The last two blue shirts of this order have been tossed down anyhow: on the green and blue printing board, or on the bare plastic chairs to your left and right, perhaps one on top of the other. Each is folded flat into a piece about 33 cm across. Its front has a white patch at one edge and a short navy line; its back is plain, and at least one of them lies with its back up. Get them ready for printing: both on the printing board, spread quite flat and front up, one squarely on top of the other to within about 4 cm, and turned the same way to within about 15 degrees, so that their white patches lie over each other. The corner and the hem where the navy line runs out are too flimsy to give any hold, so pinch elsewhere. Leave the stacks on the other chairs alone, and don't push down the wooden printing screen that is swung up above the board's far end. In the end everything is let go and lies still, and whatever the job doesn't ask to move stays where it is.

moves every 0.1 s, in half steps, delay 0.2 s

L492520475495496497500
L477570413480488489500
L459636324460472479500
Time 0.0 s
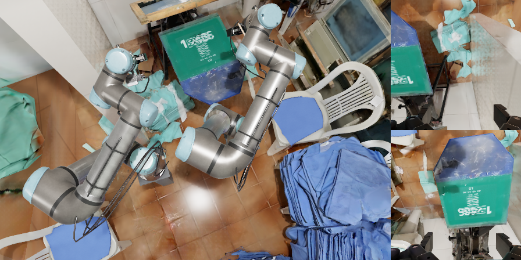C575 R547751429485588545404498472088 L431750392487587547404501471087

L462626336463474480500
L455672271446462473500
L466632322458470479500
L467662278448458474500
L478622331461468481500
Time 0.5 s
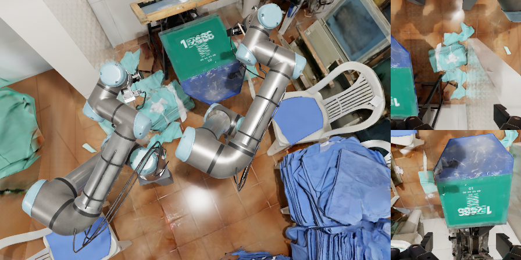C575 R547751429485588545404498472088 L426768368491596528409504458087

L482632311454462481500
L488614336459466483500
L492584377469474488500
L496554418481482491500
L499530454488490495500
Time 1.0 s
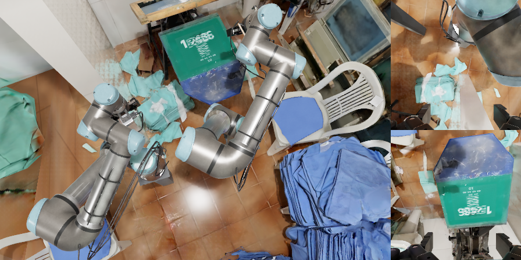C575 R547751429485588545404498472088 L422787341498600505418501442087

L499514477495494497500
L499508490
L499504496
hold
hold
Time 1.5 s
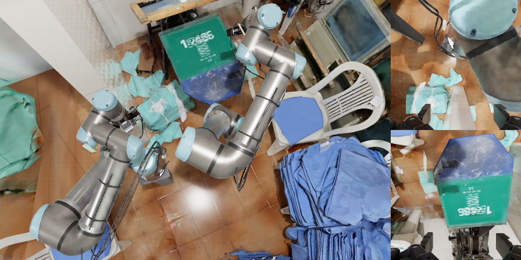C575 R547751429485588545404498472088 L422791335500600500421500438087

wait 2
L499500504
L495508512500494500500
L488520522500484500500
L476538532500474500500
L462554541500462500500
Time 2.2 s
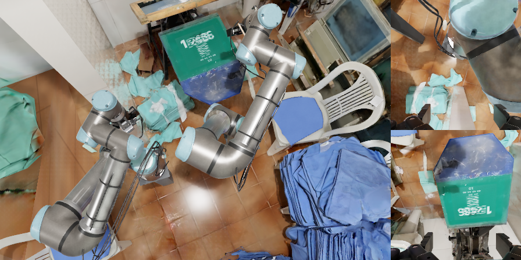C575 R547751429485588545404498472088 L422792336501600500422500437087

L443572547500452500500
L420590545498442501500
L397608538498434501500
L375622522498428501500
L357634498500424500500
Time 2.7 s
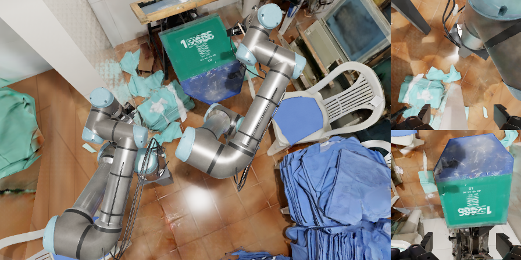C575 R547751429485588545404498472088 L414801343500600500439500421087

L346642470500420500500
L343646439500420500500
L350644412500422500500
L364640389500424500500
L384630374500430500500
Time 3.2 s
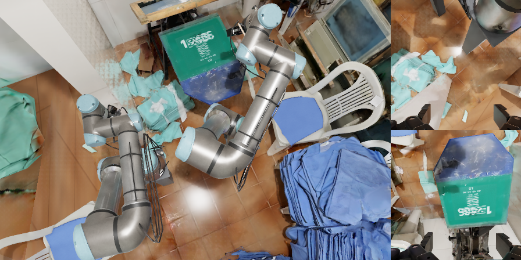C575 R547751429485588545404498472088 L392822341500600500475500403087

L406618370498436501500
L429600377498444501500
L450580392498456501500
L467558418500468500500
L481538445500480500500
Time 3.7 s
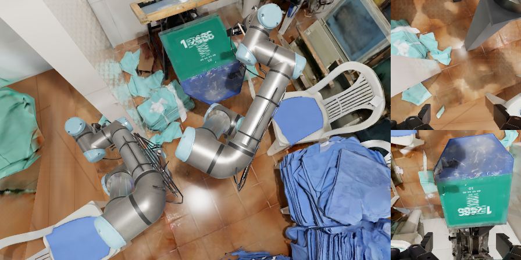C575 R547751429485588545404498472088 L377840323500600500509500400087

L491522469500488500500
L495512485500494500500
L500506492
L501502496
hold
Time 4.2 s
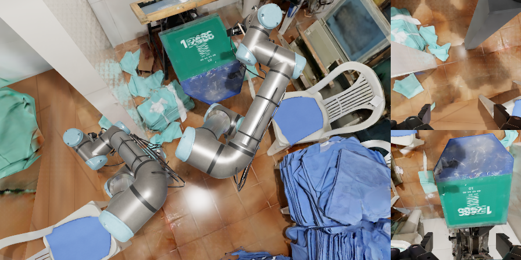C575 R547751429485588545404498472088 L374844316500600500517500401087

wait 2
L496500501
L485500498500494500500
L467500493500488500500
L440500487500480500500
L413504476500472500500
L387512459500464500500
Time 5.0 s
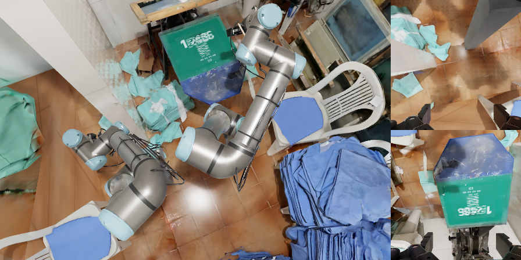C575 R547751429485588545404498472088 L372845315500600500520500402087

L362526440500456500500
L341542413500450500500
L326564382500444500500
L319588346500440500500
L360576369500452500500
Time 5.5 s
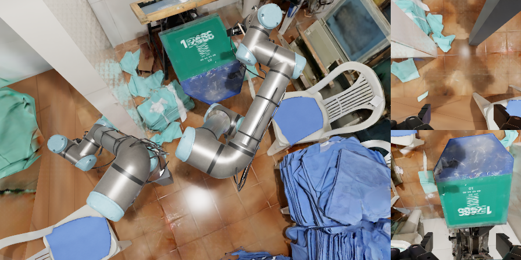C575 R547751429485588545404498472088 L354848307500600500541500409087

L365596339501450502500
L375620304501446502500
L404600337501456502500
L413630297500450500500
L431658262500446500500
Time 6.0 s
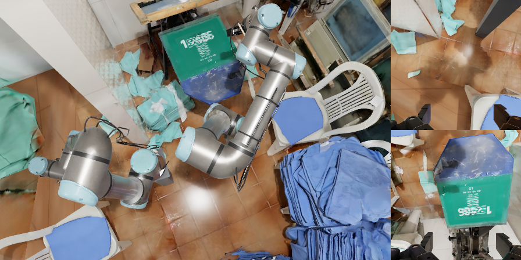C575 R547751429485588545404498472088 L332862283500600500564500424087

L452632301500458500500
L475660267500452500500
L489622328500464500500
L512652293500458500500
L543680265500452500500
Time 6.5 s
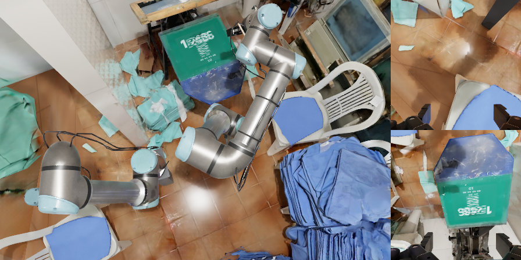C575 R547751429485588545404498472088 L324882252500600500581500441087

L541652307500462500500
L573676287500458500500
L560630348500470500500
L589652333500464500500
L612668328500462500500
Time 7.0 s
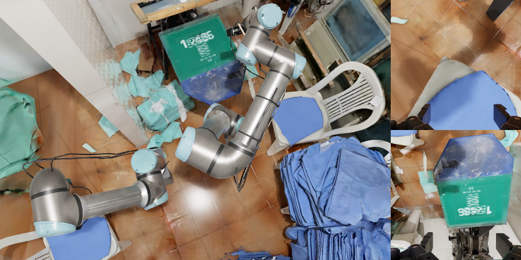C575 R547751429485588545404498472088 L330906222501600500592500460087

L596638364500468500500
L615650364500466500500
L625646376500468500500
L631644387500468500500
L621628404500472500500
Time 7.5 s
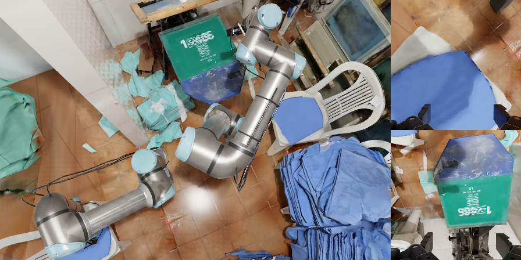C575 R547751429485588545404498472088 L345927200501600500597499477087

L596600431500480500500
L564566455500486500500
L539540476499492502500
L519522488
L508512493
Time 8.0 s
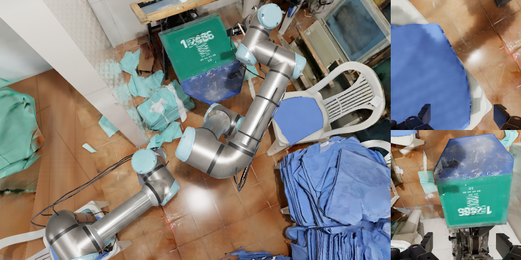C575 R547751429485588545404498472088 L360943188501600500599499488087

L503506497
hold
hold
hold
hold
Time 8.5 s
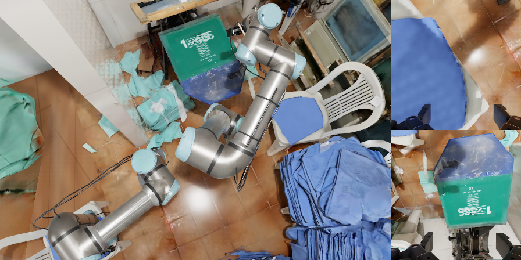C575 R547751429485588545404498472088 L361944187500600500599500489087

R505502503500502500500
R522508512497510503500
R549518525495522506500
R584532541490536509500
R623546554487552512500
R662564563484568515500
R700580566481582519500
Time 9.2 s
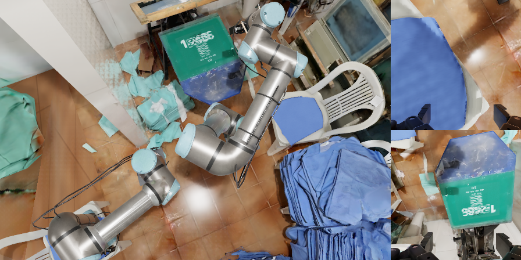C575 R553754432487589544402495482088 L361944187499600500599501489087

R735598564480596523500
R690580546482578518500
R713594533483586520500
R737608517482596522500
R693590510486578517500
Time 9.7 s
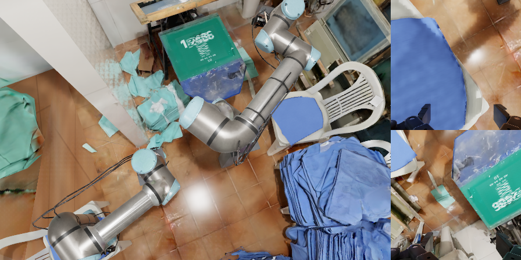C575 R583765441496592539404486524088 L361944187500600500599500489087

R726610494483592520500
R751630471484604522500
R704608469487584519500
R732630446486598521500
R669598452490572516500
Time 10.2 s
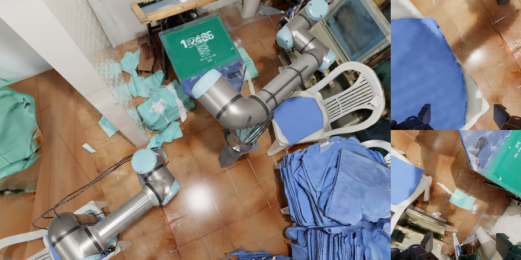C575 R617781441503595531428481567088 L361944187500600500599500489087

R699624426489588518500
R723648396487602521500
R683624408488586516500
R699646378487600519500
R642610404490574514500
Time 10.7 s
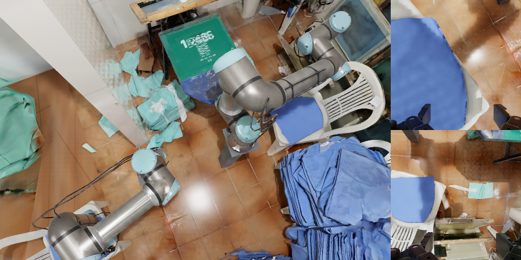C575 R647799431506597523468480593088 L361944187500600500599500489087

R658632374490586516500
R666652345488598516500
R633626367491580513500
R637644341490590514500
R630654324490596516500
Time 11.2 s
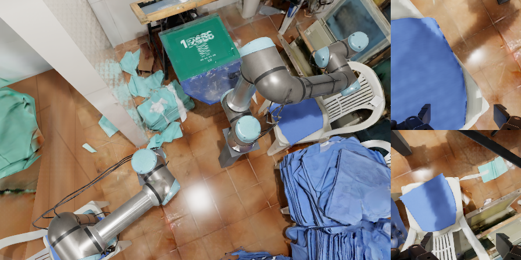C575 R672819413507599514514485598088 L361944187500600500599500489087

R598624357491576511500
R593634340491582513500
R581636335491582513500
R574640325490584514500
R562636326489582512500
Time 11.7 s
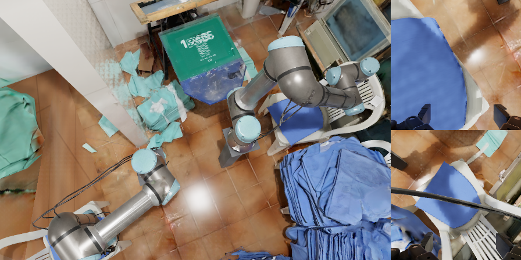C575 R689838390505600507555492583088 L361944187500600500599500489087

R548622343491574511500
R533602369492562509500
R521576404495546506500
R510550438497528503500
R506530465499516502500
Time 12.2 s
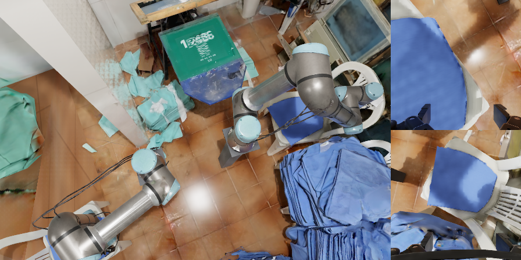C575 R697856367501600501583499556088 L361944187500600500599500489087

R502516480498508501500
R499510490
R498506494
R499504496
hold
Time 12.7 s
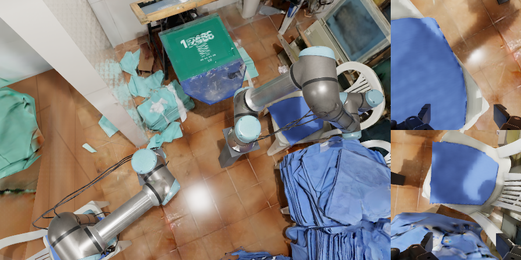C575 R698860363500600500586500551088 L361944187500600500599500489087

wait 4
R507508504500502500500
R527532515500510500500
R556568531498520501500
R587614551498532499500
R608664574495544497500
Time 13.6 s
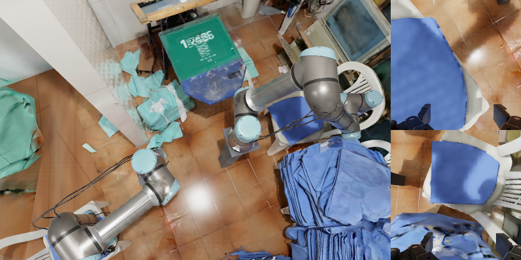C575 R699863363500600500588500548088 L361944187500600500599500489087

R619716593494554495500
R593680578494544495500
R584712591494550495500
R570740600494554494500
R552696580496542495500
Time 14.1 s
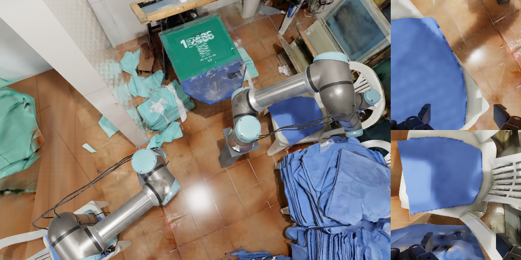C575 R714888374501600497596500527088 L361944187500600500599500489087

R540724590496546493500
R522734592496548493500
R512686572496538495500
R501690571496538495500
R492672563498534494500
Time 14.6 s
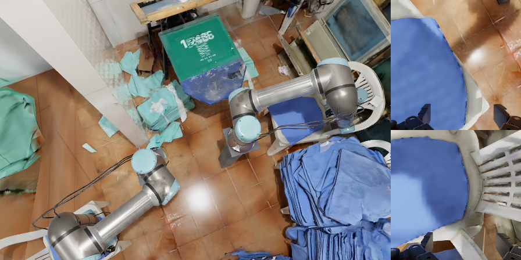C575 R721921387502600494600498502088 L361944187500600500599500489087

R491642551498526494500
R490600536499518496500
R494560523499510498500
R498532513
R500514508
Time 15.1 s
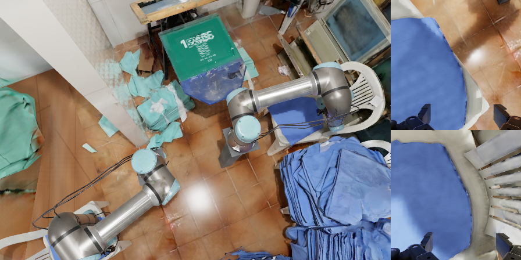C575 R720943394504600492599496488088 L361944187500600500599500489087

R502506506
R501502504
hold
hold
hold
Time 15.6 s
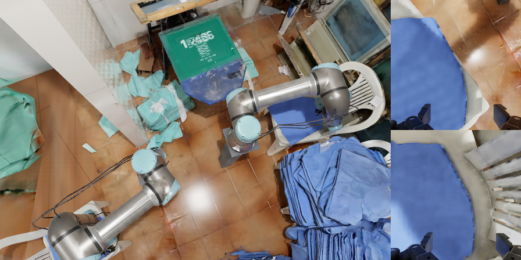C575 R720945395504600492599495487088 L361944187500600500599500489087

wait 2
R505510496500500500460
R509522495500500500460
R512532492500502500460
R510528493
R512532490500502500460
R512536490500500500475
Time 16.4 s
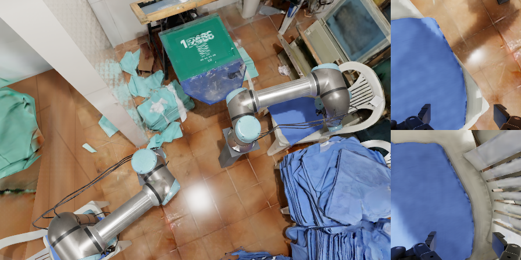C575 R721947395504600492599495487063 L361944187500600500599500489087

R514540490500500500490
R512532490500500500491
R510528493500500500494
R508524493
R507524496
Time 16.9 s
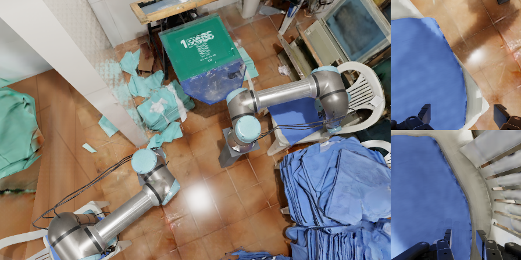C575 R723952394504600492599495487038 L361944187500600500599500489087

R507524496
R507524496
R506524494
R506524494
R506524494
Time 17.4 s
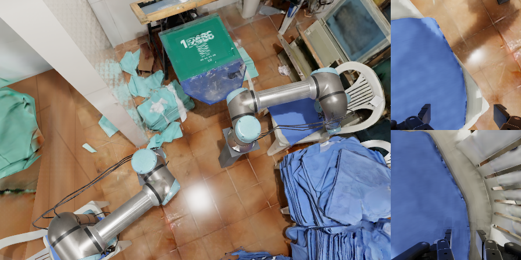C575 R724955394504600492599495487038 L361944187500600500599500489087

R505520494500500500462
R503514497500500500462
R501508498500500500462
R501504498
R501502498500500500470
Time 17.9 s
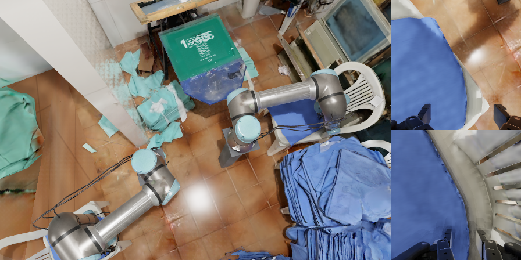C575 R725958393504600492599495487030 L361944187500600500599500489087

R501502498500500500486
R499502498500500500491
R499500498500500500491
R499500498500500500491
hold
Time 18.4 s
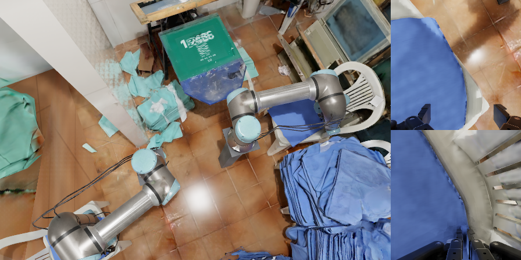C575 R725958393504600492599495487009 L361944187500600500599500489087

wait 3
R492490502
R486480502
R482468503
R481458506
R479456506
R477454507
R477454507
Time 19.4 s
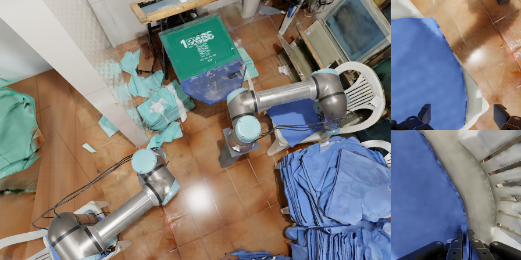C575 R722955393504600492599495487009 L361944187500600500599500489087

R477454507
R483464507
R489474505
R495484506
R499490504
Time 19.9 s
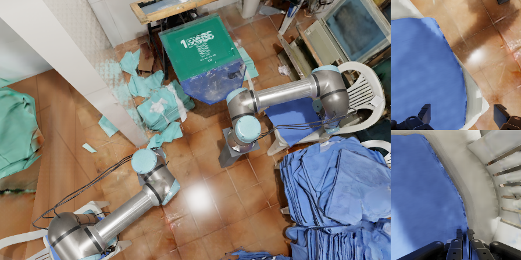C575 R718950393504600492599495487009 L361944187500600500599500489087

R501492504
R503494503
R503494503
R503496503
hold
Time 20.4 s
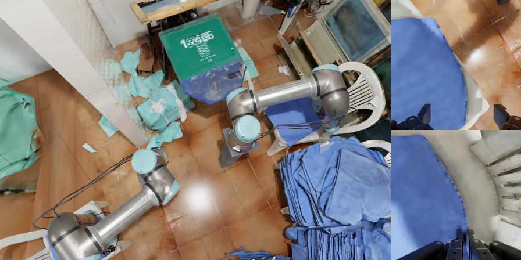C575 R718949394504600492599495487009 L361944187500600500599500489087

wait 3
R502494501
R506474506500496500491
R511440515501492502491
R515398527501486502491
R514356538501478504491
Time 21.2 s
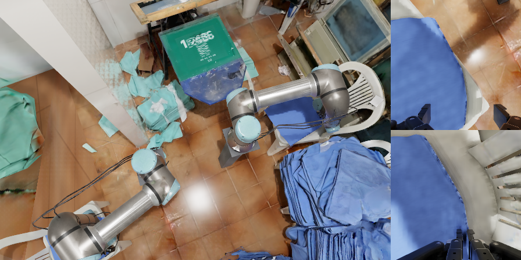C575 R719946394504600493599495488009 L361944187500600500599500489087

R510312547501472504491
R502272556501464504491
R490236562501460504491
R487288548501468504491
R472266551501464504491
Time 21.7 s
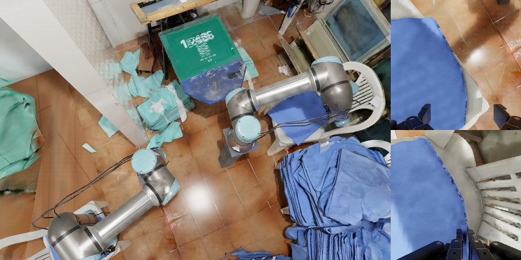C575 R721920401504600493600496501009 L361944187500600500599500489087

R451246551501460504491
R453294539501468504491
R431264542501462504491
R403240540501456504491
R417290530501464504491
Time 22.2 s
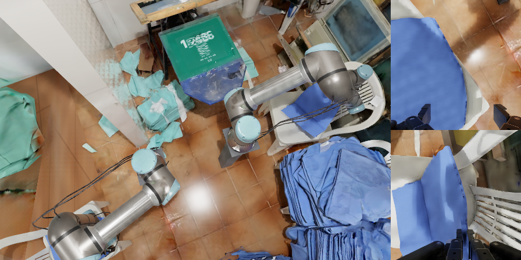C575 R716885408504600495598498520009 L361944187500600500599500489087

R387264528501458504491
R361250524501454504491
R382302517501464504491
R351284512503458503491
R325280503503456503491
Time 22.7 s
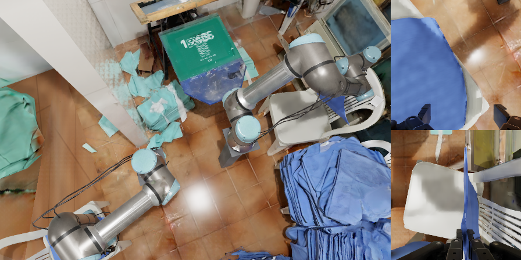C575 R701849413503600496591499540009 L361944187500600500599500489087

R353326499501464504491
R326318493501460504491
R306320482501456504491
R342362483501464504491
R321360475503462503491
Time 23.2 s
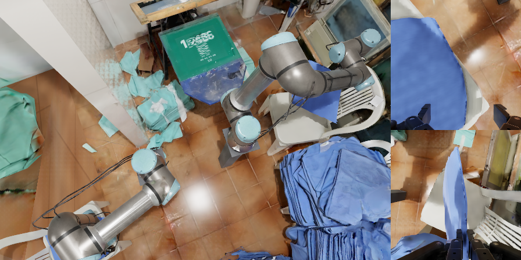C575 R678819413502600497581500558009 L361944187500600500599500489087

R308368467503460503491
R291372459503458503491
R283380454501456504491
R290398449501458504491
R307418450501462504491
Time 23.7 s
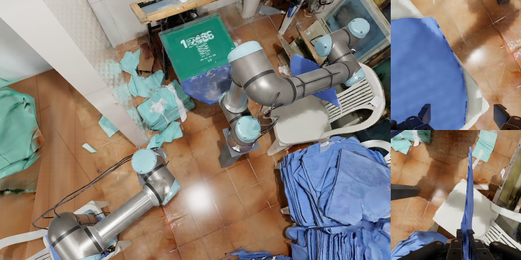C575 R650797409502600499567500574009 L361944187500600500599500489087

R333438455501468504491
R365456462501474502491
R403472471501482502491
R438484481501488502491
R464494490501492502491
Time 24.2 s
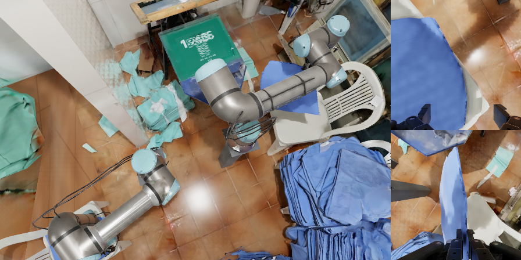C575 R624786402501600500553500584009 L361944187500600500599500489087

R480498496
R489502497
R496502499
R498504499
hold
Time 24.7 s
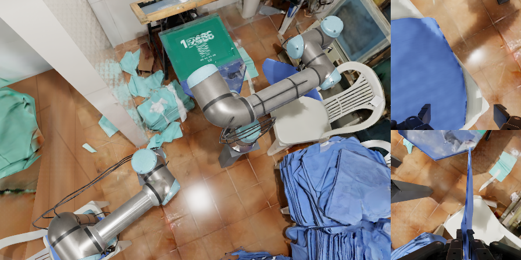C575 R620785401500600500551500586009 L361944187500600500599500489087

hold
hold
hold
hold
hold
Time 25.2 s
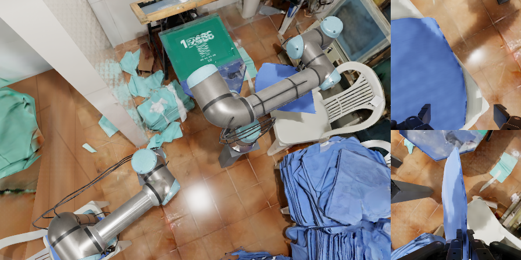C575 R620786401500600500550500586009 L361944187500600500599500489087

hold
hold
hold
hold
hold
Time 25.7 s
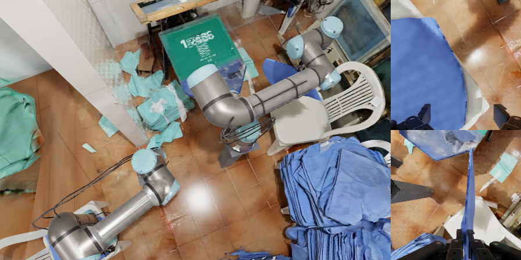C575 R620786401500600500550500586009 L361944187500600500599500489087

hold
hold
hold
hold
hold
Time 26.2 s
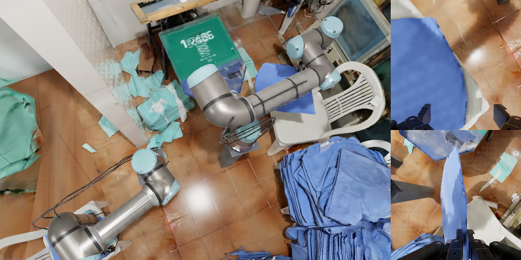C575 R620786401500600500551500586009 L361944187500600500599500489087

hold
hold
hold
hold
hold
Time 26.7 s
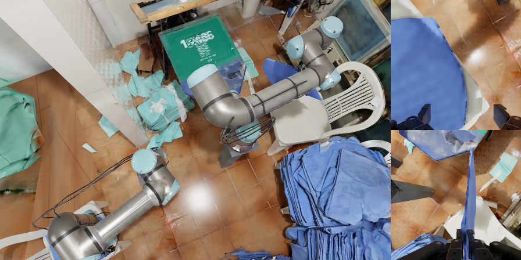C575 R620786401500600500551500586009 L361944187500600500599500489087

hold
hold
hold
hold
hold
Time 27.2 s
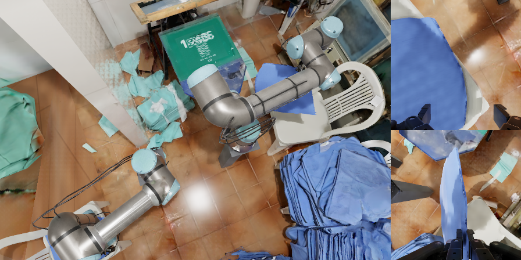C575 R620786401500600500551500586009 L361944187500600500599500489087

hold
hold
hold
hold
hold
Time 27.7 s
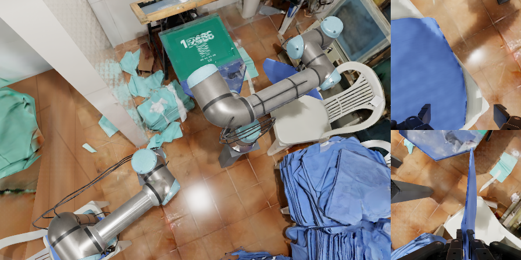C575 R620786401500600500551500586009 L361944187500600500599500489087

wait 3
R494494506500498500491
R481476520500490500491
R458448542500476500491
R426414567500460500491
R391380588500442500491
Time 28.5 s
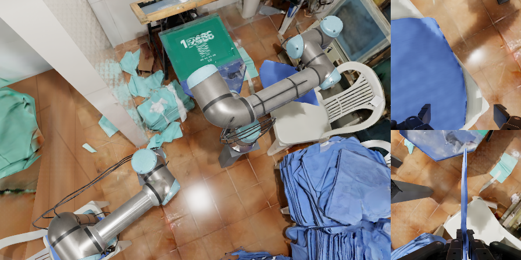C575 R618784402500600500549500587009 L361944187500600500599500489087

R349346601500426500491
R308320603500410500491
R339354576500428500491
R310340562500420500491
R281328542500412500491
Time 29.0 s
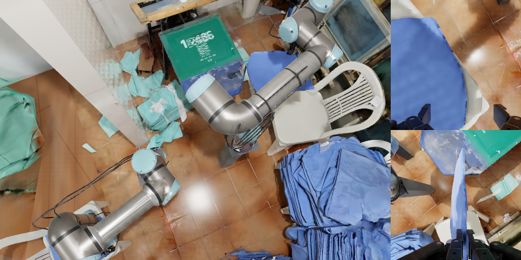C575 R599763416500600500516500599009 L361944187500600500599500489087

R320362526500428500491
R290344504500418500491
R268334473500410500491
R313368471500428500491
R294356442500418500491
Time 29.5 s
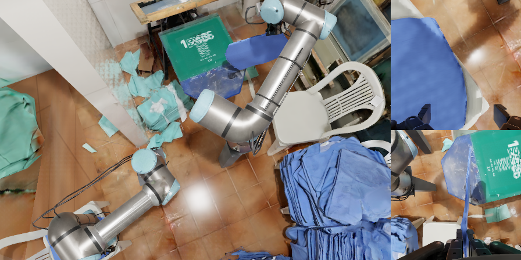C575 R569740421500600500475500597009 L361944187500600500599500489087

R291354411500414500491
R336384421500430500491
R334380394500426500491
R344384374500424500491
R352386359500422500491
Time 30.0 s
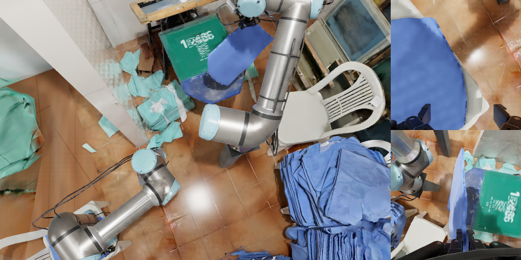C575 R539719411500600500438500578009 L361944187500600500599500489087

R369394354500426500491
R396412367500436500491
R429436396498452501491
R456460430498470501491
R475478460498482501491
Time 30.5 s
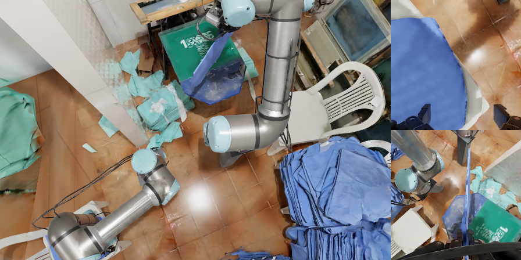C575 R520703391500600501414500550009 L361944187500600500599500489087

R488488481500492500491
R493496492
R497498497
hold
hold
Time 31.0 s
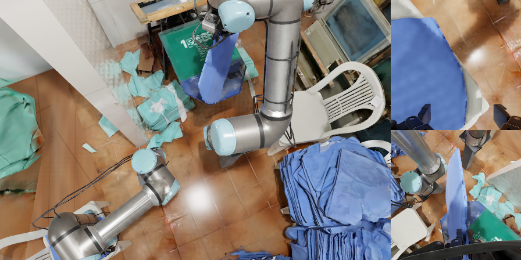C575 R517701386500600500410500544009 L361944187500600500599500489087

hold
R496508507500494500491
R480526525500480500491
R456560547500458500491
R424600567499434498491
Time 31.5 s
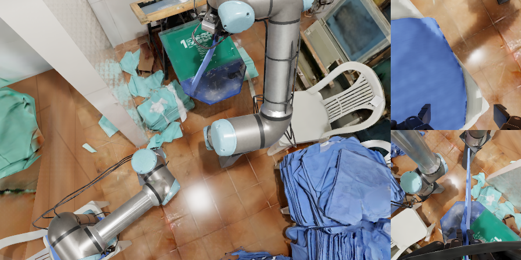C575 R516701386500600500410500543009 L361944187500600500599500489087

R392644579499408498491
R363688578499388498491
R385658556500408500491
R370686540498398501491
R360710516498392501491
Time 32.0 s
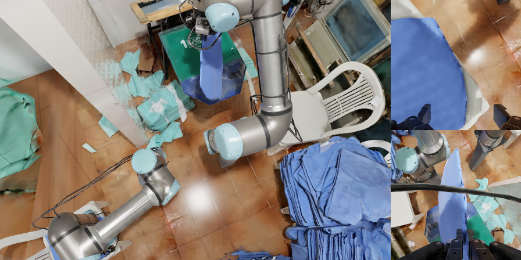C575 R502719397500600500400500503009 L361944187500600500599500489087

R387672505498412501491
R380694484498404501491
R383702465500402500491
R388710449500402500491
R402696440500410500491
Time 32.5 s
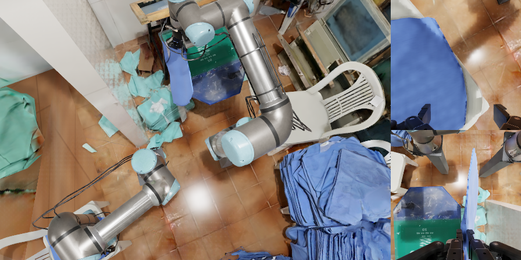C575 R484746399500600500411500455009 L361944187500600500599500489087

R427656445500428500491
R454606460500452500491
R473564475500472500491
R488536487499486498491
R494518494499492498491
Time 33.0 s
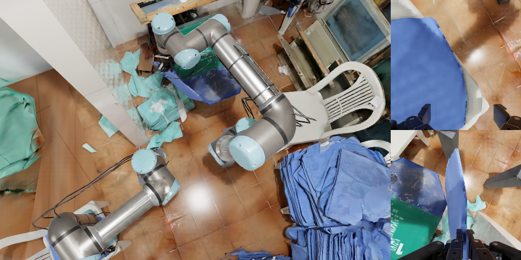C575 R472770392500600500435500424009 L361944187500600500599500489087

R499510496
R499506498
R500504500
hold
hold
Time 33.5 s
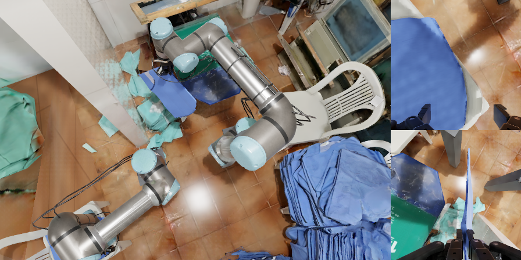C575 R471772391500600500437500422009 L361944187500600500599500489087

hold
hold
R502506514499502502491
R507526550
R518558605499502509491
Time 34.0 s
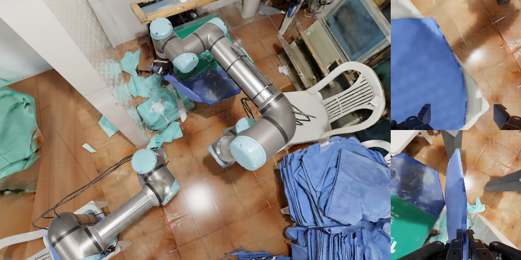C575 R471772391501600500437500422009 L361944187500600500599500489087

R538594666499502511491
R570630723500500515491
R566612689502500512491
R601632714503500516491
R583600656504500511491
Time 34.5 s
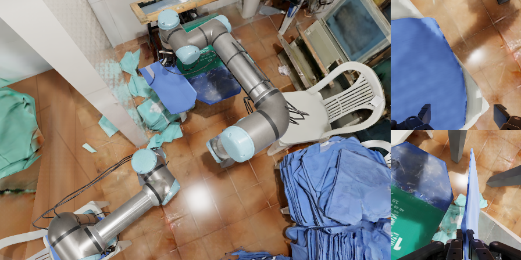C575 R476784412496600500437497422009 L361944187500600500599500489087

R623624682506500513491
R665644698509500514491
R641620660508500512491
R678634663510500514491
R635598613509500510491
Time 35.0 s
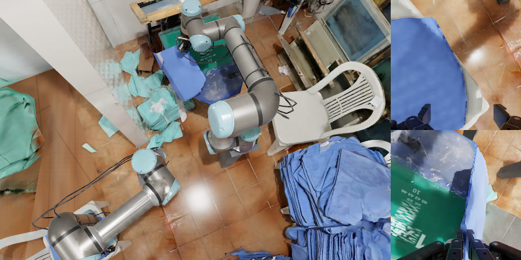C575 R494803440489599502437495422009 L361944187500600500599500489087

R660608614511502509491
R674610604513502509491
R675606593512502507491
R649588571510500505491
R606560545507500504491
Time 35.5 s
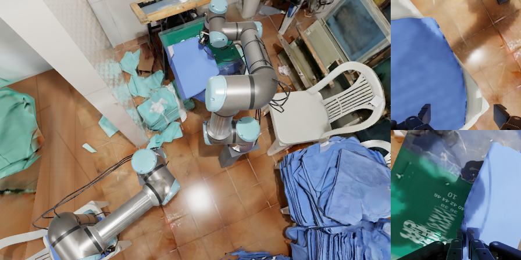C575 R517819458484598508437496422009 L361944187500600500599500489087

R564536524
R533520513
R516510505
R507504502
hold
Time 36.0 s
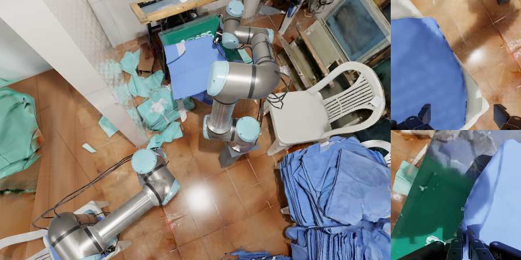C575 R530827464482598511437497422009 L361944187500600500599500489087

hold
hold
hold
hold
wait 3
R504508507
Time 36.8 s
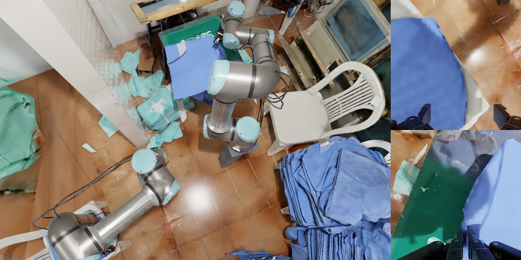C575 R531827464482598511437497422009 L361944187500600500599500489087

R510516514
R517524520
R521532527
R523536528
R526536530
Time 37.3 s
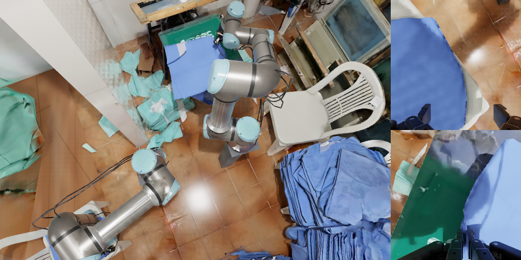C575 R531829465482598511437497422009 L361944187500600500599500489087

R526538530
R522532525
R520532525
R520532525
R523534526
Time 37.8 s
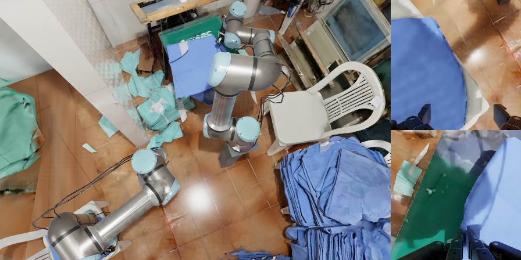C575 R534834469482598511437497422009 L361944187500600500599500489087

R523536528
R523538528
R526538530
R526538530
R522532525
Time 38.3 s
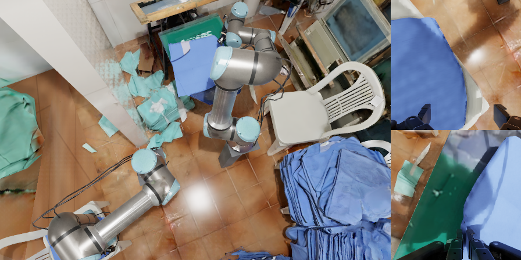C575 R537839472482598511437497422009 L361944187500600500599500489087

R522532525
R520532525
R523534526
R523536528
R523538528
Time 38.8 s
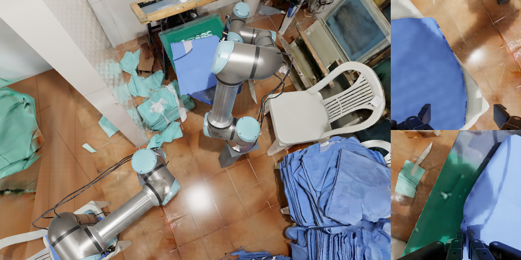C575 R540844476482598511437497422009 L361944187500600500599500489087

R523536526
R523536526
R522534525
R522534525
R519530521
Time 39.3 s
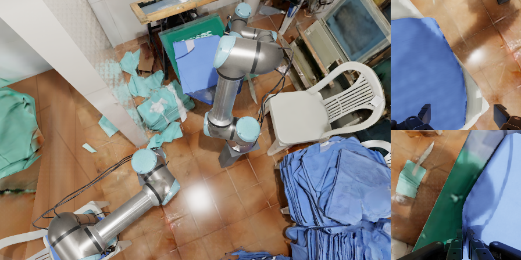C575 R543849480482598511437497422009 L361944187500600500599500489087

R515522516500500500523
R510514512500500500523
R507508508500500500523
R506506505500500500523
R505504503500500500520
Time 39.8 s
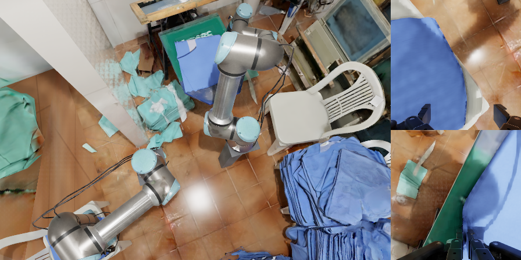C575 R545852482482598511437497422012 L361944187500600500599500489087

R505504503
R503502503
hold
hold
hold
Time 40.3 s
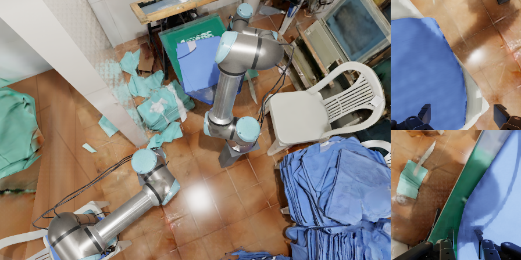C575 R546853482482598511437497422032 L361944187500600500599500489087

hold
hold
hold
R501488498500500500513
R503476495500500500513
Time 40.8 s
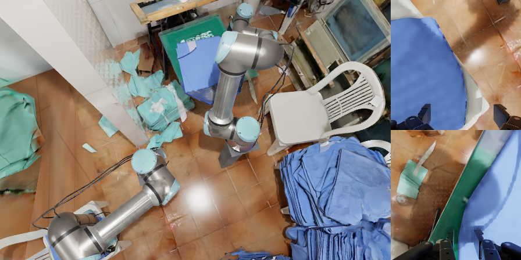C575 R546853483482598511437497422032 L361944187500600500599500489087

R506464494500500500513
R508456493502500499513
R509452495502500499507
R509450495
R509452495
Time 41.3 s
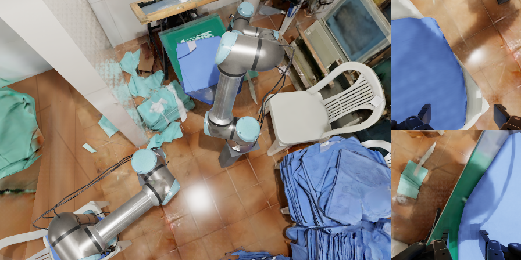C575 R546849482482598511437497422045 L361944187500600500599500489087

R505464496
R503474497
R501484498
R502490499
R502494499
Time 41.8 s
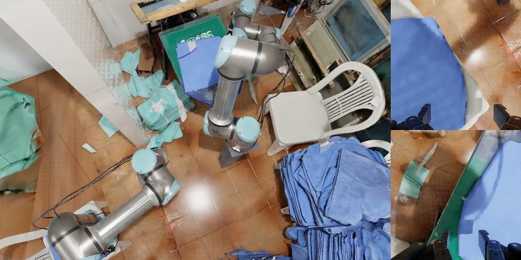C575 R547844481482598511437498422045 L361944187500600500599500489087

R500496500
hold
hold
R504498501
R518498503496498501500
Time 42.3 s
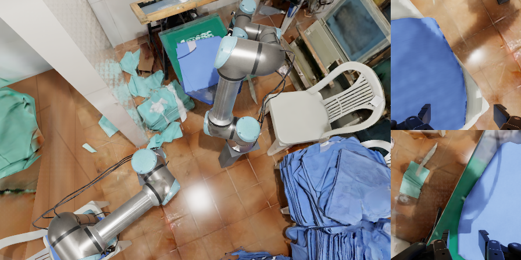C575 R547843481482598511437498422045 L361944187500600500599500489087

R537496503492494502500
R561492507489490505500
R585488505486486509500
R610482504485482513500
R634474499482478518500
R655466492482474522500
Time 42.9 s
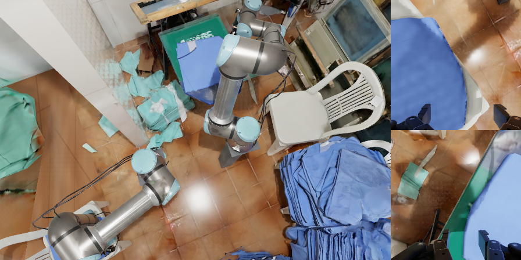C575 R556841482480598506441493420045 L361944187500600500599500489087

R671456483483472526500
R682444473485470532500
R691432460487470540500
R695420447491472545500
R697408433496474549500
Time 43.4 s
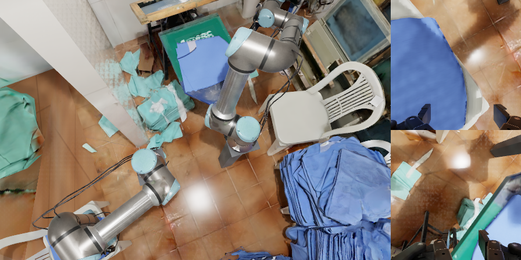C575 R580834480468594494455479413045 L361944187500600500599500489087

R694396422501476552500
R688386411508478554500
R678378404515480556500
R668374398521484554500
R654372396525488553500
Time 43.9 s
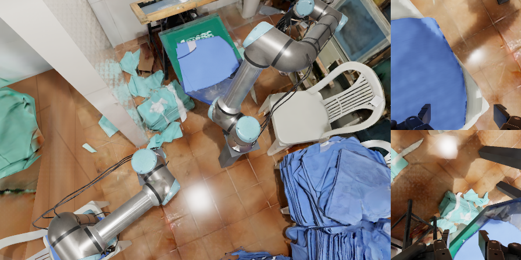C575 R609819470446583488474469409045 L361944187500600500599500489087

R642374396528492550500
R626378399529496548500
R611386403530498543500
R595396412530500537500
R577410424526502532500
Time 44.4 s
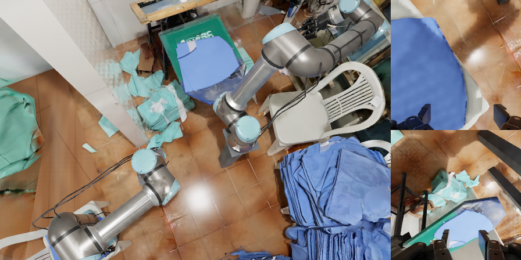C575 R631799454426567494486477404045 L361944187500600500599500489087

R561428439522502525500
R543448455516502518500
R527468473510502512500
R516484485506502506500
R508494493
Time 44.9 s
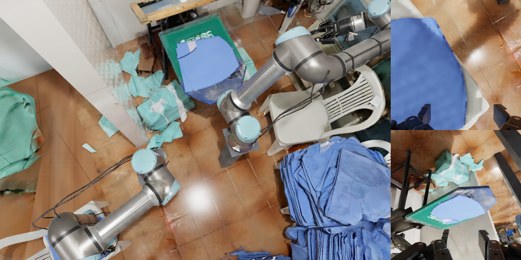C575 R641787445418557502488487402045 L361944187500600500599500489087

R505500496
R504504499
R502504499
R502504499
R500504500
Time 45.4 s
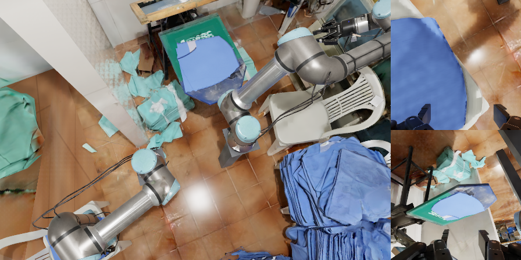C575 R642786444417555504487488402045 L361944187500600500599500489087

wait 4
L501512502500500500482
L502524501500500500482
L504530501500498500482
L504538501
L506544500500498500489
L506542500
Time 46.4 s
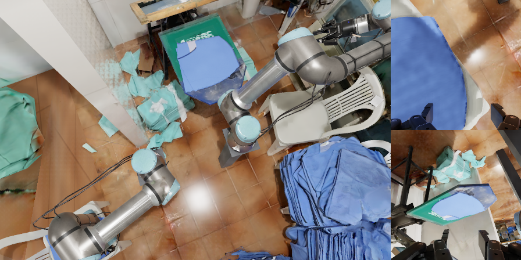C575 R642787444417555504487488402045 L361947187500600500599500489069

L506540500
L504536499
L502534499
L502532499
L500532500
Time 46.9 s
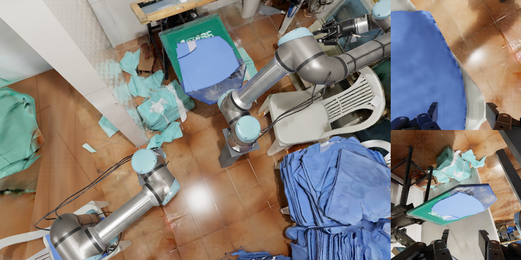C575 R642787444417555504487488402045 L362952187500600500599500490070

L500532500
L500524500500500500460
L500518500500500500460
L500510500500500500460
L500506500
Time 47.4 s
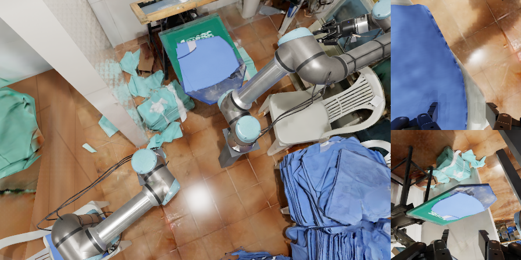C575 R642787444417555504487488402045 L362957187500600500599500490070

L500504500500500500460
L500502500500500500460
L502502499500500500469
L502500499500500500470
L502500499500500500473
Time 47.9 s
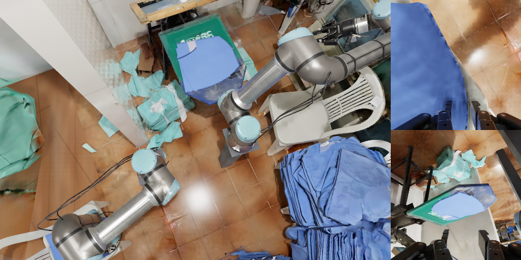C575 R642787444417555504487488402045 L362957187500600500599500490027

L500500500500500500483
L500500500500500500490
L500500500500500500491
L500500500500500500491
hold
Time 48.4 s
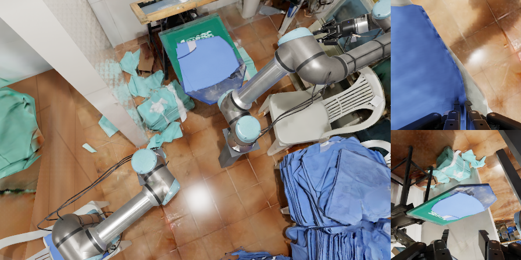C575 R642787444417555504487488402045 L362957187500600500599500490009

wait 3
L498488501
L494476502
L490466501
L485454500
L484450501
L484450501
L484448501
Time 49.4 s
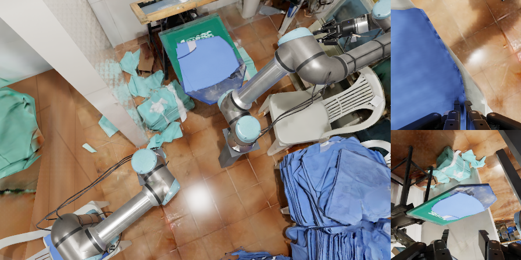C575 R642787444417555504487488402045 L361954187500600500600500490009

L485452500
L488462502
L492474500
L494484500
L496490499
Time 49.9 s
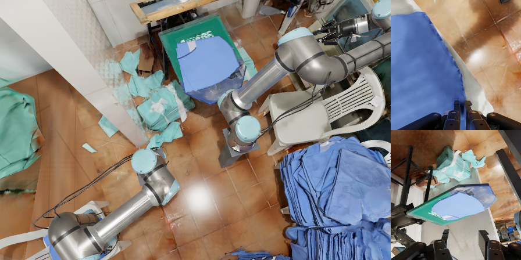C575 R642787444417555504487488402045 L359947188500600500600500490009

L496492499
L496494499
L498496499
hold
hold
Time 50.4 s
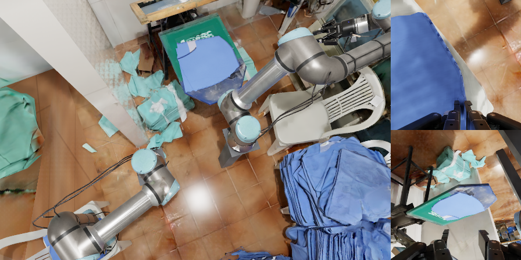C575 R642787444417555504487488402045 L359946188500600500599500490009

hold
L494492500
L470464499
L437418498500502500491
L398362502500504500491
L366302512499506498491
L387330514499506498491
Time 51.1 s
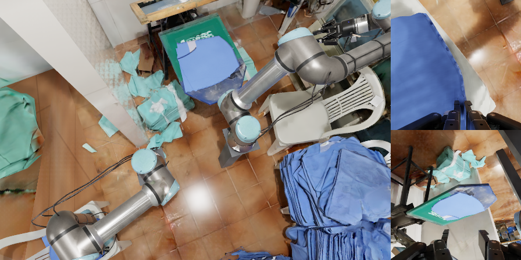C575 R642786444417555504487488402045 L354940187500600500599500490009

L375288530500508500491
L369248551500508500491
L396292544500508500491
L393250566502508499491
L427314554502506499491
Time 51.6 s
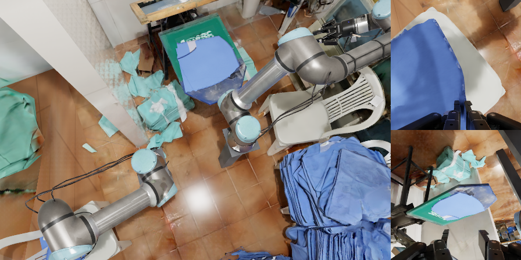C575 R642786444417555504487488402045 L334908191500600500599500486009

L426270579502508499491
L435234602500508500491
L452280588500508500491
L464256607500508500491
L484252618500508500491
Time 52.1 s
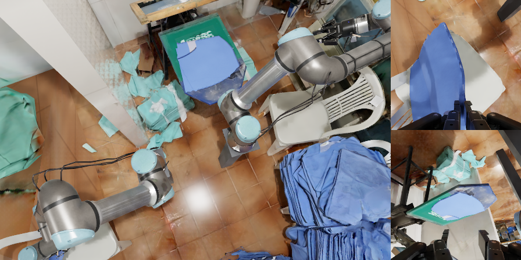C575 R642786444417555504487488402045 L322874202500600500598500482009

L493304594500506500491
L506300601500506500491
L519316597500506500491
L526332592500506500491
L525366576
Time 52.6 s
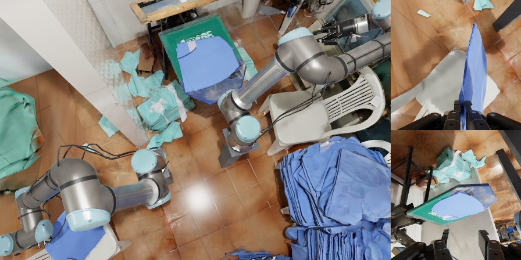C575 R642786444417555504487488402045 L320841217500600500598500478009

L520410552
L514448531
L507474517
L504490507
hold
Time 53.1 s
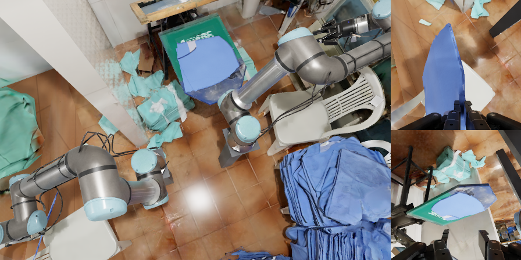C575 R642786444417555504487488402045 L323825226500600500597500477009

hold
L499504496
L499506496
L499506496
L497504497
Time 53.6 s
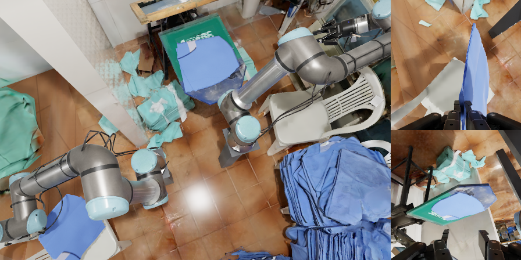C575 R642786444417555504487488402045 L323824227500600500597500476009

L499504498
hold
hold
hold
hold
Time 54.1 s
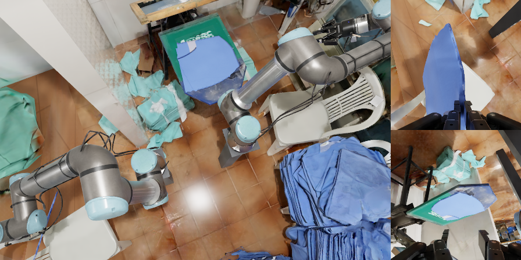C575 R642786444417555504487488402045 L323825226500600500597500476009

hold
hold
hold
hold
hold
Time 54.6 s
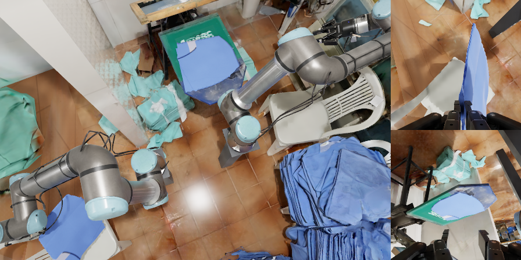C575 R642786444417555504487488402045 L323825226500600500597500476009

hold
hold
hold
hold
hold
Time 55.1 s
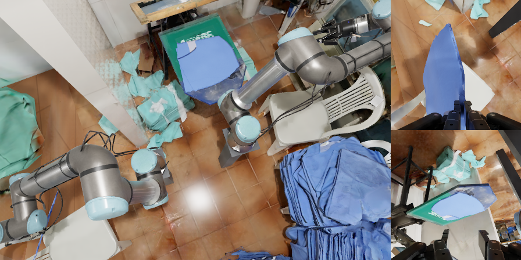C575 R642786444417555504487488402045 L323825226500600500597500476009

hold
hold
hold
hold
hold
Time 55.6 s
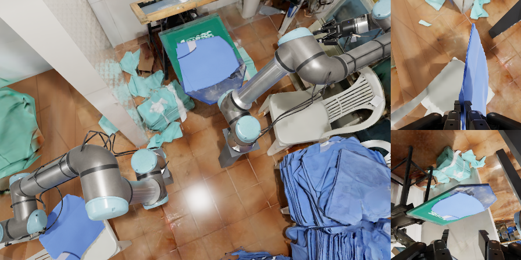C575 R642786444417555504487488402045 L323825226500600500597500476008

hold
hold
hold
hold
hold
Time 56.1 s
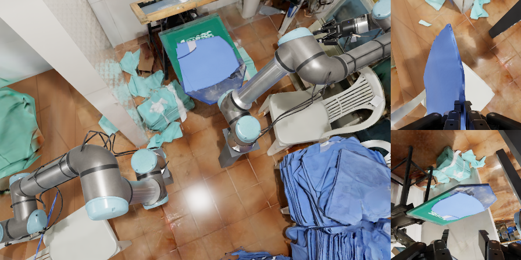C575 R642786444417555504487488402045 L323825226500600500597500476008

hold
hold
hold
hold
hold
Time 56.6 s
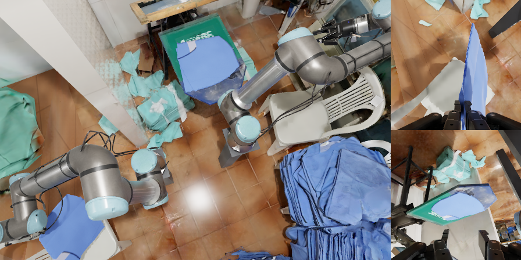C575 R642786444417555504487488402045 L323825226500600500597500476008

hold
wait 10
L500494513
L502476547500502500492
L508450602500504500492
L523418664500508500492
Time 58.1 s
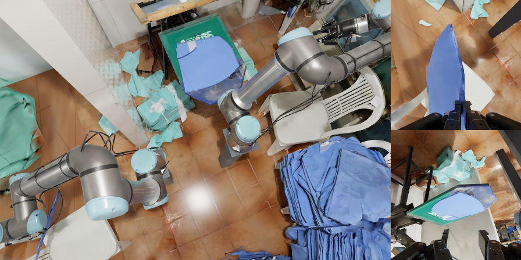C575 R642786444417555504487488402045 L323824227500600500597500476007

L549394721500510500492
L547412687500508500492
L576406713500510500492
L610406728500510500492
L596426684500508500492
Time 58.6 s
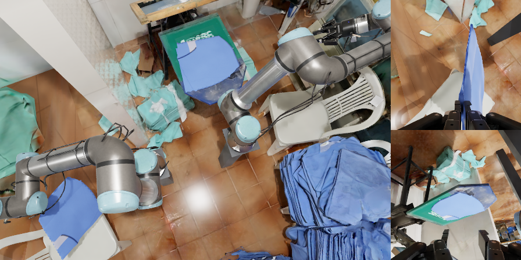C575 R642786444417555504487488402045 L328812253500600500596500473007

L631426694500510500493
L662436689500512500493
L637452646500510500493
L662460639500512500493
L677476619500512500493
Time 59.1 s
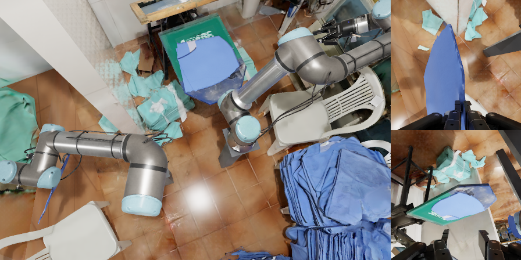C575 R642786444417555504487488402045 L346800283500600500595500467007

L689488603500512500493
L688502582500512500493
L670514557500512500493
L638522535500510500493
L602522519500508500493
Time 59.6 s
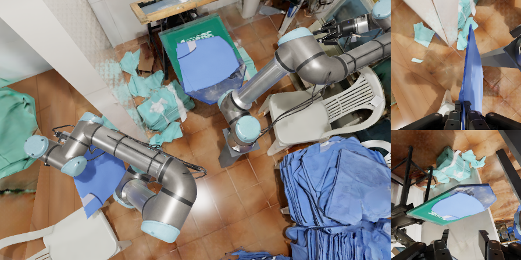C575 R642786444417555504487488402045 L372797300500600500592500462007

L563516508
L537510503
L519506500
L510504499
L504502499
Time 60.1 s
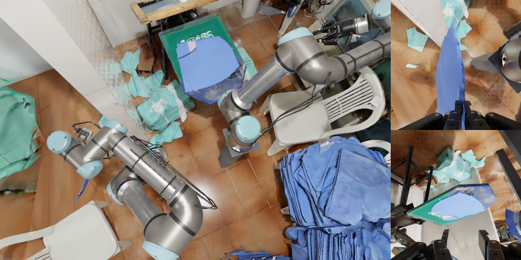C575 R642786444417555504487488402045 L384800302500600500591500459000

L502502499
hold
hold
hold
hold
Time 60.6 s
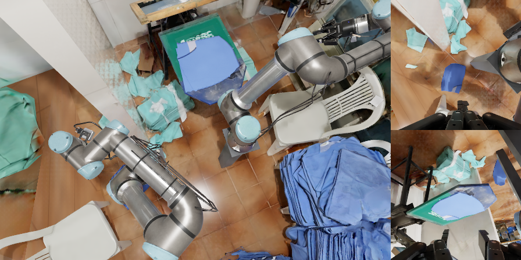C575 R642786444417555504487488402045 L385800302500600500591500458000

hold
hold
hold
L497500503500498500500
L486506510500492500500
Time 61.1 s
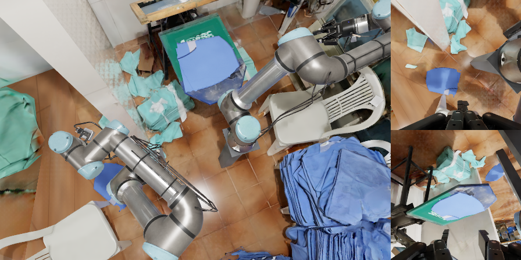C575 R642786444417555504487488402045 L385800302500600500591500458000

L469514522500484500500
L447524537500476500500
L425538550500466500500
L404554561500456500500
L385574569500448500500
L371596571500440500500
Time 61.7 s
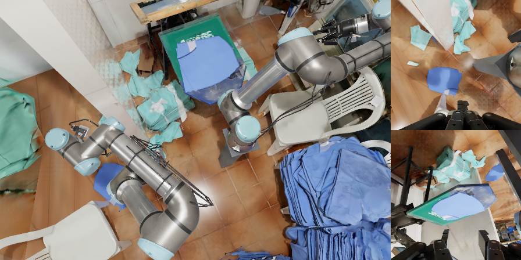C575 R642786444417555504487488402045 L378803307500600500595500469000

L360620570500432500500
L355642565500426500500
L354666557500420500500
L360688547500416500500
L368706532500414500500
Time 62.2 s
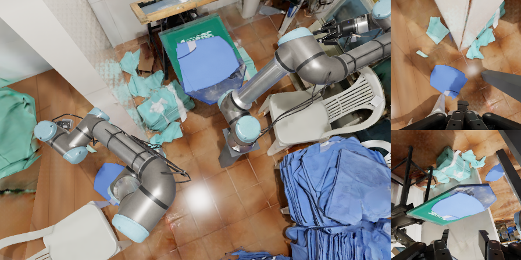C575 R642786444417555504487488402045 L358819318500600500600500502000

L380722518500412500500
L396734503500412500500
L417740488500414500500
L437740473500416500500
L457734461500418500500
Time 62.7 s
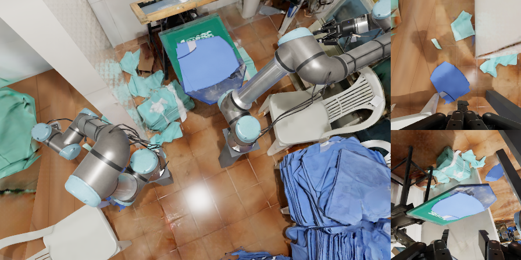C575 R642786444417555504487488402045 L339851322500600500589500546000

L477724453500422500500
L492708448500428500500
L506688446500434500500
L515664447500442500500
L521638452500450500500
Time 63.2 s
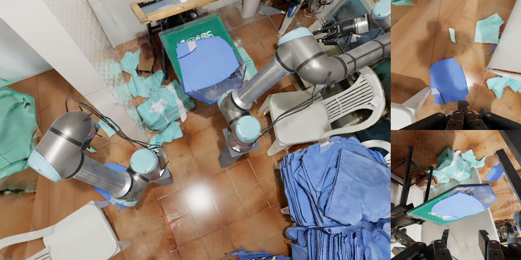C575 R642786444417555504487488402045 L333885316500600500563500577000

L521610460500460500500
L518580469500472500500
L513550481500482500500
L507530489500490500500
L505514494
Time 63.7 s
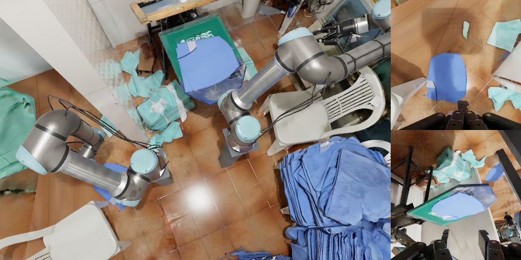C575 R642786444417555504487488402045 L336902310500600500545500589000

L503508497
L501504498
hold
hold
hold
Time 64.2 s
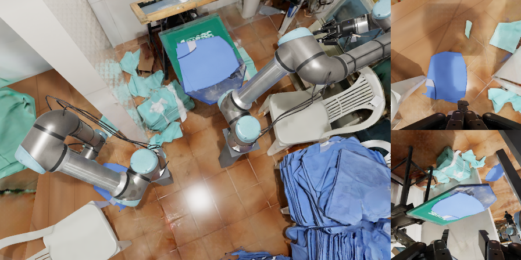C575 R642786444417555504487488402045 L337904309500600500543500590000

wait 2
L495506504
L482524510
L464554519500502500500
L444592530500504500500
L428634539500508500500
L418678546500510500500
L416718547500512500500
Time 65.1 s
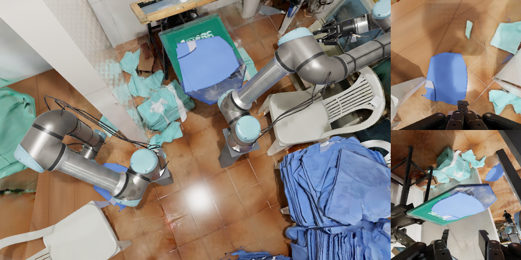C575 R642786444417555504487488402045 L332912311500600500544500590000

L426756544500512500500
L447706533500510500500
L462728526500510500500
L481748519500512500500
L489700512500510500500
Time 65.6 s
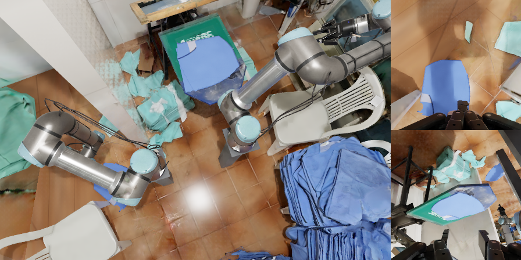C575 R642786444417555504487488402045 L321944317500600500548500588000

L504728505500510500500
L524742497500510500500
L542764487500512500500
L540710488500510500500
L554706479500510500500
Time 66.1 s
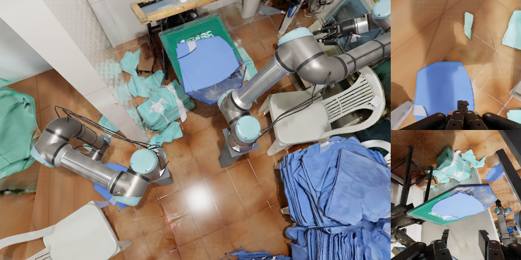C575 R642786444417555504487488402045 L321979318500600500553500585000

L563692474500508500500
L571682472500508500500
L569662473500508500500
L558624476500506500500
L539580484
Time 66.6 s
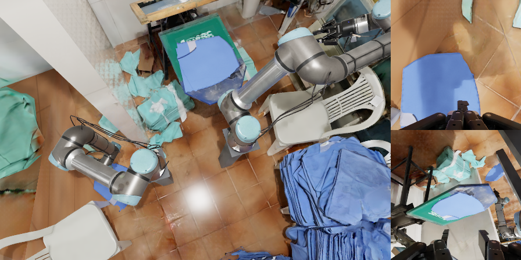C575 R642786444417555504487488402045 L330999315500600500556500583000

L522546491
L511524496
L504510499
L502504501
hold
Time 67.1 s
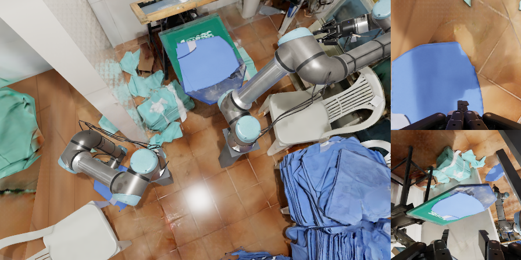C575 R642786444417555504487488402045 L334999313500600500558500582000

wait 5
L499510504500498500500
L498540515500492500500
L501580531500484500500
L506622548500476500500
L514652559500468500500
L522666564500464500500
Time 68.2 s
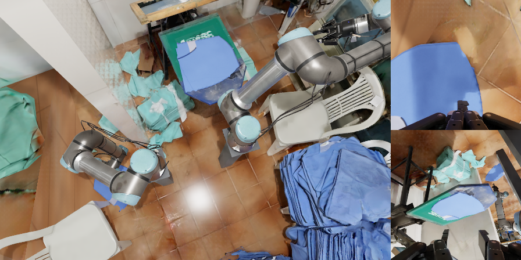C575 R642786444417555504487488402045 L334999315500600500555500584000

L529664562500464500500
L533644553500466500500
L531610539500474500500
L524572524500482500500
L515542514500490500500
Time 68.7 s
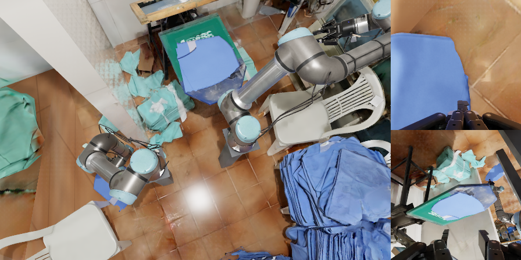C575 R642786444417555504487488402045 L338999324500600500539500592000

L508522506499494498500
L505510503
L502506501
L502502499
hold
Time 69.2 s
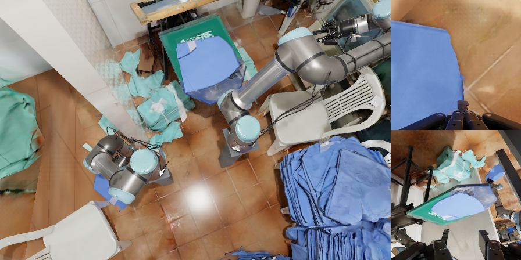C575 R642786444417555504487488402045 L339999326500600500535500594000

hold
hold
hold
hold
L500508500501500502540
L500518500501500502540
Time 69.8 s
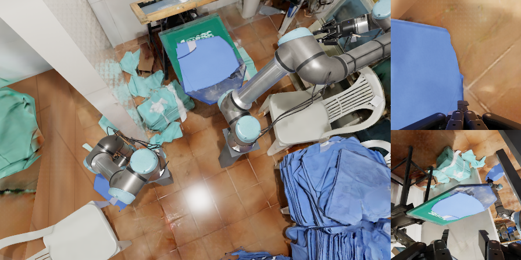C575 R642786444417555504487488402045 L339999326501600500535500594000

L500528500501500502540
L500534500500500500540
L500536500500500500540
L500538500500500500536
L500534500500500500521
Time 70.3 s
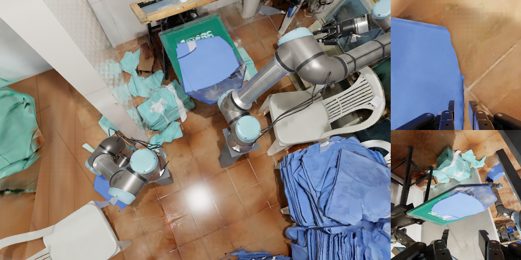C575 R642786444417555504487488402045 L339999326500600500535500594039

L500532500500500500519
L500528500500500500517
L500526500500500500508
L500524500
L500524500
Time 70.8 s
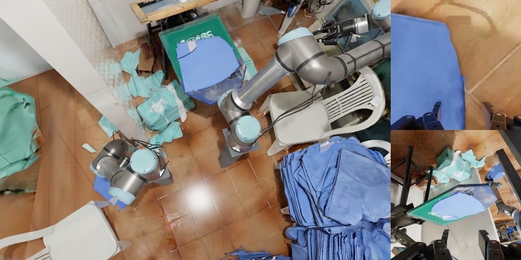C575 R642786444417555504487488402045 L339999326500600500535500594060

L500524500
L500524500
L500518500500500500460
L500512500500500500460
L500506500500500500460
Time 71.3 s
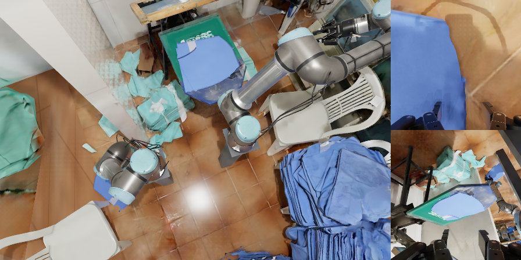C575 R642786444417555504487488402045 L339999326500600500535500594059

hold
L500502500500500500460
L500500500500500500464
L501500498498500501479
L501500498498500501480
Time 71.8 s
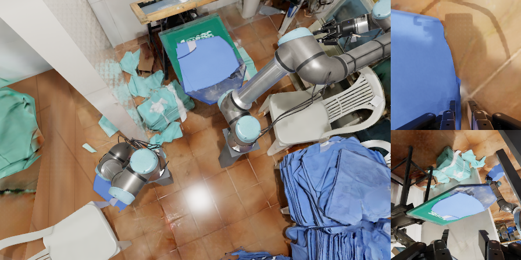C575 R642786444417555504487488402045 L339999326500600500535500594019

L499500498498500501483
L500500500500500500486
L499500502500500500486
L499498502500500500486
hold
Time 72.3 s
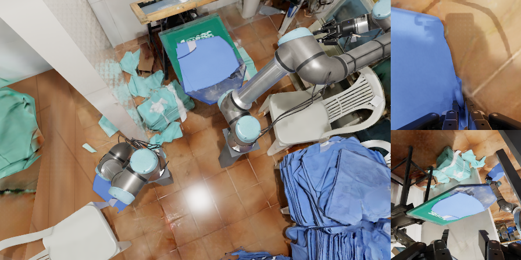C575 R642786444417555504487488402045 L340999326500600500535500594013

hold
L497498503
L497498503
L507492502501504502490
L517484501501508502490
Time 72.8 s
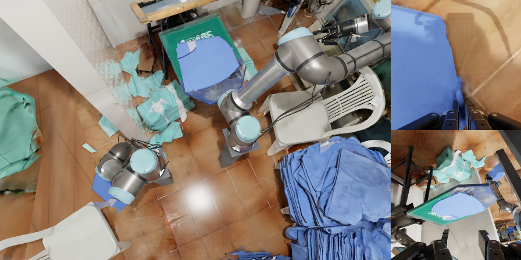C575 R642786444417555504487488402045 L340999326500600499535500594010

L527478500500512500491
L533474498500516500491
L529476498500514500491
L522484497500510500491
L514490498500506500491
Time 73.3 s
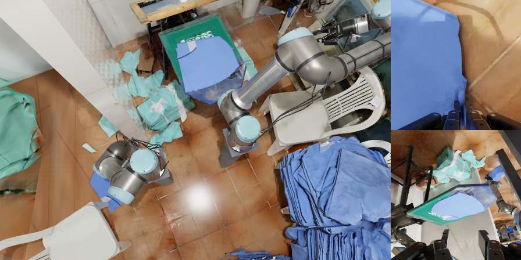C575 R642786444417555504487488402045 L343999326500600500539500592009

L508494498
L504498499
hold
hold
hold
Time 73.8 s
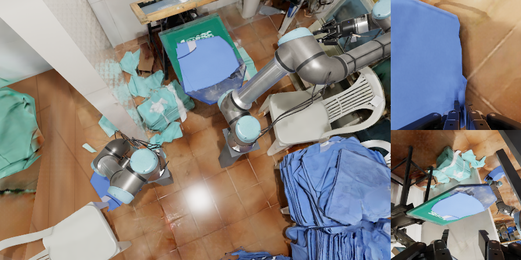C575 R642786444417555504487488402045 L344999326500600500542500591009

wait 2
L512500505
L523500508
L535500510
L541500512
L544500514
L546500513
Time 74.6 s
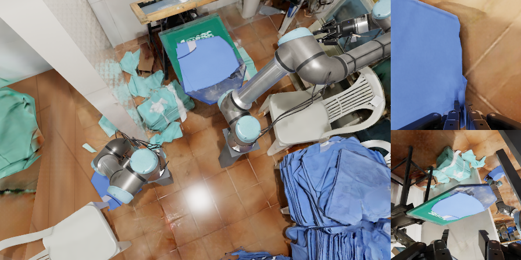C575 R642786444417555504487488402045 L347999327500600500542500591009

L549500510
L550500506
L551502503
L552502501
L553502496500502500490
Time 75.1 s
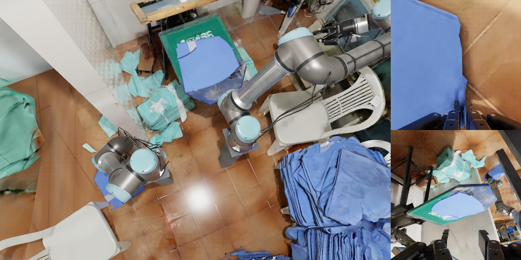C575 R642786444417555504487488402045 L353999329500600500542500591009

L553502494
L550502493
L548502492
L543502491499502498490
L541502490
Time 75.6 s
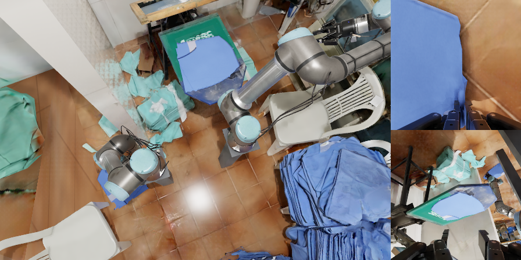C575 R642786444417555504487488402045 L361999329499600500543500590009

L534502489
L531500491
L529500491500502500490
L526500490
L526502490
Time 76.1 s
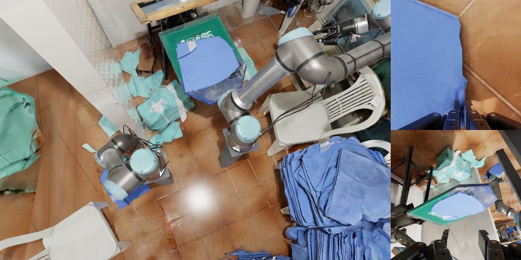C575 R642786444417555504487488402045 L365999328500600500544500590009

L524502490
L522502489
L520502490
L518502490
L516502491
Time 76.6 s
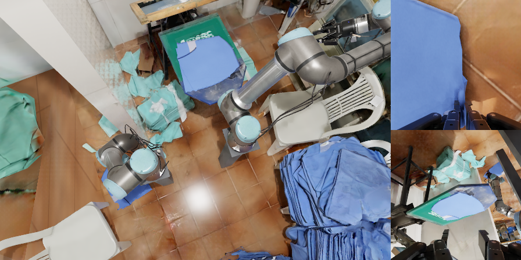C575 R642786444417555504487488402045 L368999328500600500544500590009

L516502491499502498491
L514500491
L514500491
L515500493
L513500494
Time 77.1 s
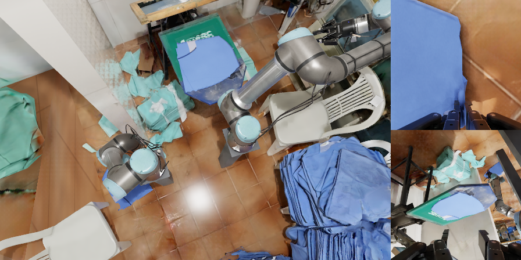C575 R642786444417555504487488402045 L370999327500600500545500589009

L513502494
L513502494
L513502494
L513502494
L513502494
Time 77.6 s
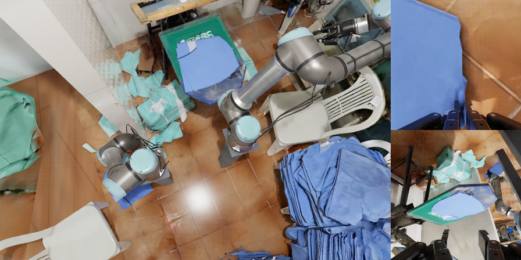C575 R642786444417555504487488402045 L371999327500600500545500589009

L512500492
L510500493
L508500493
L506502494
L507502496
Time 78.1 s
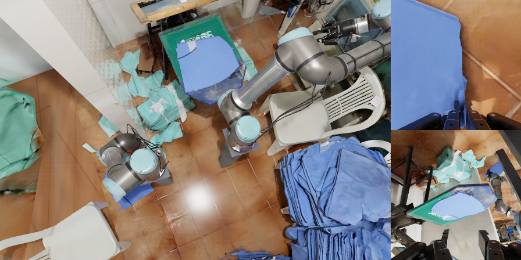C575 R642786444417555504487488402045 L372999326500600500545500589009

L505502496
L503500497
hold
hold
hold
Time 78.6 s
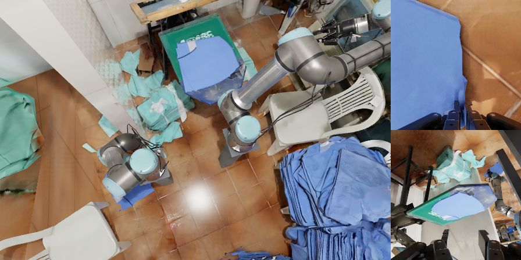C575 R642786444417555504487488402045 L373999326500600500545500589009

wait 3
L510500497501502502491
L521500494500504500491
L532500488500506500491
L541502483500506500491
L544502480500506500491
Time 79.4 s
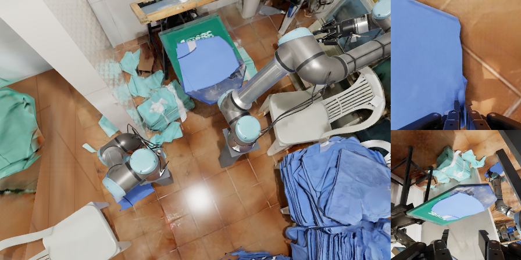C575 R642786444417555504487488402045 L374999326500600500546500589009

L546500480497506497491
L548498479496506493491
L548498479495508491491
L550496478495508489491
L541496483495506489491
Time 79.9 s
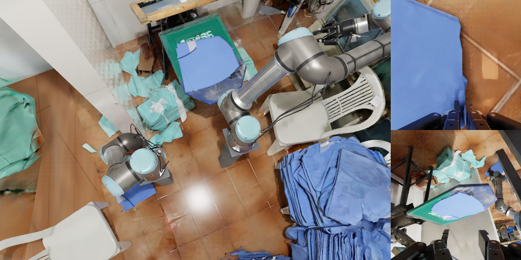C575 R642786444417555504487488402045 L381999323502600499549500587009

L539496484494506487491
L540496486493506485491
L543494483493506483491
L545494482492506481491
L547498482492506480491
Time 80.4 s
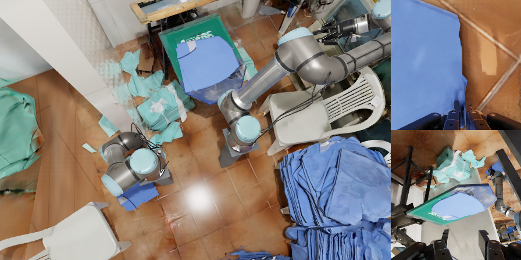C575 R642786444417555504487488402045 L387999320508600496551499586009

L547502482492508480491
L545506484494508479491
L543508485494506481491
L538506486495506485491
L526506490496504489526
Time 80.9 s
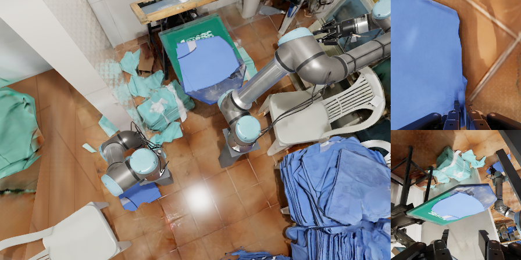C575 R642786444417555504487488402045 L394999317518598492554497584009

L517504493498502492526
L511502495499502496527
L507502496498500499527
L505502496498500499524
L503502497498500501507
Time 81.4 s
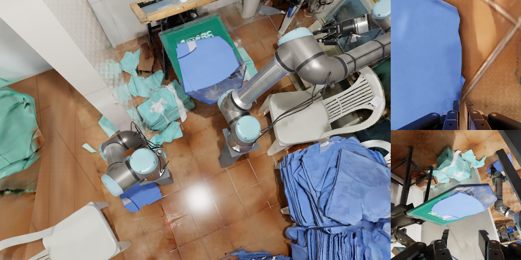C575 R642786444417555504487488402045 L397999317522597490555495583028

L503502497
hold
hold
hold
hold
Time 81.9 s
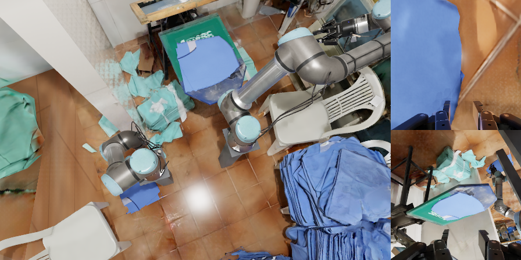C575 R642786444417555504487488402045 L398999316522597489555496583035

hold
hold
L496488501502500499524
L492476502501500498524
L490464503499500498524
L488456508500500500524
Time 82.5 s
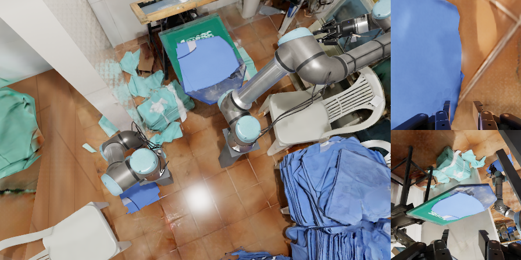C575 R642786444417555504487488402045 L397999316522597490556496583035

L488452508500500500517
L488452508
L488454508
L491466505
L493478504
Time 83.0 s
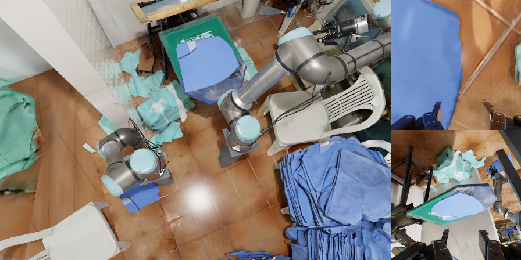C575 R642786444417555504487488402045 L396999317522597490556496583059

L495486504
L497492503
L497496503
hold
hold
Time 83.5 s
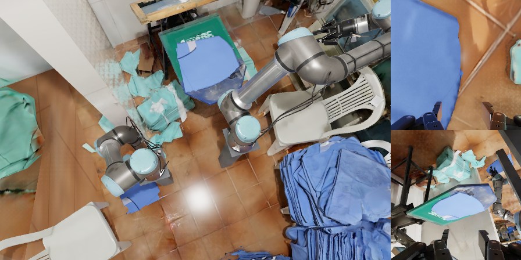C575 R642786444417555504487488402045 L395999317522597490556496583059

hold
hold
hold
hold
hold
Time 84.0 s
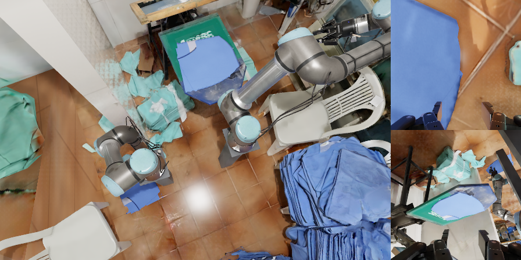C575 R642786444417555504487488402045 L395999317522597490556496583059

L500502500500502500500
L492502502504508499500
L481504506506516500500
L467508508511528501500
L453510510515538502500
L438510515518548503500
L427510514520556504500
L418510513520562504500
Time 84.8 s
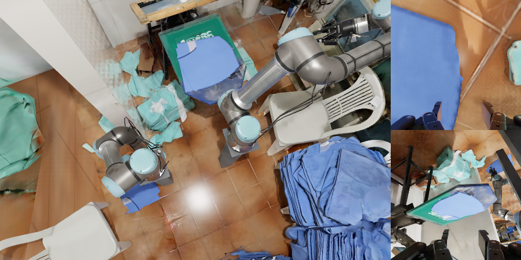C575 R642786444417555504487488402045 L391999318521597492566492575059

L413510510521566506500
L410510507519566507500
L411508504517564507500
L416506500515560508500
L424504498512554507500
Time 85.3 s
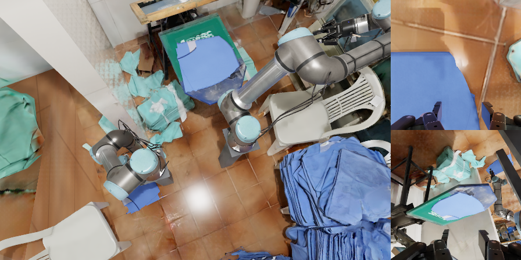C575 R642786444417555504487488402045 L379999320516599496587488549059

L436502497510546505500
L451502496507534504500
L468500497505522503500
L481500500502512501500
L489500499501506502500
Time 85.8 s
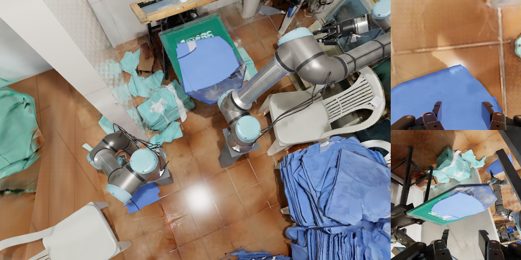C575 R642786444417555504487488402045 L369999319513599498596488525059

L494500502
L496500501
hold
hold
L496500501500502500500
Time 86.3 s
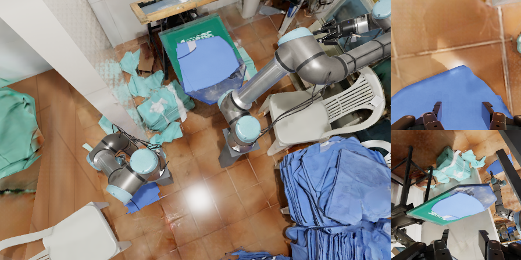C575 R642786444417555504487488402045 L368999319512599497597489523059

L489500499502506501500
L478500496502516501500
L463500495505524503500
L448500489506534505500
L435500484508544506500
L425498479509552508500
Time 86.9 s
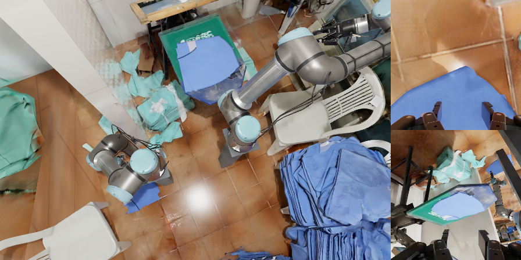C575 R642786444417555504487488402045 L365999319511599498598490515059

L417498473507558508500
L411496469507562508500
L408494465505562509500
L407494462505562509500
L410492459503560510500
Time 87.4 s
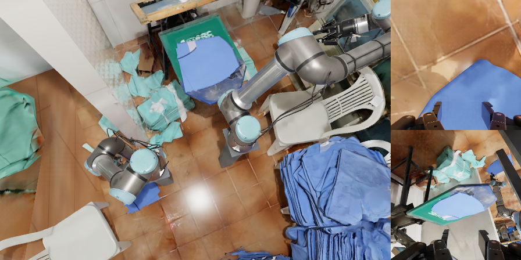C575 R642786444417555504487488402045 L352999315506600500599494486059

L418492458503556510500
L427492460500548508500
L441494466500540506500
L456494474499530504500
L473496481501518502500
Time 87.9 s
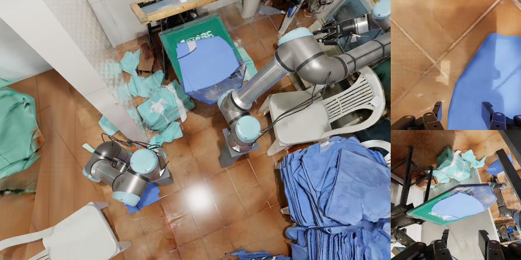C575 R642786444417555504487488402045 L340999310501600500591499458059

L484498488501510502500
L492500494
L497500497
hold
hold
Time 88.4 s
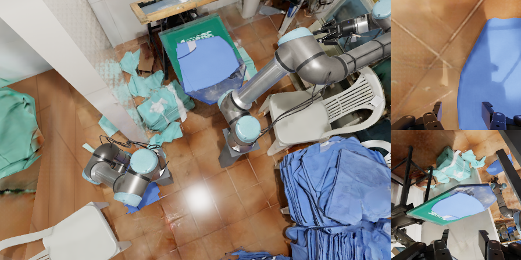C575 R642786444417555504487488402045 L336999308500600500587500451059

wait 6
L503512497
L501524496
L499528496
L498536494
L498540494
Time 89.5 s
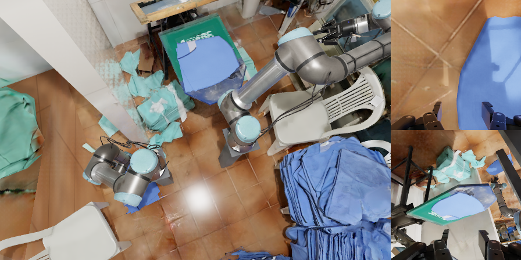C575 R642786444417555504487488402045 L337999307500600500587500451059

L498536494
L498534494
L497532497
L498530499
L498530501
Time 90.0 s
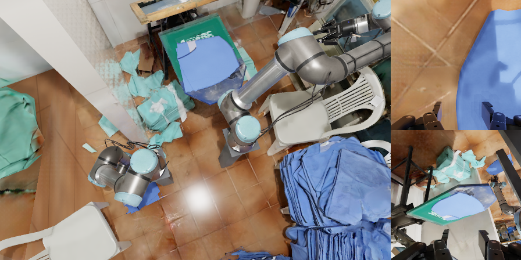C575 R642786444417555504487488402045 L336999306500600500587500451059

L498530501
L498530501
L498522501500498500460
L498514501500498500460
L498508501500498500460
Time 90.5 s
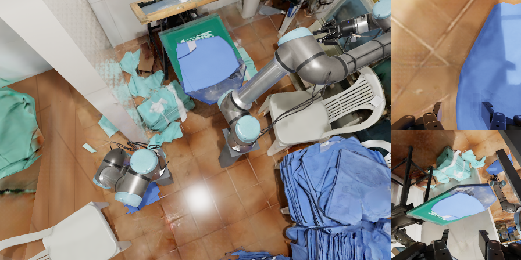C575 R642786444417555504487488402045 L336999306500600500587500451060

L498504501
L498502501500500500460
L498500501500500500464
L498500501500500500479
L500500500500500500480
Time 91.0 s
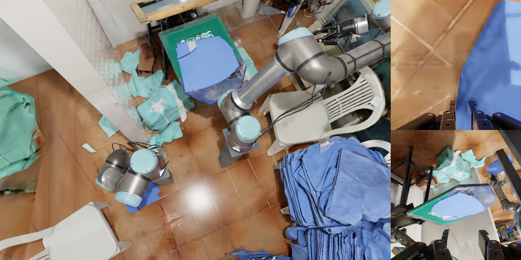C575 R642786444417555504487488402045 L336999306500600500588500452020

L500500500500500500483
L500500500500500500490
L500500500500500500490
L500500500500500500490
hold
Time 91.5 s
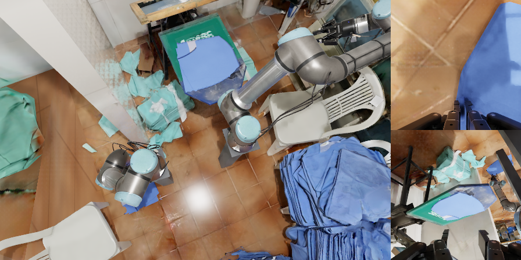C575 R642786444417555504487488402045 L336999306500600500588500452009

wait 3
L500488500
L500476500
L498464501
L494454502
L494450502
L494448502
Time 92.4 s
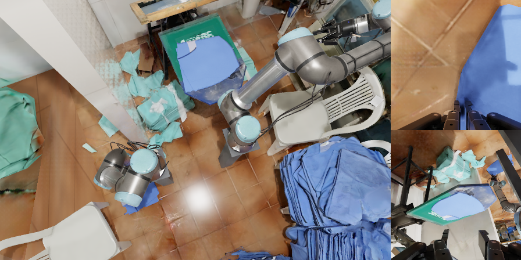C575 R642786444417555504487488402045 L337999306500600500588500452009

L494446502
L494446502
L495458504
L495470504
L495482504
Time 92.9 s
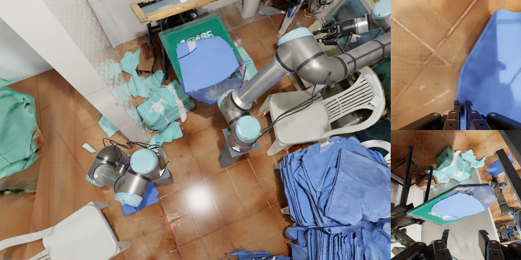C575 R642786444417555504487488402045 L337999306500600500588500452009

L495490504
L493494504
L493496504
L494498502
hold
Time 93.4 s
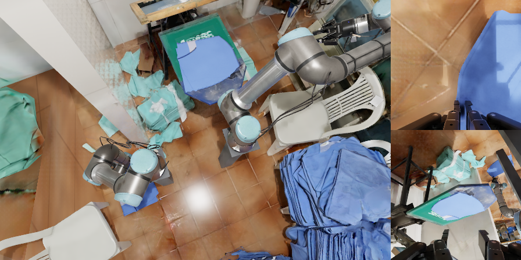C575 R642786444417555504487488402045 L337999306500600500588500452009

hold
hold
hold
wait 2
L504502499
L506502498
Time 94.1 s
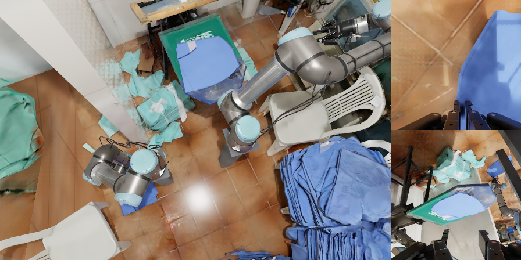C575 R642786444417555504487488402045 L336999307500600500588501452009

L506502498
L504498499
L502488501
L500472506
L495452512
L489428520501502502490
L491404524
L495382525
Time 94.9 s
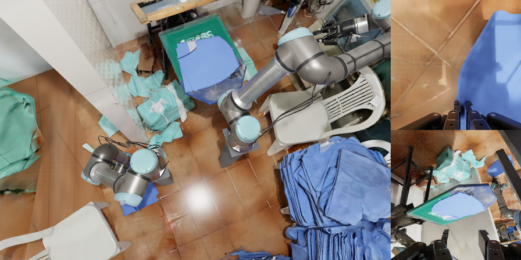C575 R642786444417555504487488402045 L337999307500600500588500452009

L499358525500504500490
L506338525
L513318523
L521302521501504502490
L530288516
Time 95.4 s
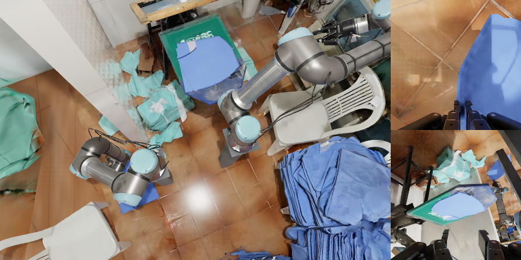C575 R642786444417555504487488402045 L338999310501600500587499451009

L537280512
L544274507501504502490
L549276504
L552282499
L555294496
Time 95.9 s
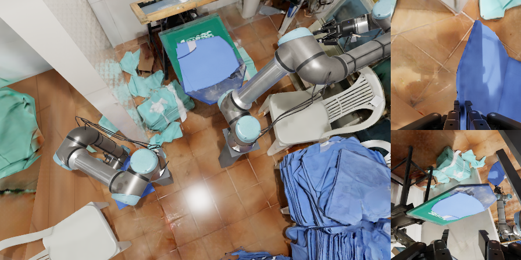C575 R642786444417555504487488402045 L344999311500600500586499449009

L552312492501504502490
L548336492
L539364492
L527400494
L516434497
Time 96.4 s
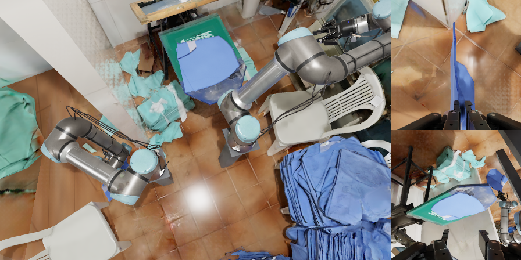C575 R642786444417555504487488402045 L352973310500600500585500448009

L508460500
L502478501
L499488502
L497492503
L495494504
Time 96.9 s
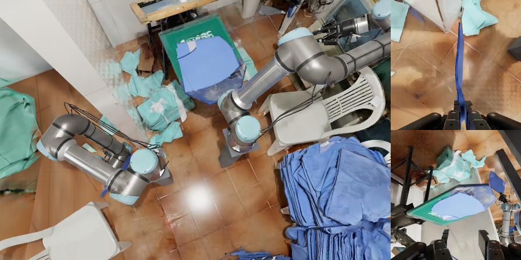C575 R642786444417555504487488402045 L355965309500600500585500447009

L495496504
L496496501
L498498501
hold
hold
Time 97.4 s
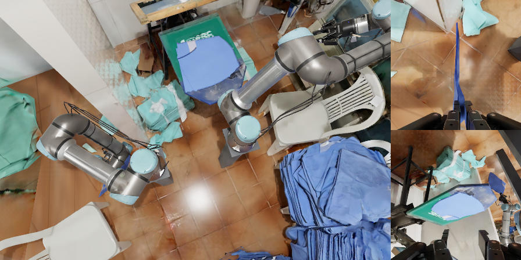C575 R642786444417555504487488402045 L354964310500600500585500447009

hold
L498498501
L490484507
L477462515
L465436523499502498490
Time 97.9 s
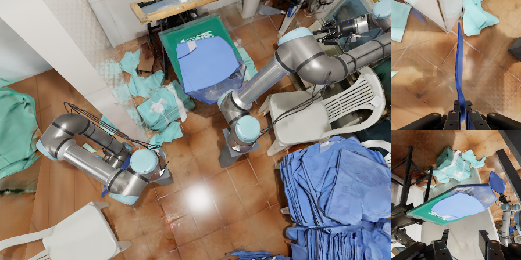C575 R642786444417555504487488402045 L354964310499600500585501447009

L453406531499504498490
L445376538499506498490
L441350541500508500490
L444324542500508500490
L449304539500510500490
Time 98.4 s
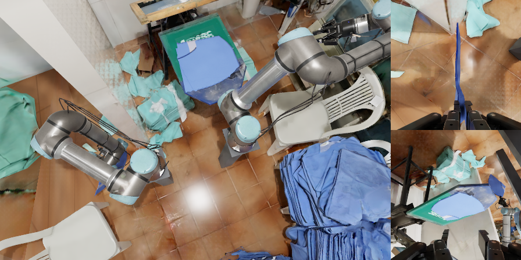C575 R642786444417555504487488402045 L347951314500600500584500446009

L462286533500510500490
L476274524500510500490
L492268515500510500490
L511268503500510500490
L529274491499510498490
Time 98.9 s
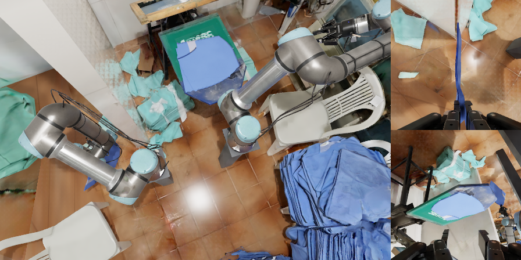C575 R642786444417555504487488402045 L340920319500600500581500442009

L547286482499510498490
L562300471499510498490
L572318463500510500490
L581340458500510500490
L585362455500510500490
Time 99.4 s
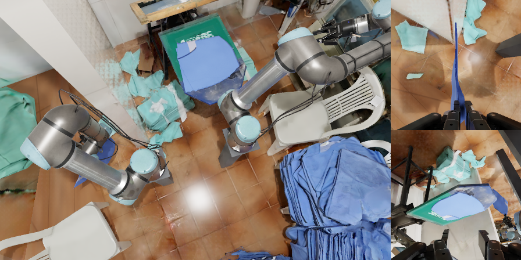C575 R642786444417555504487488402045 L345887317500600500578500438009

L585384455500508500490
L579406457500508500490
L571426459500506500490
L559446467
L542464474
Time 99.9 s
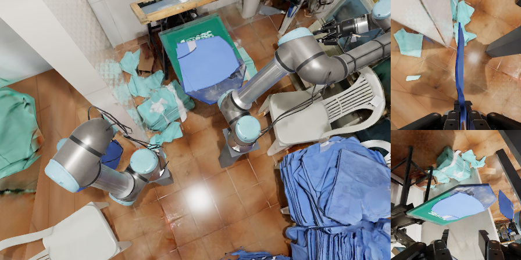C575 R642786444417555504487488402045 L357868311500600500576500435009

L528478483
L516488491
L509494495
L506498498
hold
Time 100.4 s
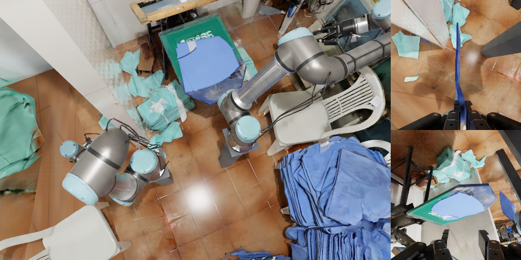C575 R642786444417555504487488402045 L362863308499600500575501434009

hold
hold
hold
hold
hold
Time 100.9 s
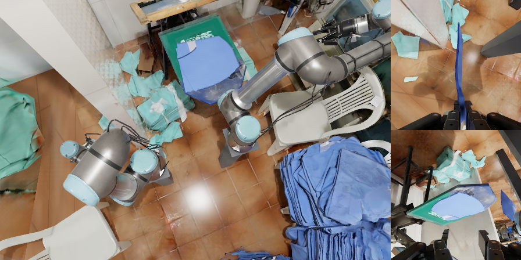C575 R642786444417555504487488402045 L363863308500600500575500434009

hold
hold
hold
hold
hold
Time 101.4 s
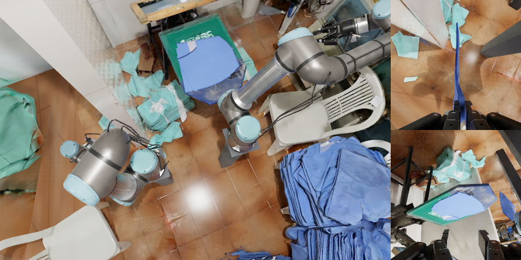C575 R642786444417555504487488402045 L363863308500600500575500434009

hold
hold
hold
hold
hold
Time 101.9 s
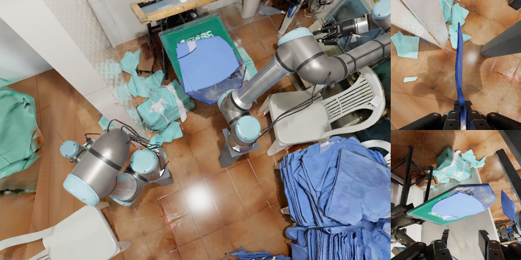C575 R642786444417555504487488402045 L363863308500600500575500434009

hold
hold
hold
hold
hold
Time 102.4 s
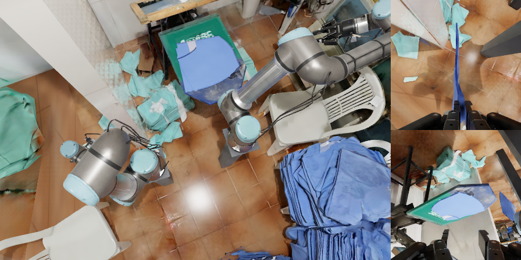C575 R642786444417555504487488402045 L363863308500600500575500434009

hold
hold
hold
hold
hold
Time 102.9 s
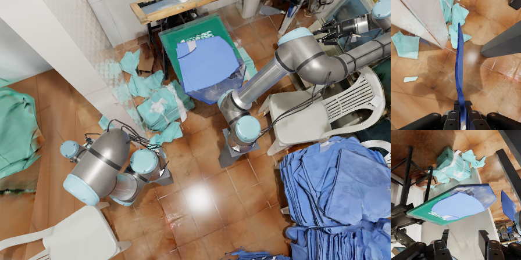C575 R642786444417555504487488402045 L363863308500600500575500434009

hold
hold
hold
hold
hold
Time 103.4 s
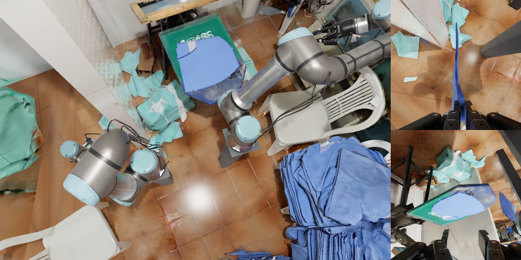C575 R642786444417555504487488402045 L363863308500600500575500434009

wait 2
L499496504500502500490
L501484518
L503466539500506500490
L509444564500508500490
L520422586500510500490
L534398605500512500490
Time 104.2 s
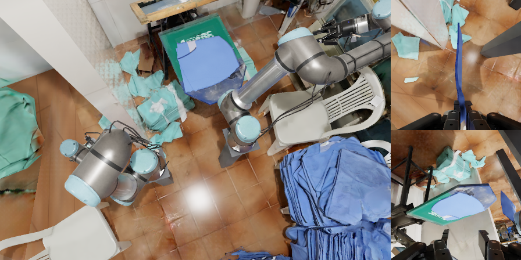C575 R642786444417555504487488402045 L363861311500600500574500433009

L552378614500514500490
L571360616500516500490
L590348608500516500490
L608340594500516500490
L622338571500518500490
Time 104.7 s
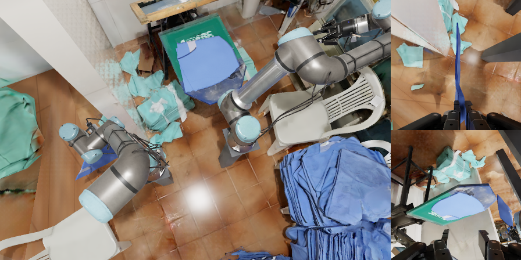C575 R642786444417555504487488402045 L369844327500600500569500428009

L631342546500518500490
L631352518500518500490
L624366494500516500490
L610384477500514500490
L594404465500512500490
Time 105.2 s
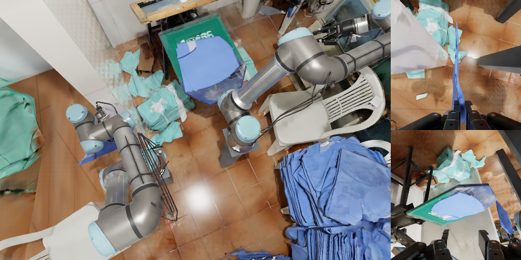C575 R642786444417555504487488402045 L388821336500600500562500422009

L572426461500510500490
L551448468500508500490
L532466475
L519480486
L510490493
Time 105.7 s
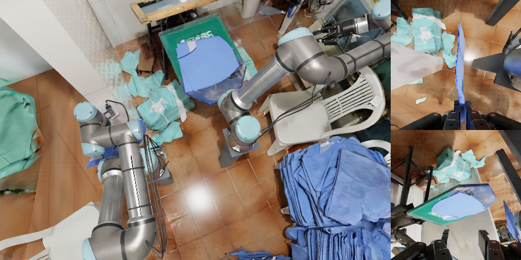C575 R642786444417555504487488402045 L400808331500600500558500418009

L505496496
hold
hold
hold
hold
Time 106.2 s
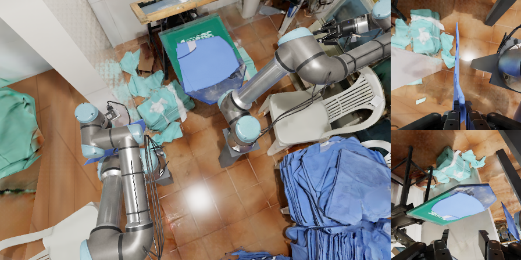C575 R642786444417555504487488402045 L401807330500600500557500418009

L501498504
L509494514500506500490
L524486530500516500490
L542478548500526500490
L562470567498538501490
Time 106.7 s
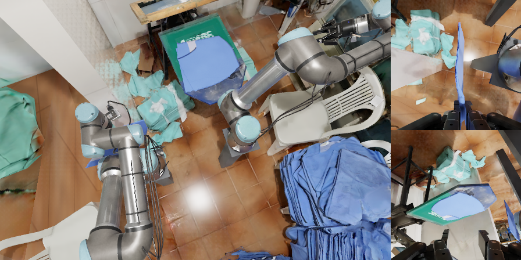C575 R642786444417555504487488402045 L402807331500600501556501417009

L585462579498548501490
L606456587498556501490
L627450587500564500490
L646446581500568500490
L662444570500572500490
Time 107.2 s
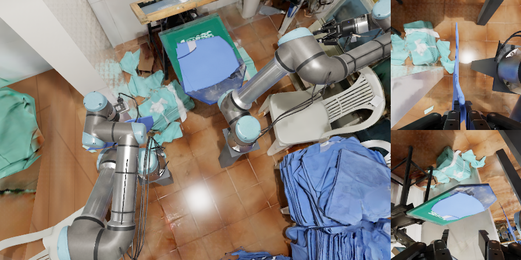C575 R642786444417555504487488402045 L413801342500600500536500407009

L671442554500574500490
L677442538500574500490
L675444519500572500490
L667448505498566501490
L652454491498560501490
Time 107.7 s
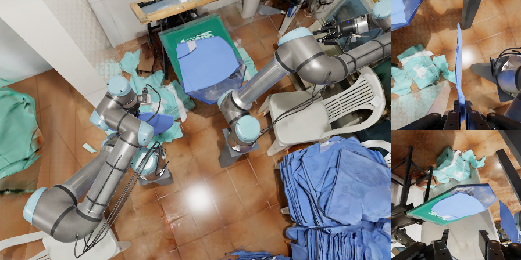C575 R642786444417555504487488402045 L438793351500600501499501400009

L633460482498552501490
L609468479500544500490
L580476482500532500490
L552486486500520500490
L529492491500512500490
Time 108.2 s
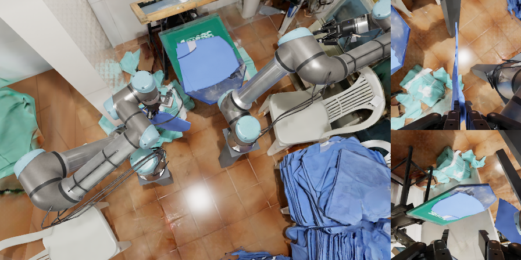C575 R642786444417555504487488402045 L458786350500600500471500404009

L515496495
L508498498
hold
hold
hold
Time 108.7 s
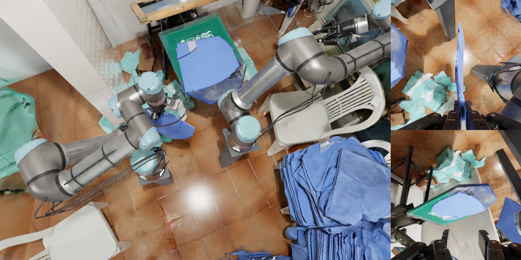C575 R642786444417555504487488402045 L462785349500600500466500406009

hold
L504496507
L515484527501508498490
L528468556503516497490
L543450592506526494490
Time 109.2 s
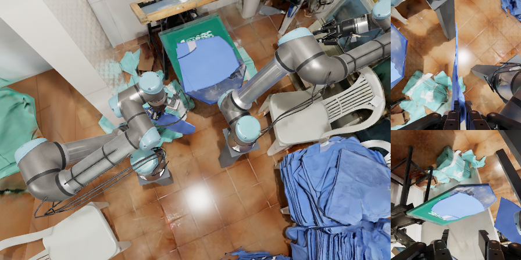C575 R642786444417555504487488402045 L462785349500600500465500406009

L552438628508534491490
L555434659512540492490
L549438682514542491490
L538446687515542493490
L525458676513536496490
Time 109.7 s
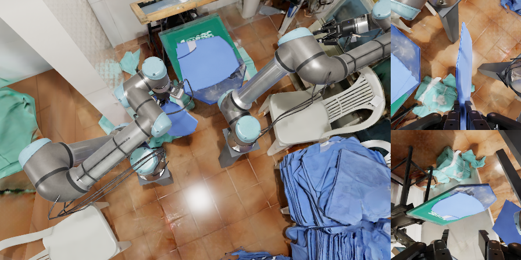C575 R642786444417555504487488402045 L469777366504600503451505413009

L512472643511528496490
L505482597508518498490
L501490558504510499490
L499494530502506499490
L500498515
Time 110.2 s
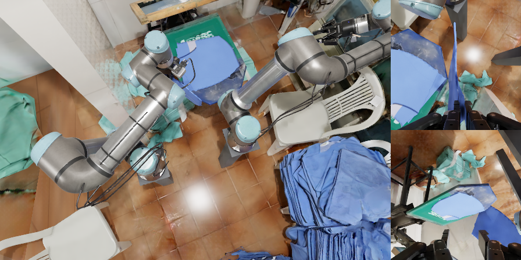C575 R642786444417555504487488402045 L472772387507599508438511422009

L500498506
hold
hold
hold
hold
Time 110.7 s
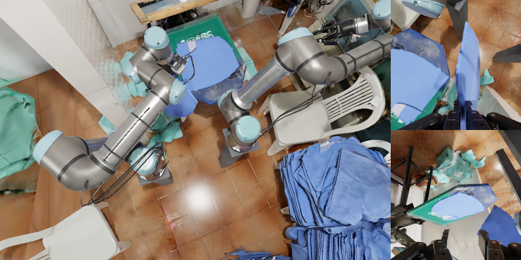C575 R642786444417555504487488402045 L472771389507599508437511423009

hold
hold
hold
hold
hold
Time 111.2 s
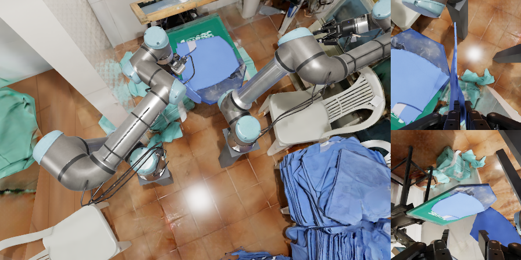C575 R642786444417555504487488402045 L472771389507599508437511423009

hold
hold
hold
hold
hold
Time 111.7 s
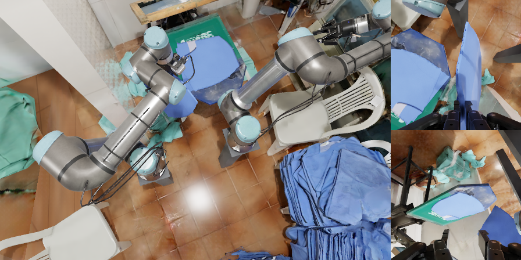C575 R642786444417555504487488402045 L472771389507599509437511423009

hold
hold
hold
hold
hold
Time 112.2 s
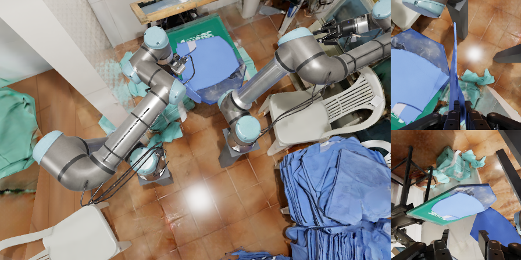C575 R642786444417555504487488402045 L472771389507599508437511423009

hold
hold
hold
hold
hold
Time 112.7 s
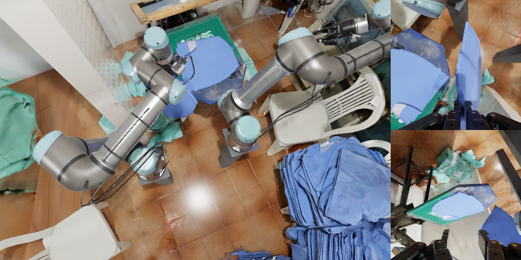C575 R642786444417555504487488402045 L472771389507599508437511423009

hold
hold
hold
hold
hold
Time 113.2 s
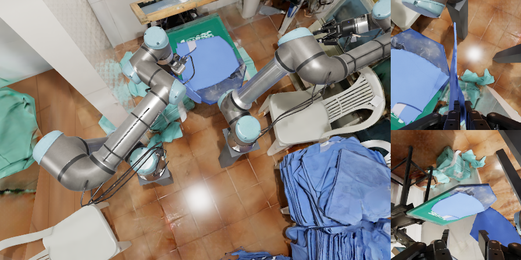C575 R642786444417555504487488402045 L472771389507599508437511423009

hold
hold
L505500509
L521500529
L546502561502500499490
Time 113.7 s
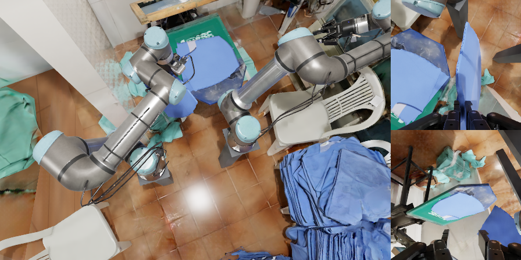C575 R642786444417555504487488402045 L472771389507599508437511423009

L575508601504500501490
L608520641506500500490
L636536678507500502490
L664560707509500501490
L633554668506500500490
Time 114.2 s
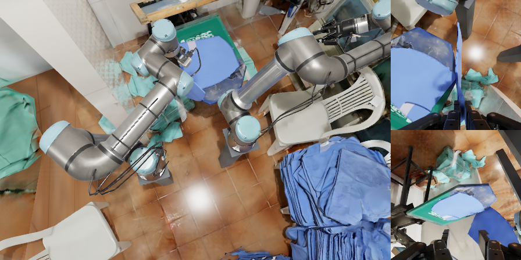C575 R642786444417555504487488402045 L482773402506599510437512423009

L648578683506500500490
L658608696506500500490
L628592657
L644624676507498502490
L652654683507498502490
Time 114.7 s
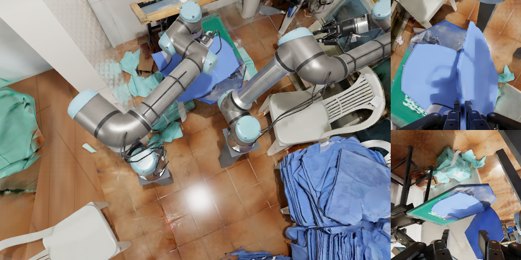C575 R642786444417555504487488402045 L505784431506599513437514424009

L622630647507498502490
L629660655507500502490
L628682653506500500490
L601648618
L601668618506500500490
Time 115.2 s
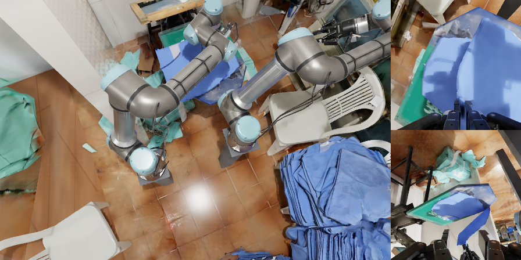C575 R642786444417555504487488402045 L524805455505599516437516424009

L596674609
L590680602
L577668587504500501490
L558632566
L538590543
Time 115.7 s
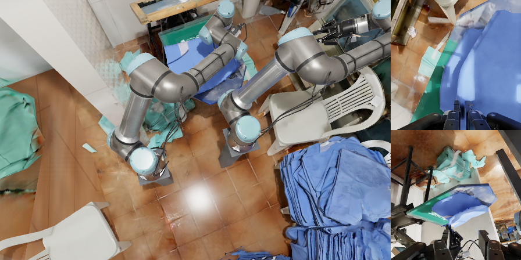C575 R642786444417555504487488402045 L539831472505598519437517424009

L522552525
L512528513
L508514506
L505506503
L504502501
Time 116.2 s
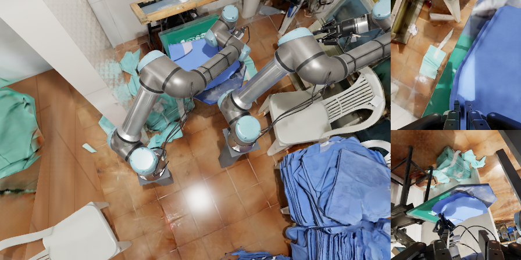C575 R642786444417555504487488402045 L543842477504598520437518424009

hold
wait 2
L504508505
L508518512
L514526517
L517532522
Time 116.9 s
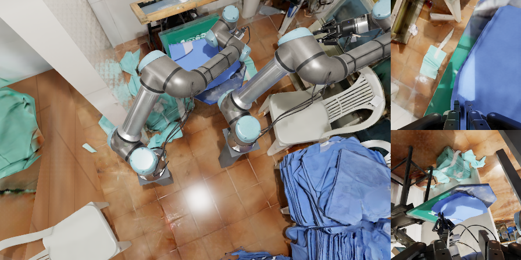C575 R642786444417555504487488402045 L544842477504598520437518424009

L518536524
L515532521
L515532521
L515532521
L515532521
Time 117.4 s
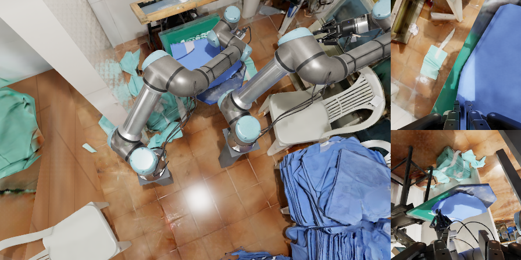C575 R642786444417555504487488402045 L547847480504598520437518424009

L512526519
L509520514500500500522
L505512509500500500522
L501506504500500500522
L499504502500500500522
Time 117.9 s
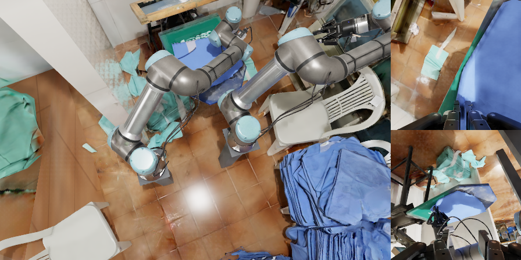C575 R642786444417555504487488402045 L549851483505598520437518424009

L498502501500500500521
hold
hold
hold
hold
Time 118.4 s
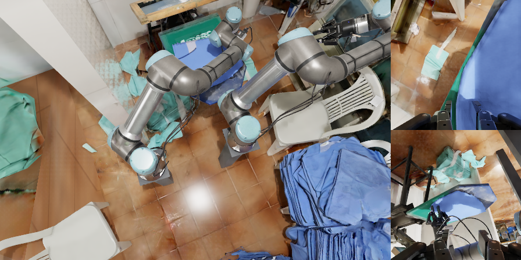C575 R642786444417555504487488402045 L549852483505598520437518424031

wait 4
L499486498500500500513
L499474496500500500513
L498462492500500500513
L500452492500500500513
L499448490500500500508
L501448489
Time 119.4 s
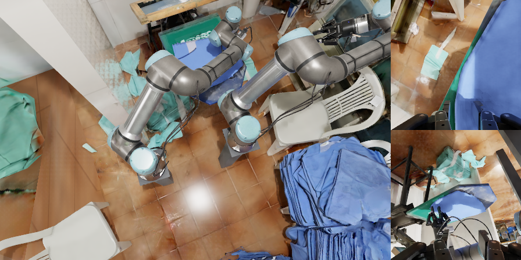C575 R642786444417555504487488402045 L548849483504598520437518424044

L501450489
L500462492
L501474496
L501484498
L501490498
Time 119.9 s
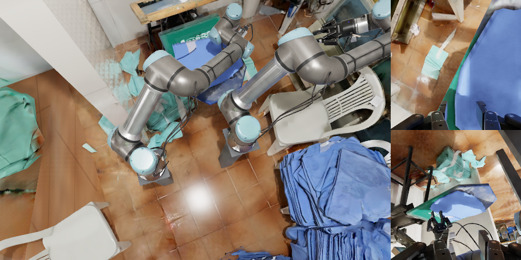C575 R642786444417555504487488402045 L548843481504598520437518424044

L502492499
L502492499
L502494499
L502496499
hold
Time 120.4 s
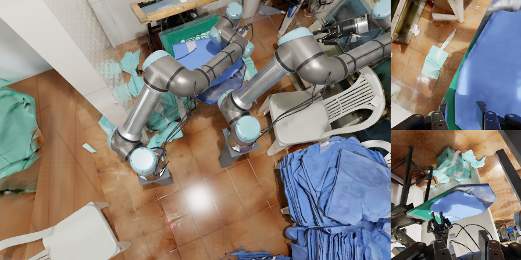C575 R642786444417555504487488402045 L548842481504598520437518424044

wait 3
L499492498
L497472490502504499500
L492440480504508501500
L484402463506514500500
L473364446508520500500
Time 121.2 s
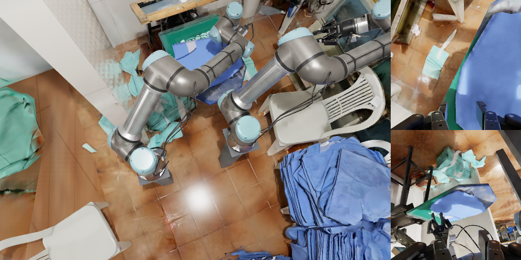C575 R642786444417555504487488402045 L548839481505598520437519425044

L463326426512526498500
L449296407515532500500
L433276384516536499500
L444324404513530500500
L430318388515532502500
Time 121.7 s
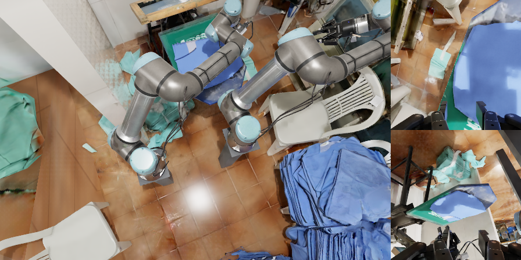C575 R642786444417555504487488402045 L544815471508596525428523435044

L414314369517536501500
L392302345520540502500
L408344371517532501500
L393348355520536502500
L379356343520538502500
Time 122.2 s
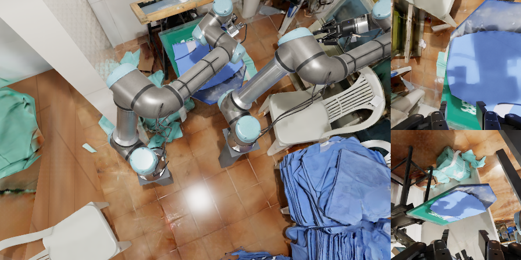C575 R642786444417555504487488402045 L531785452513594532417528451044

L359360319522542504500
L384394354518534503500
L373408346520534504500
L366426342522536504500
L352438332525538505500
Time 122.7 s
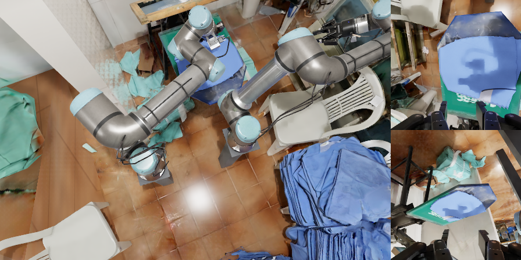C575 R642786444417555504487488402045 L514764429519590539410532471044

L344454326525540505500
L344474332525540505500
L354494346523538506500
L368510363523534506500
L385522383521530506500
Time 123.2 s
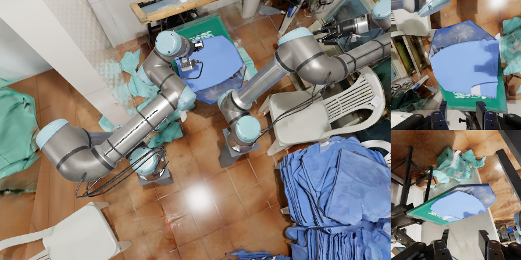C575 R642786444417555504487488402045 L492756404526585545406532493044

L404528404518526505500
L425530425514520504500
L446526447509514503500
L467520466505508503500
L482514482503506503500
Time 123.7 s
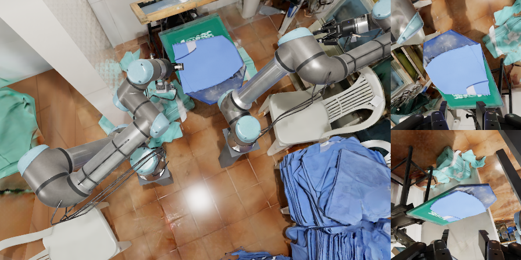C575 R642786444417555504487488402045 L476758389531581550405530509044

L491508490
L497506497
L498506499
L500504500
hold
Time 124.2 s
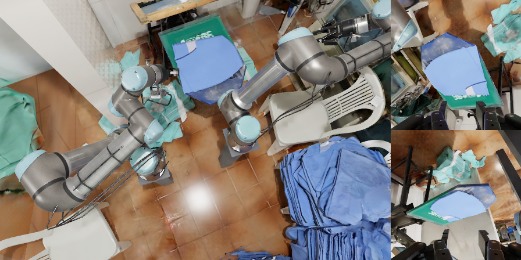C575 R642786444417555504487488402045 L474759386531581550405529512044

hold
hold
hold
hold
hold
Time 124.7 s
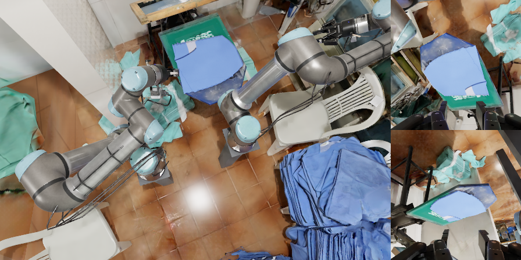C575 R642786444417555504487488402045 L474760386531581550405528512044

hold
hold
hold
hold
hold
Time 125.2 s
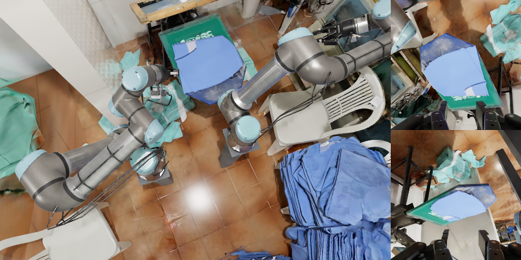C575 R642786444417555504487488402045 L474760386531581550405528512044

hold
hold
hold
hold
hold
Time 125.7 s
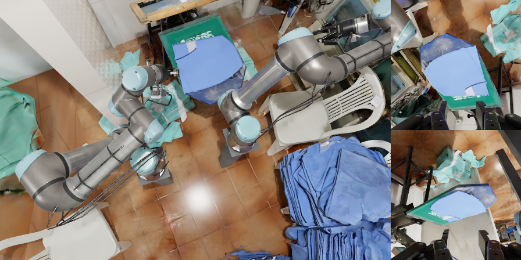C575 R642786444417555504487488402045 L474760386531581550405528512044

done
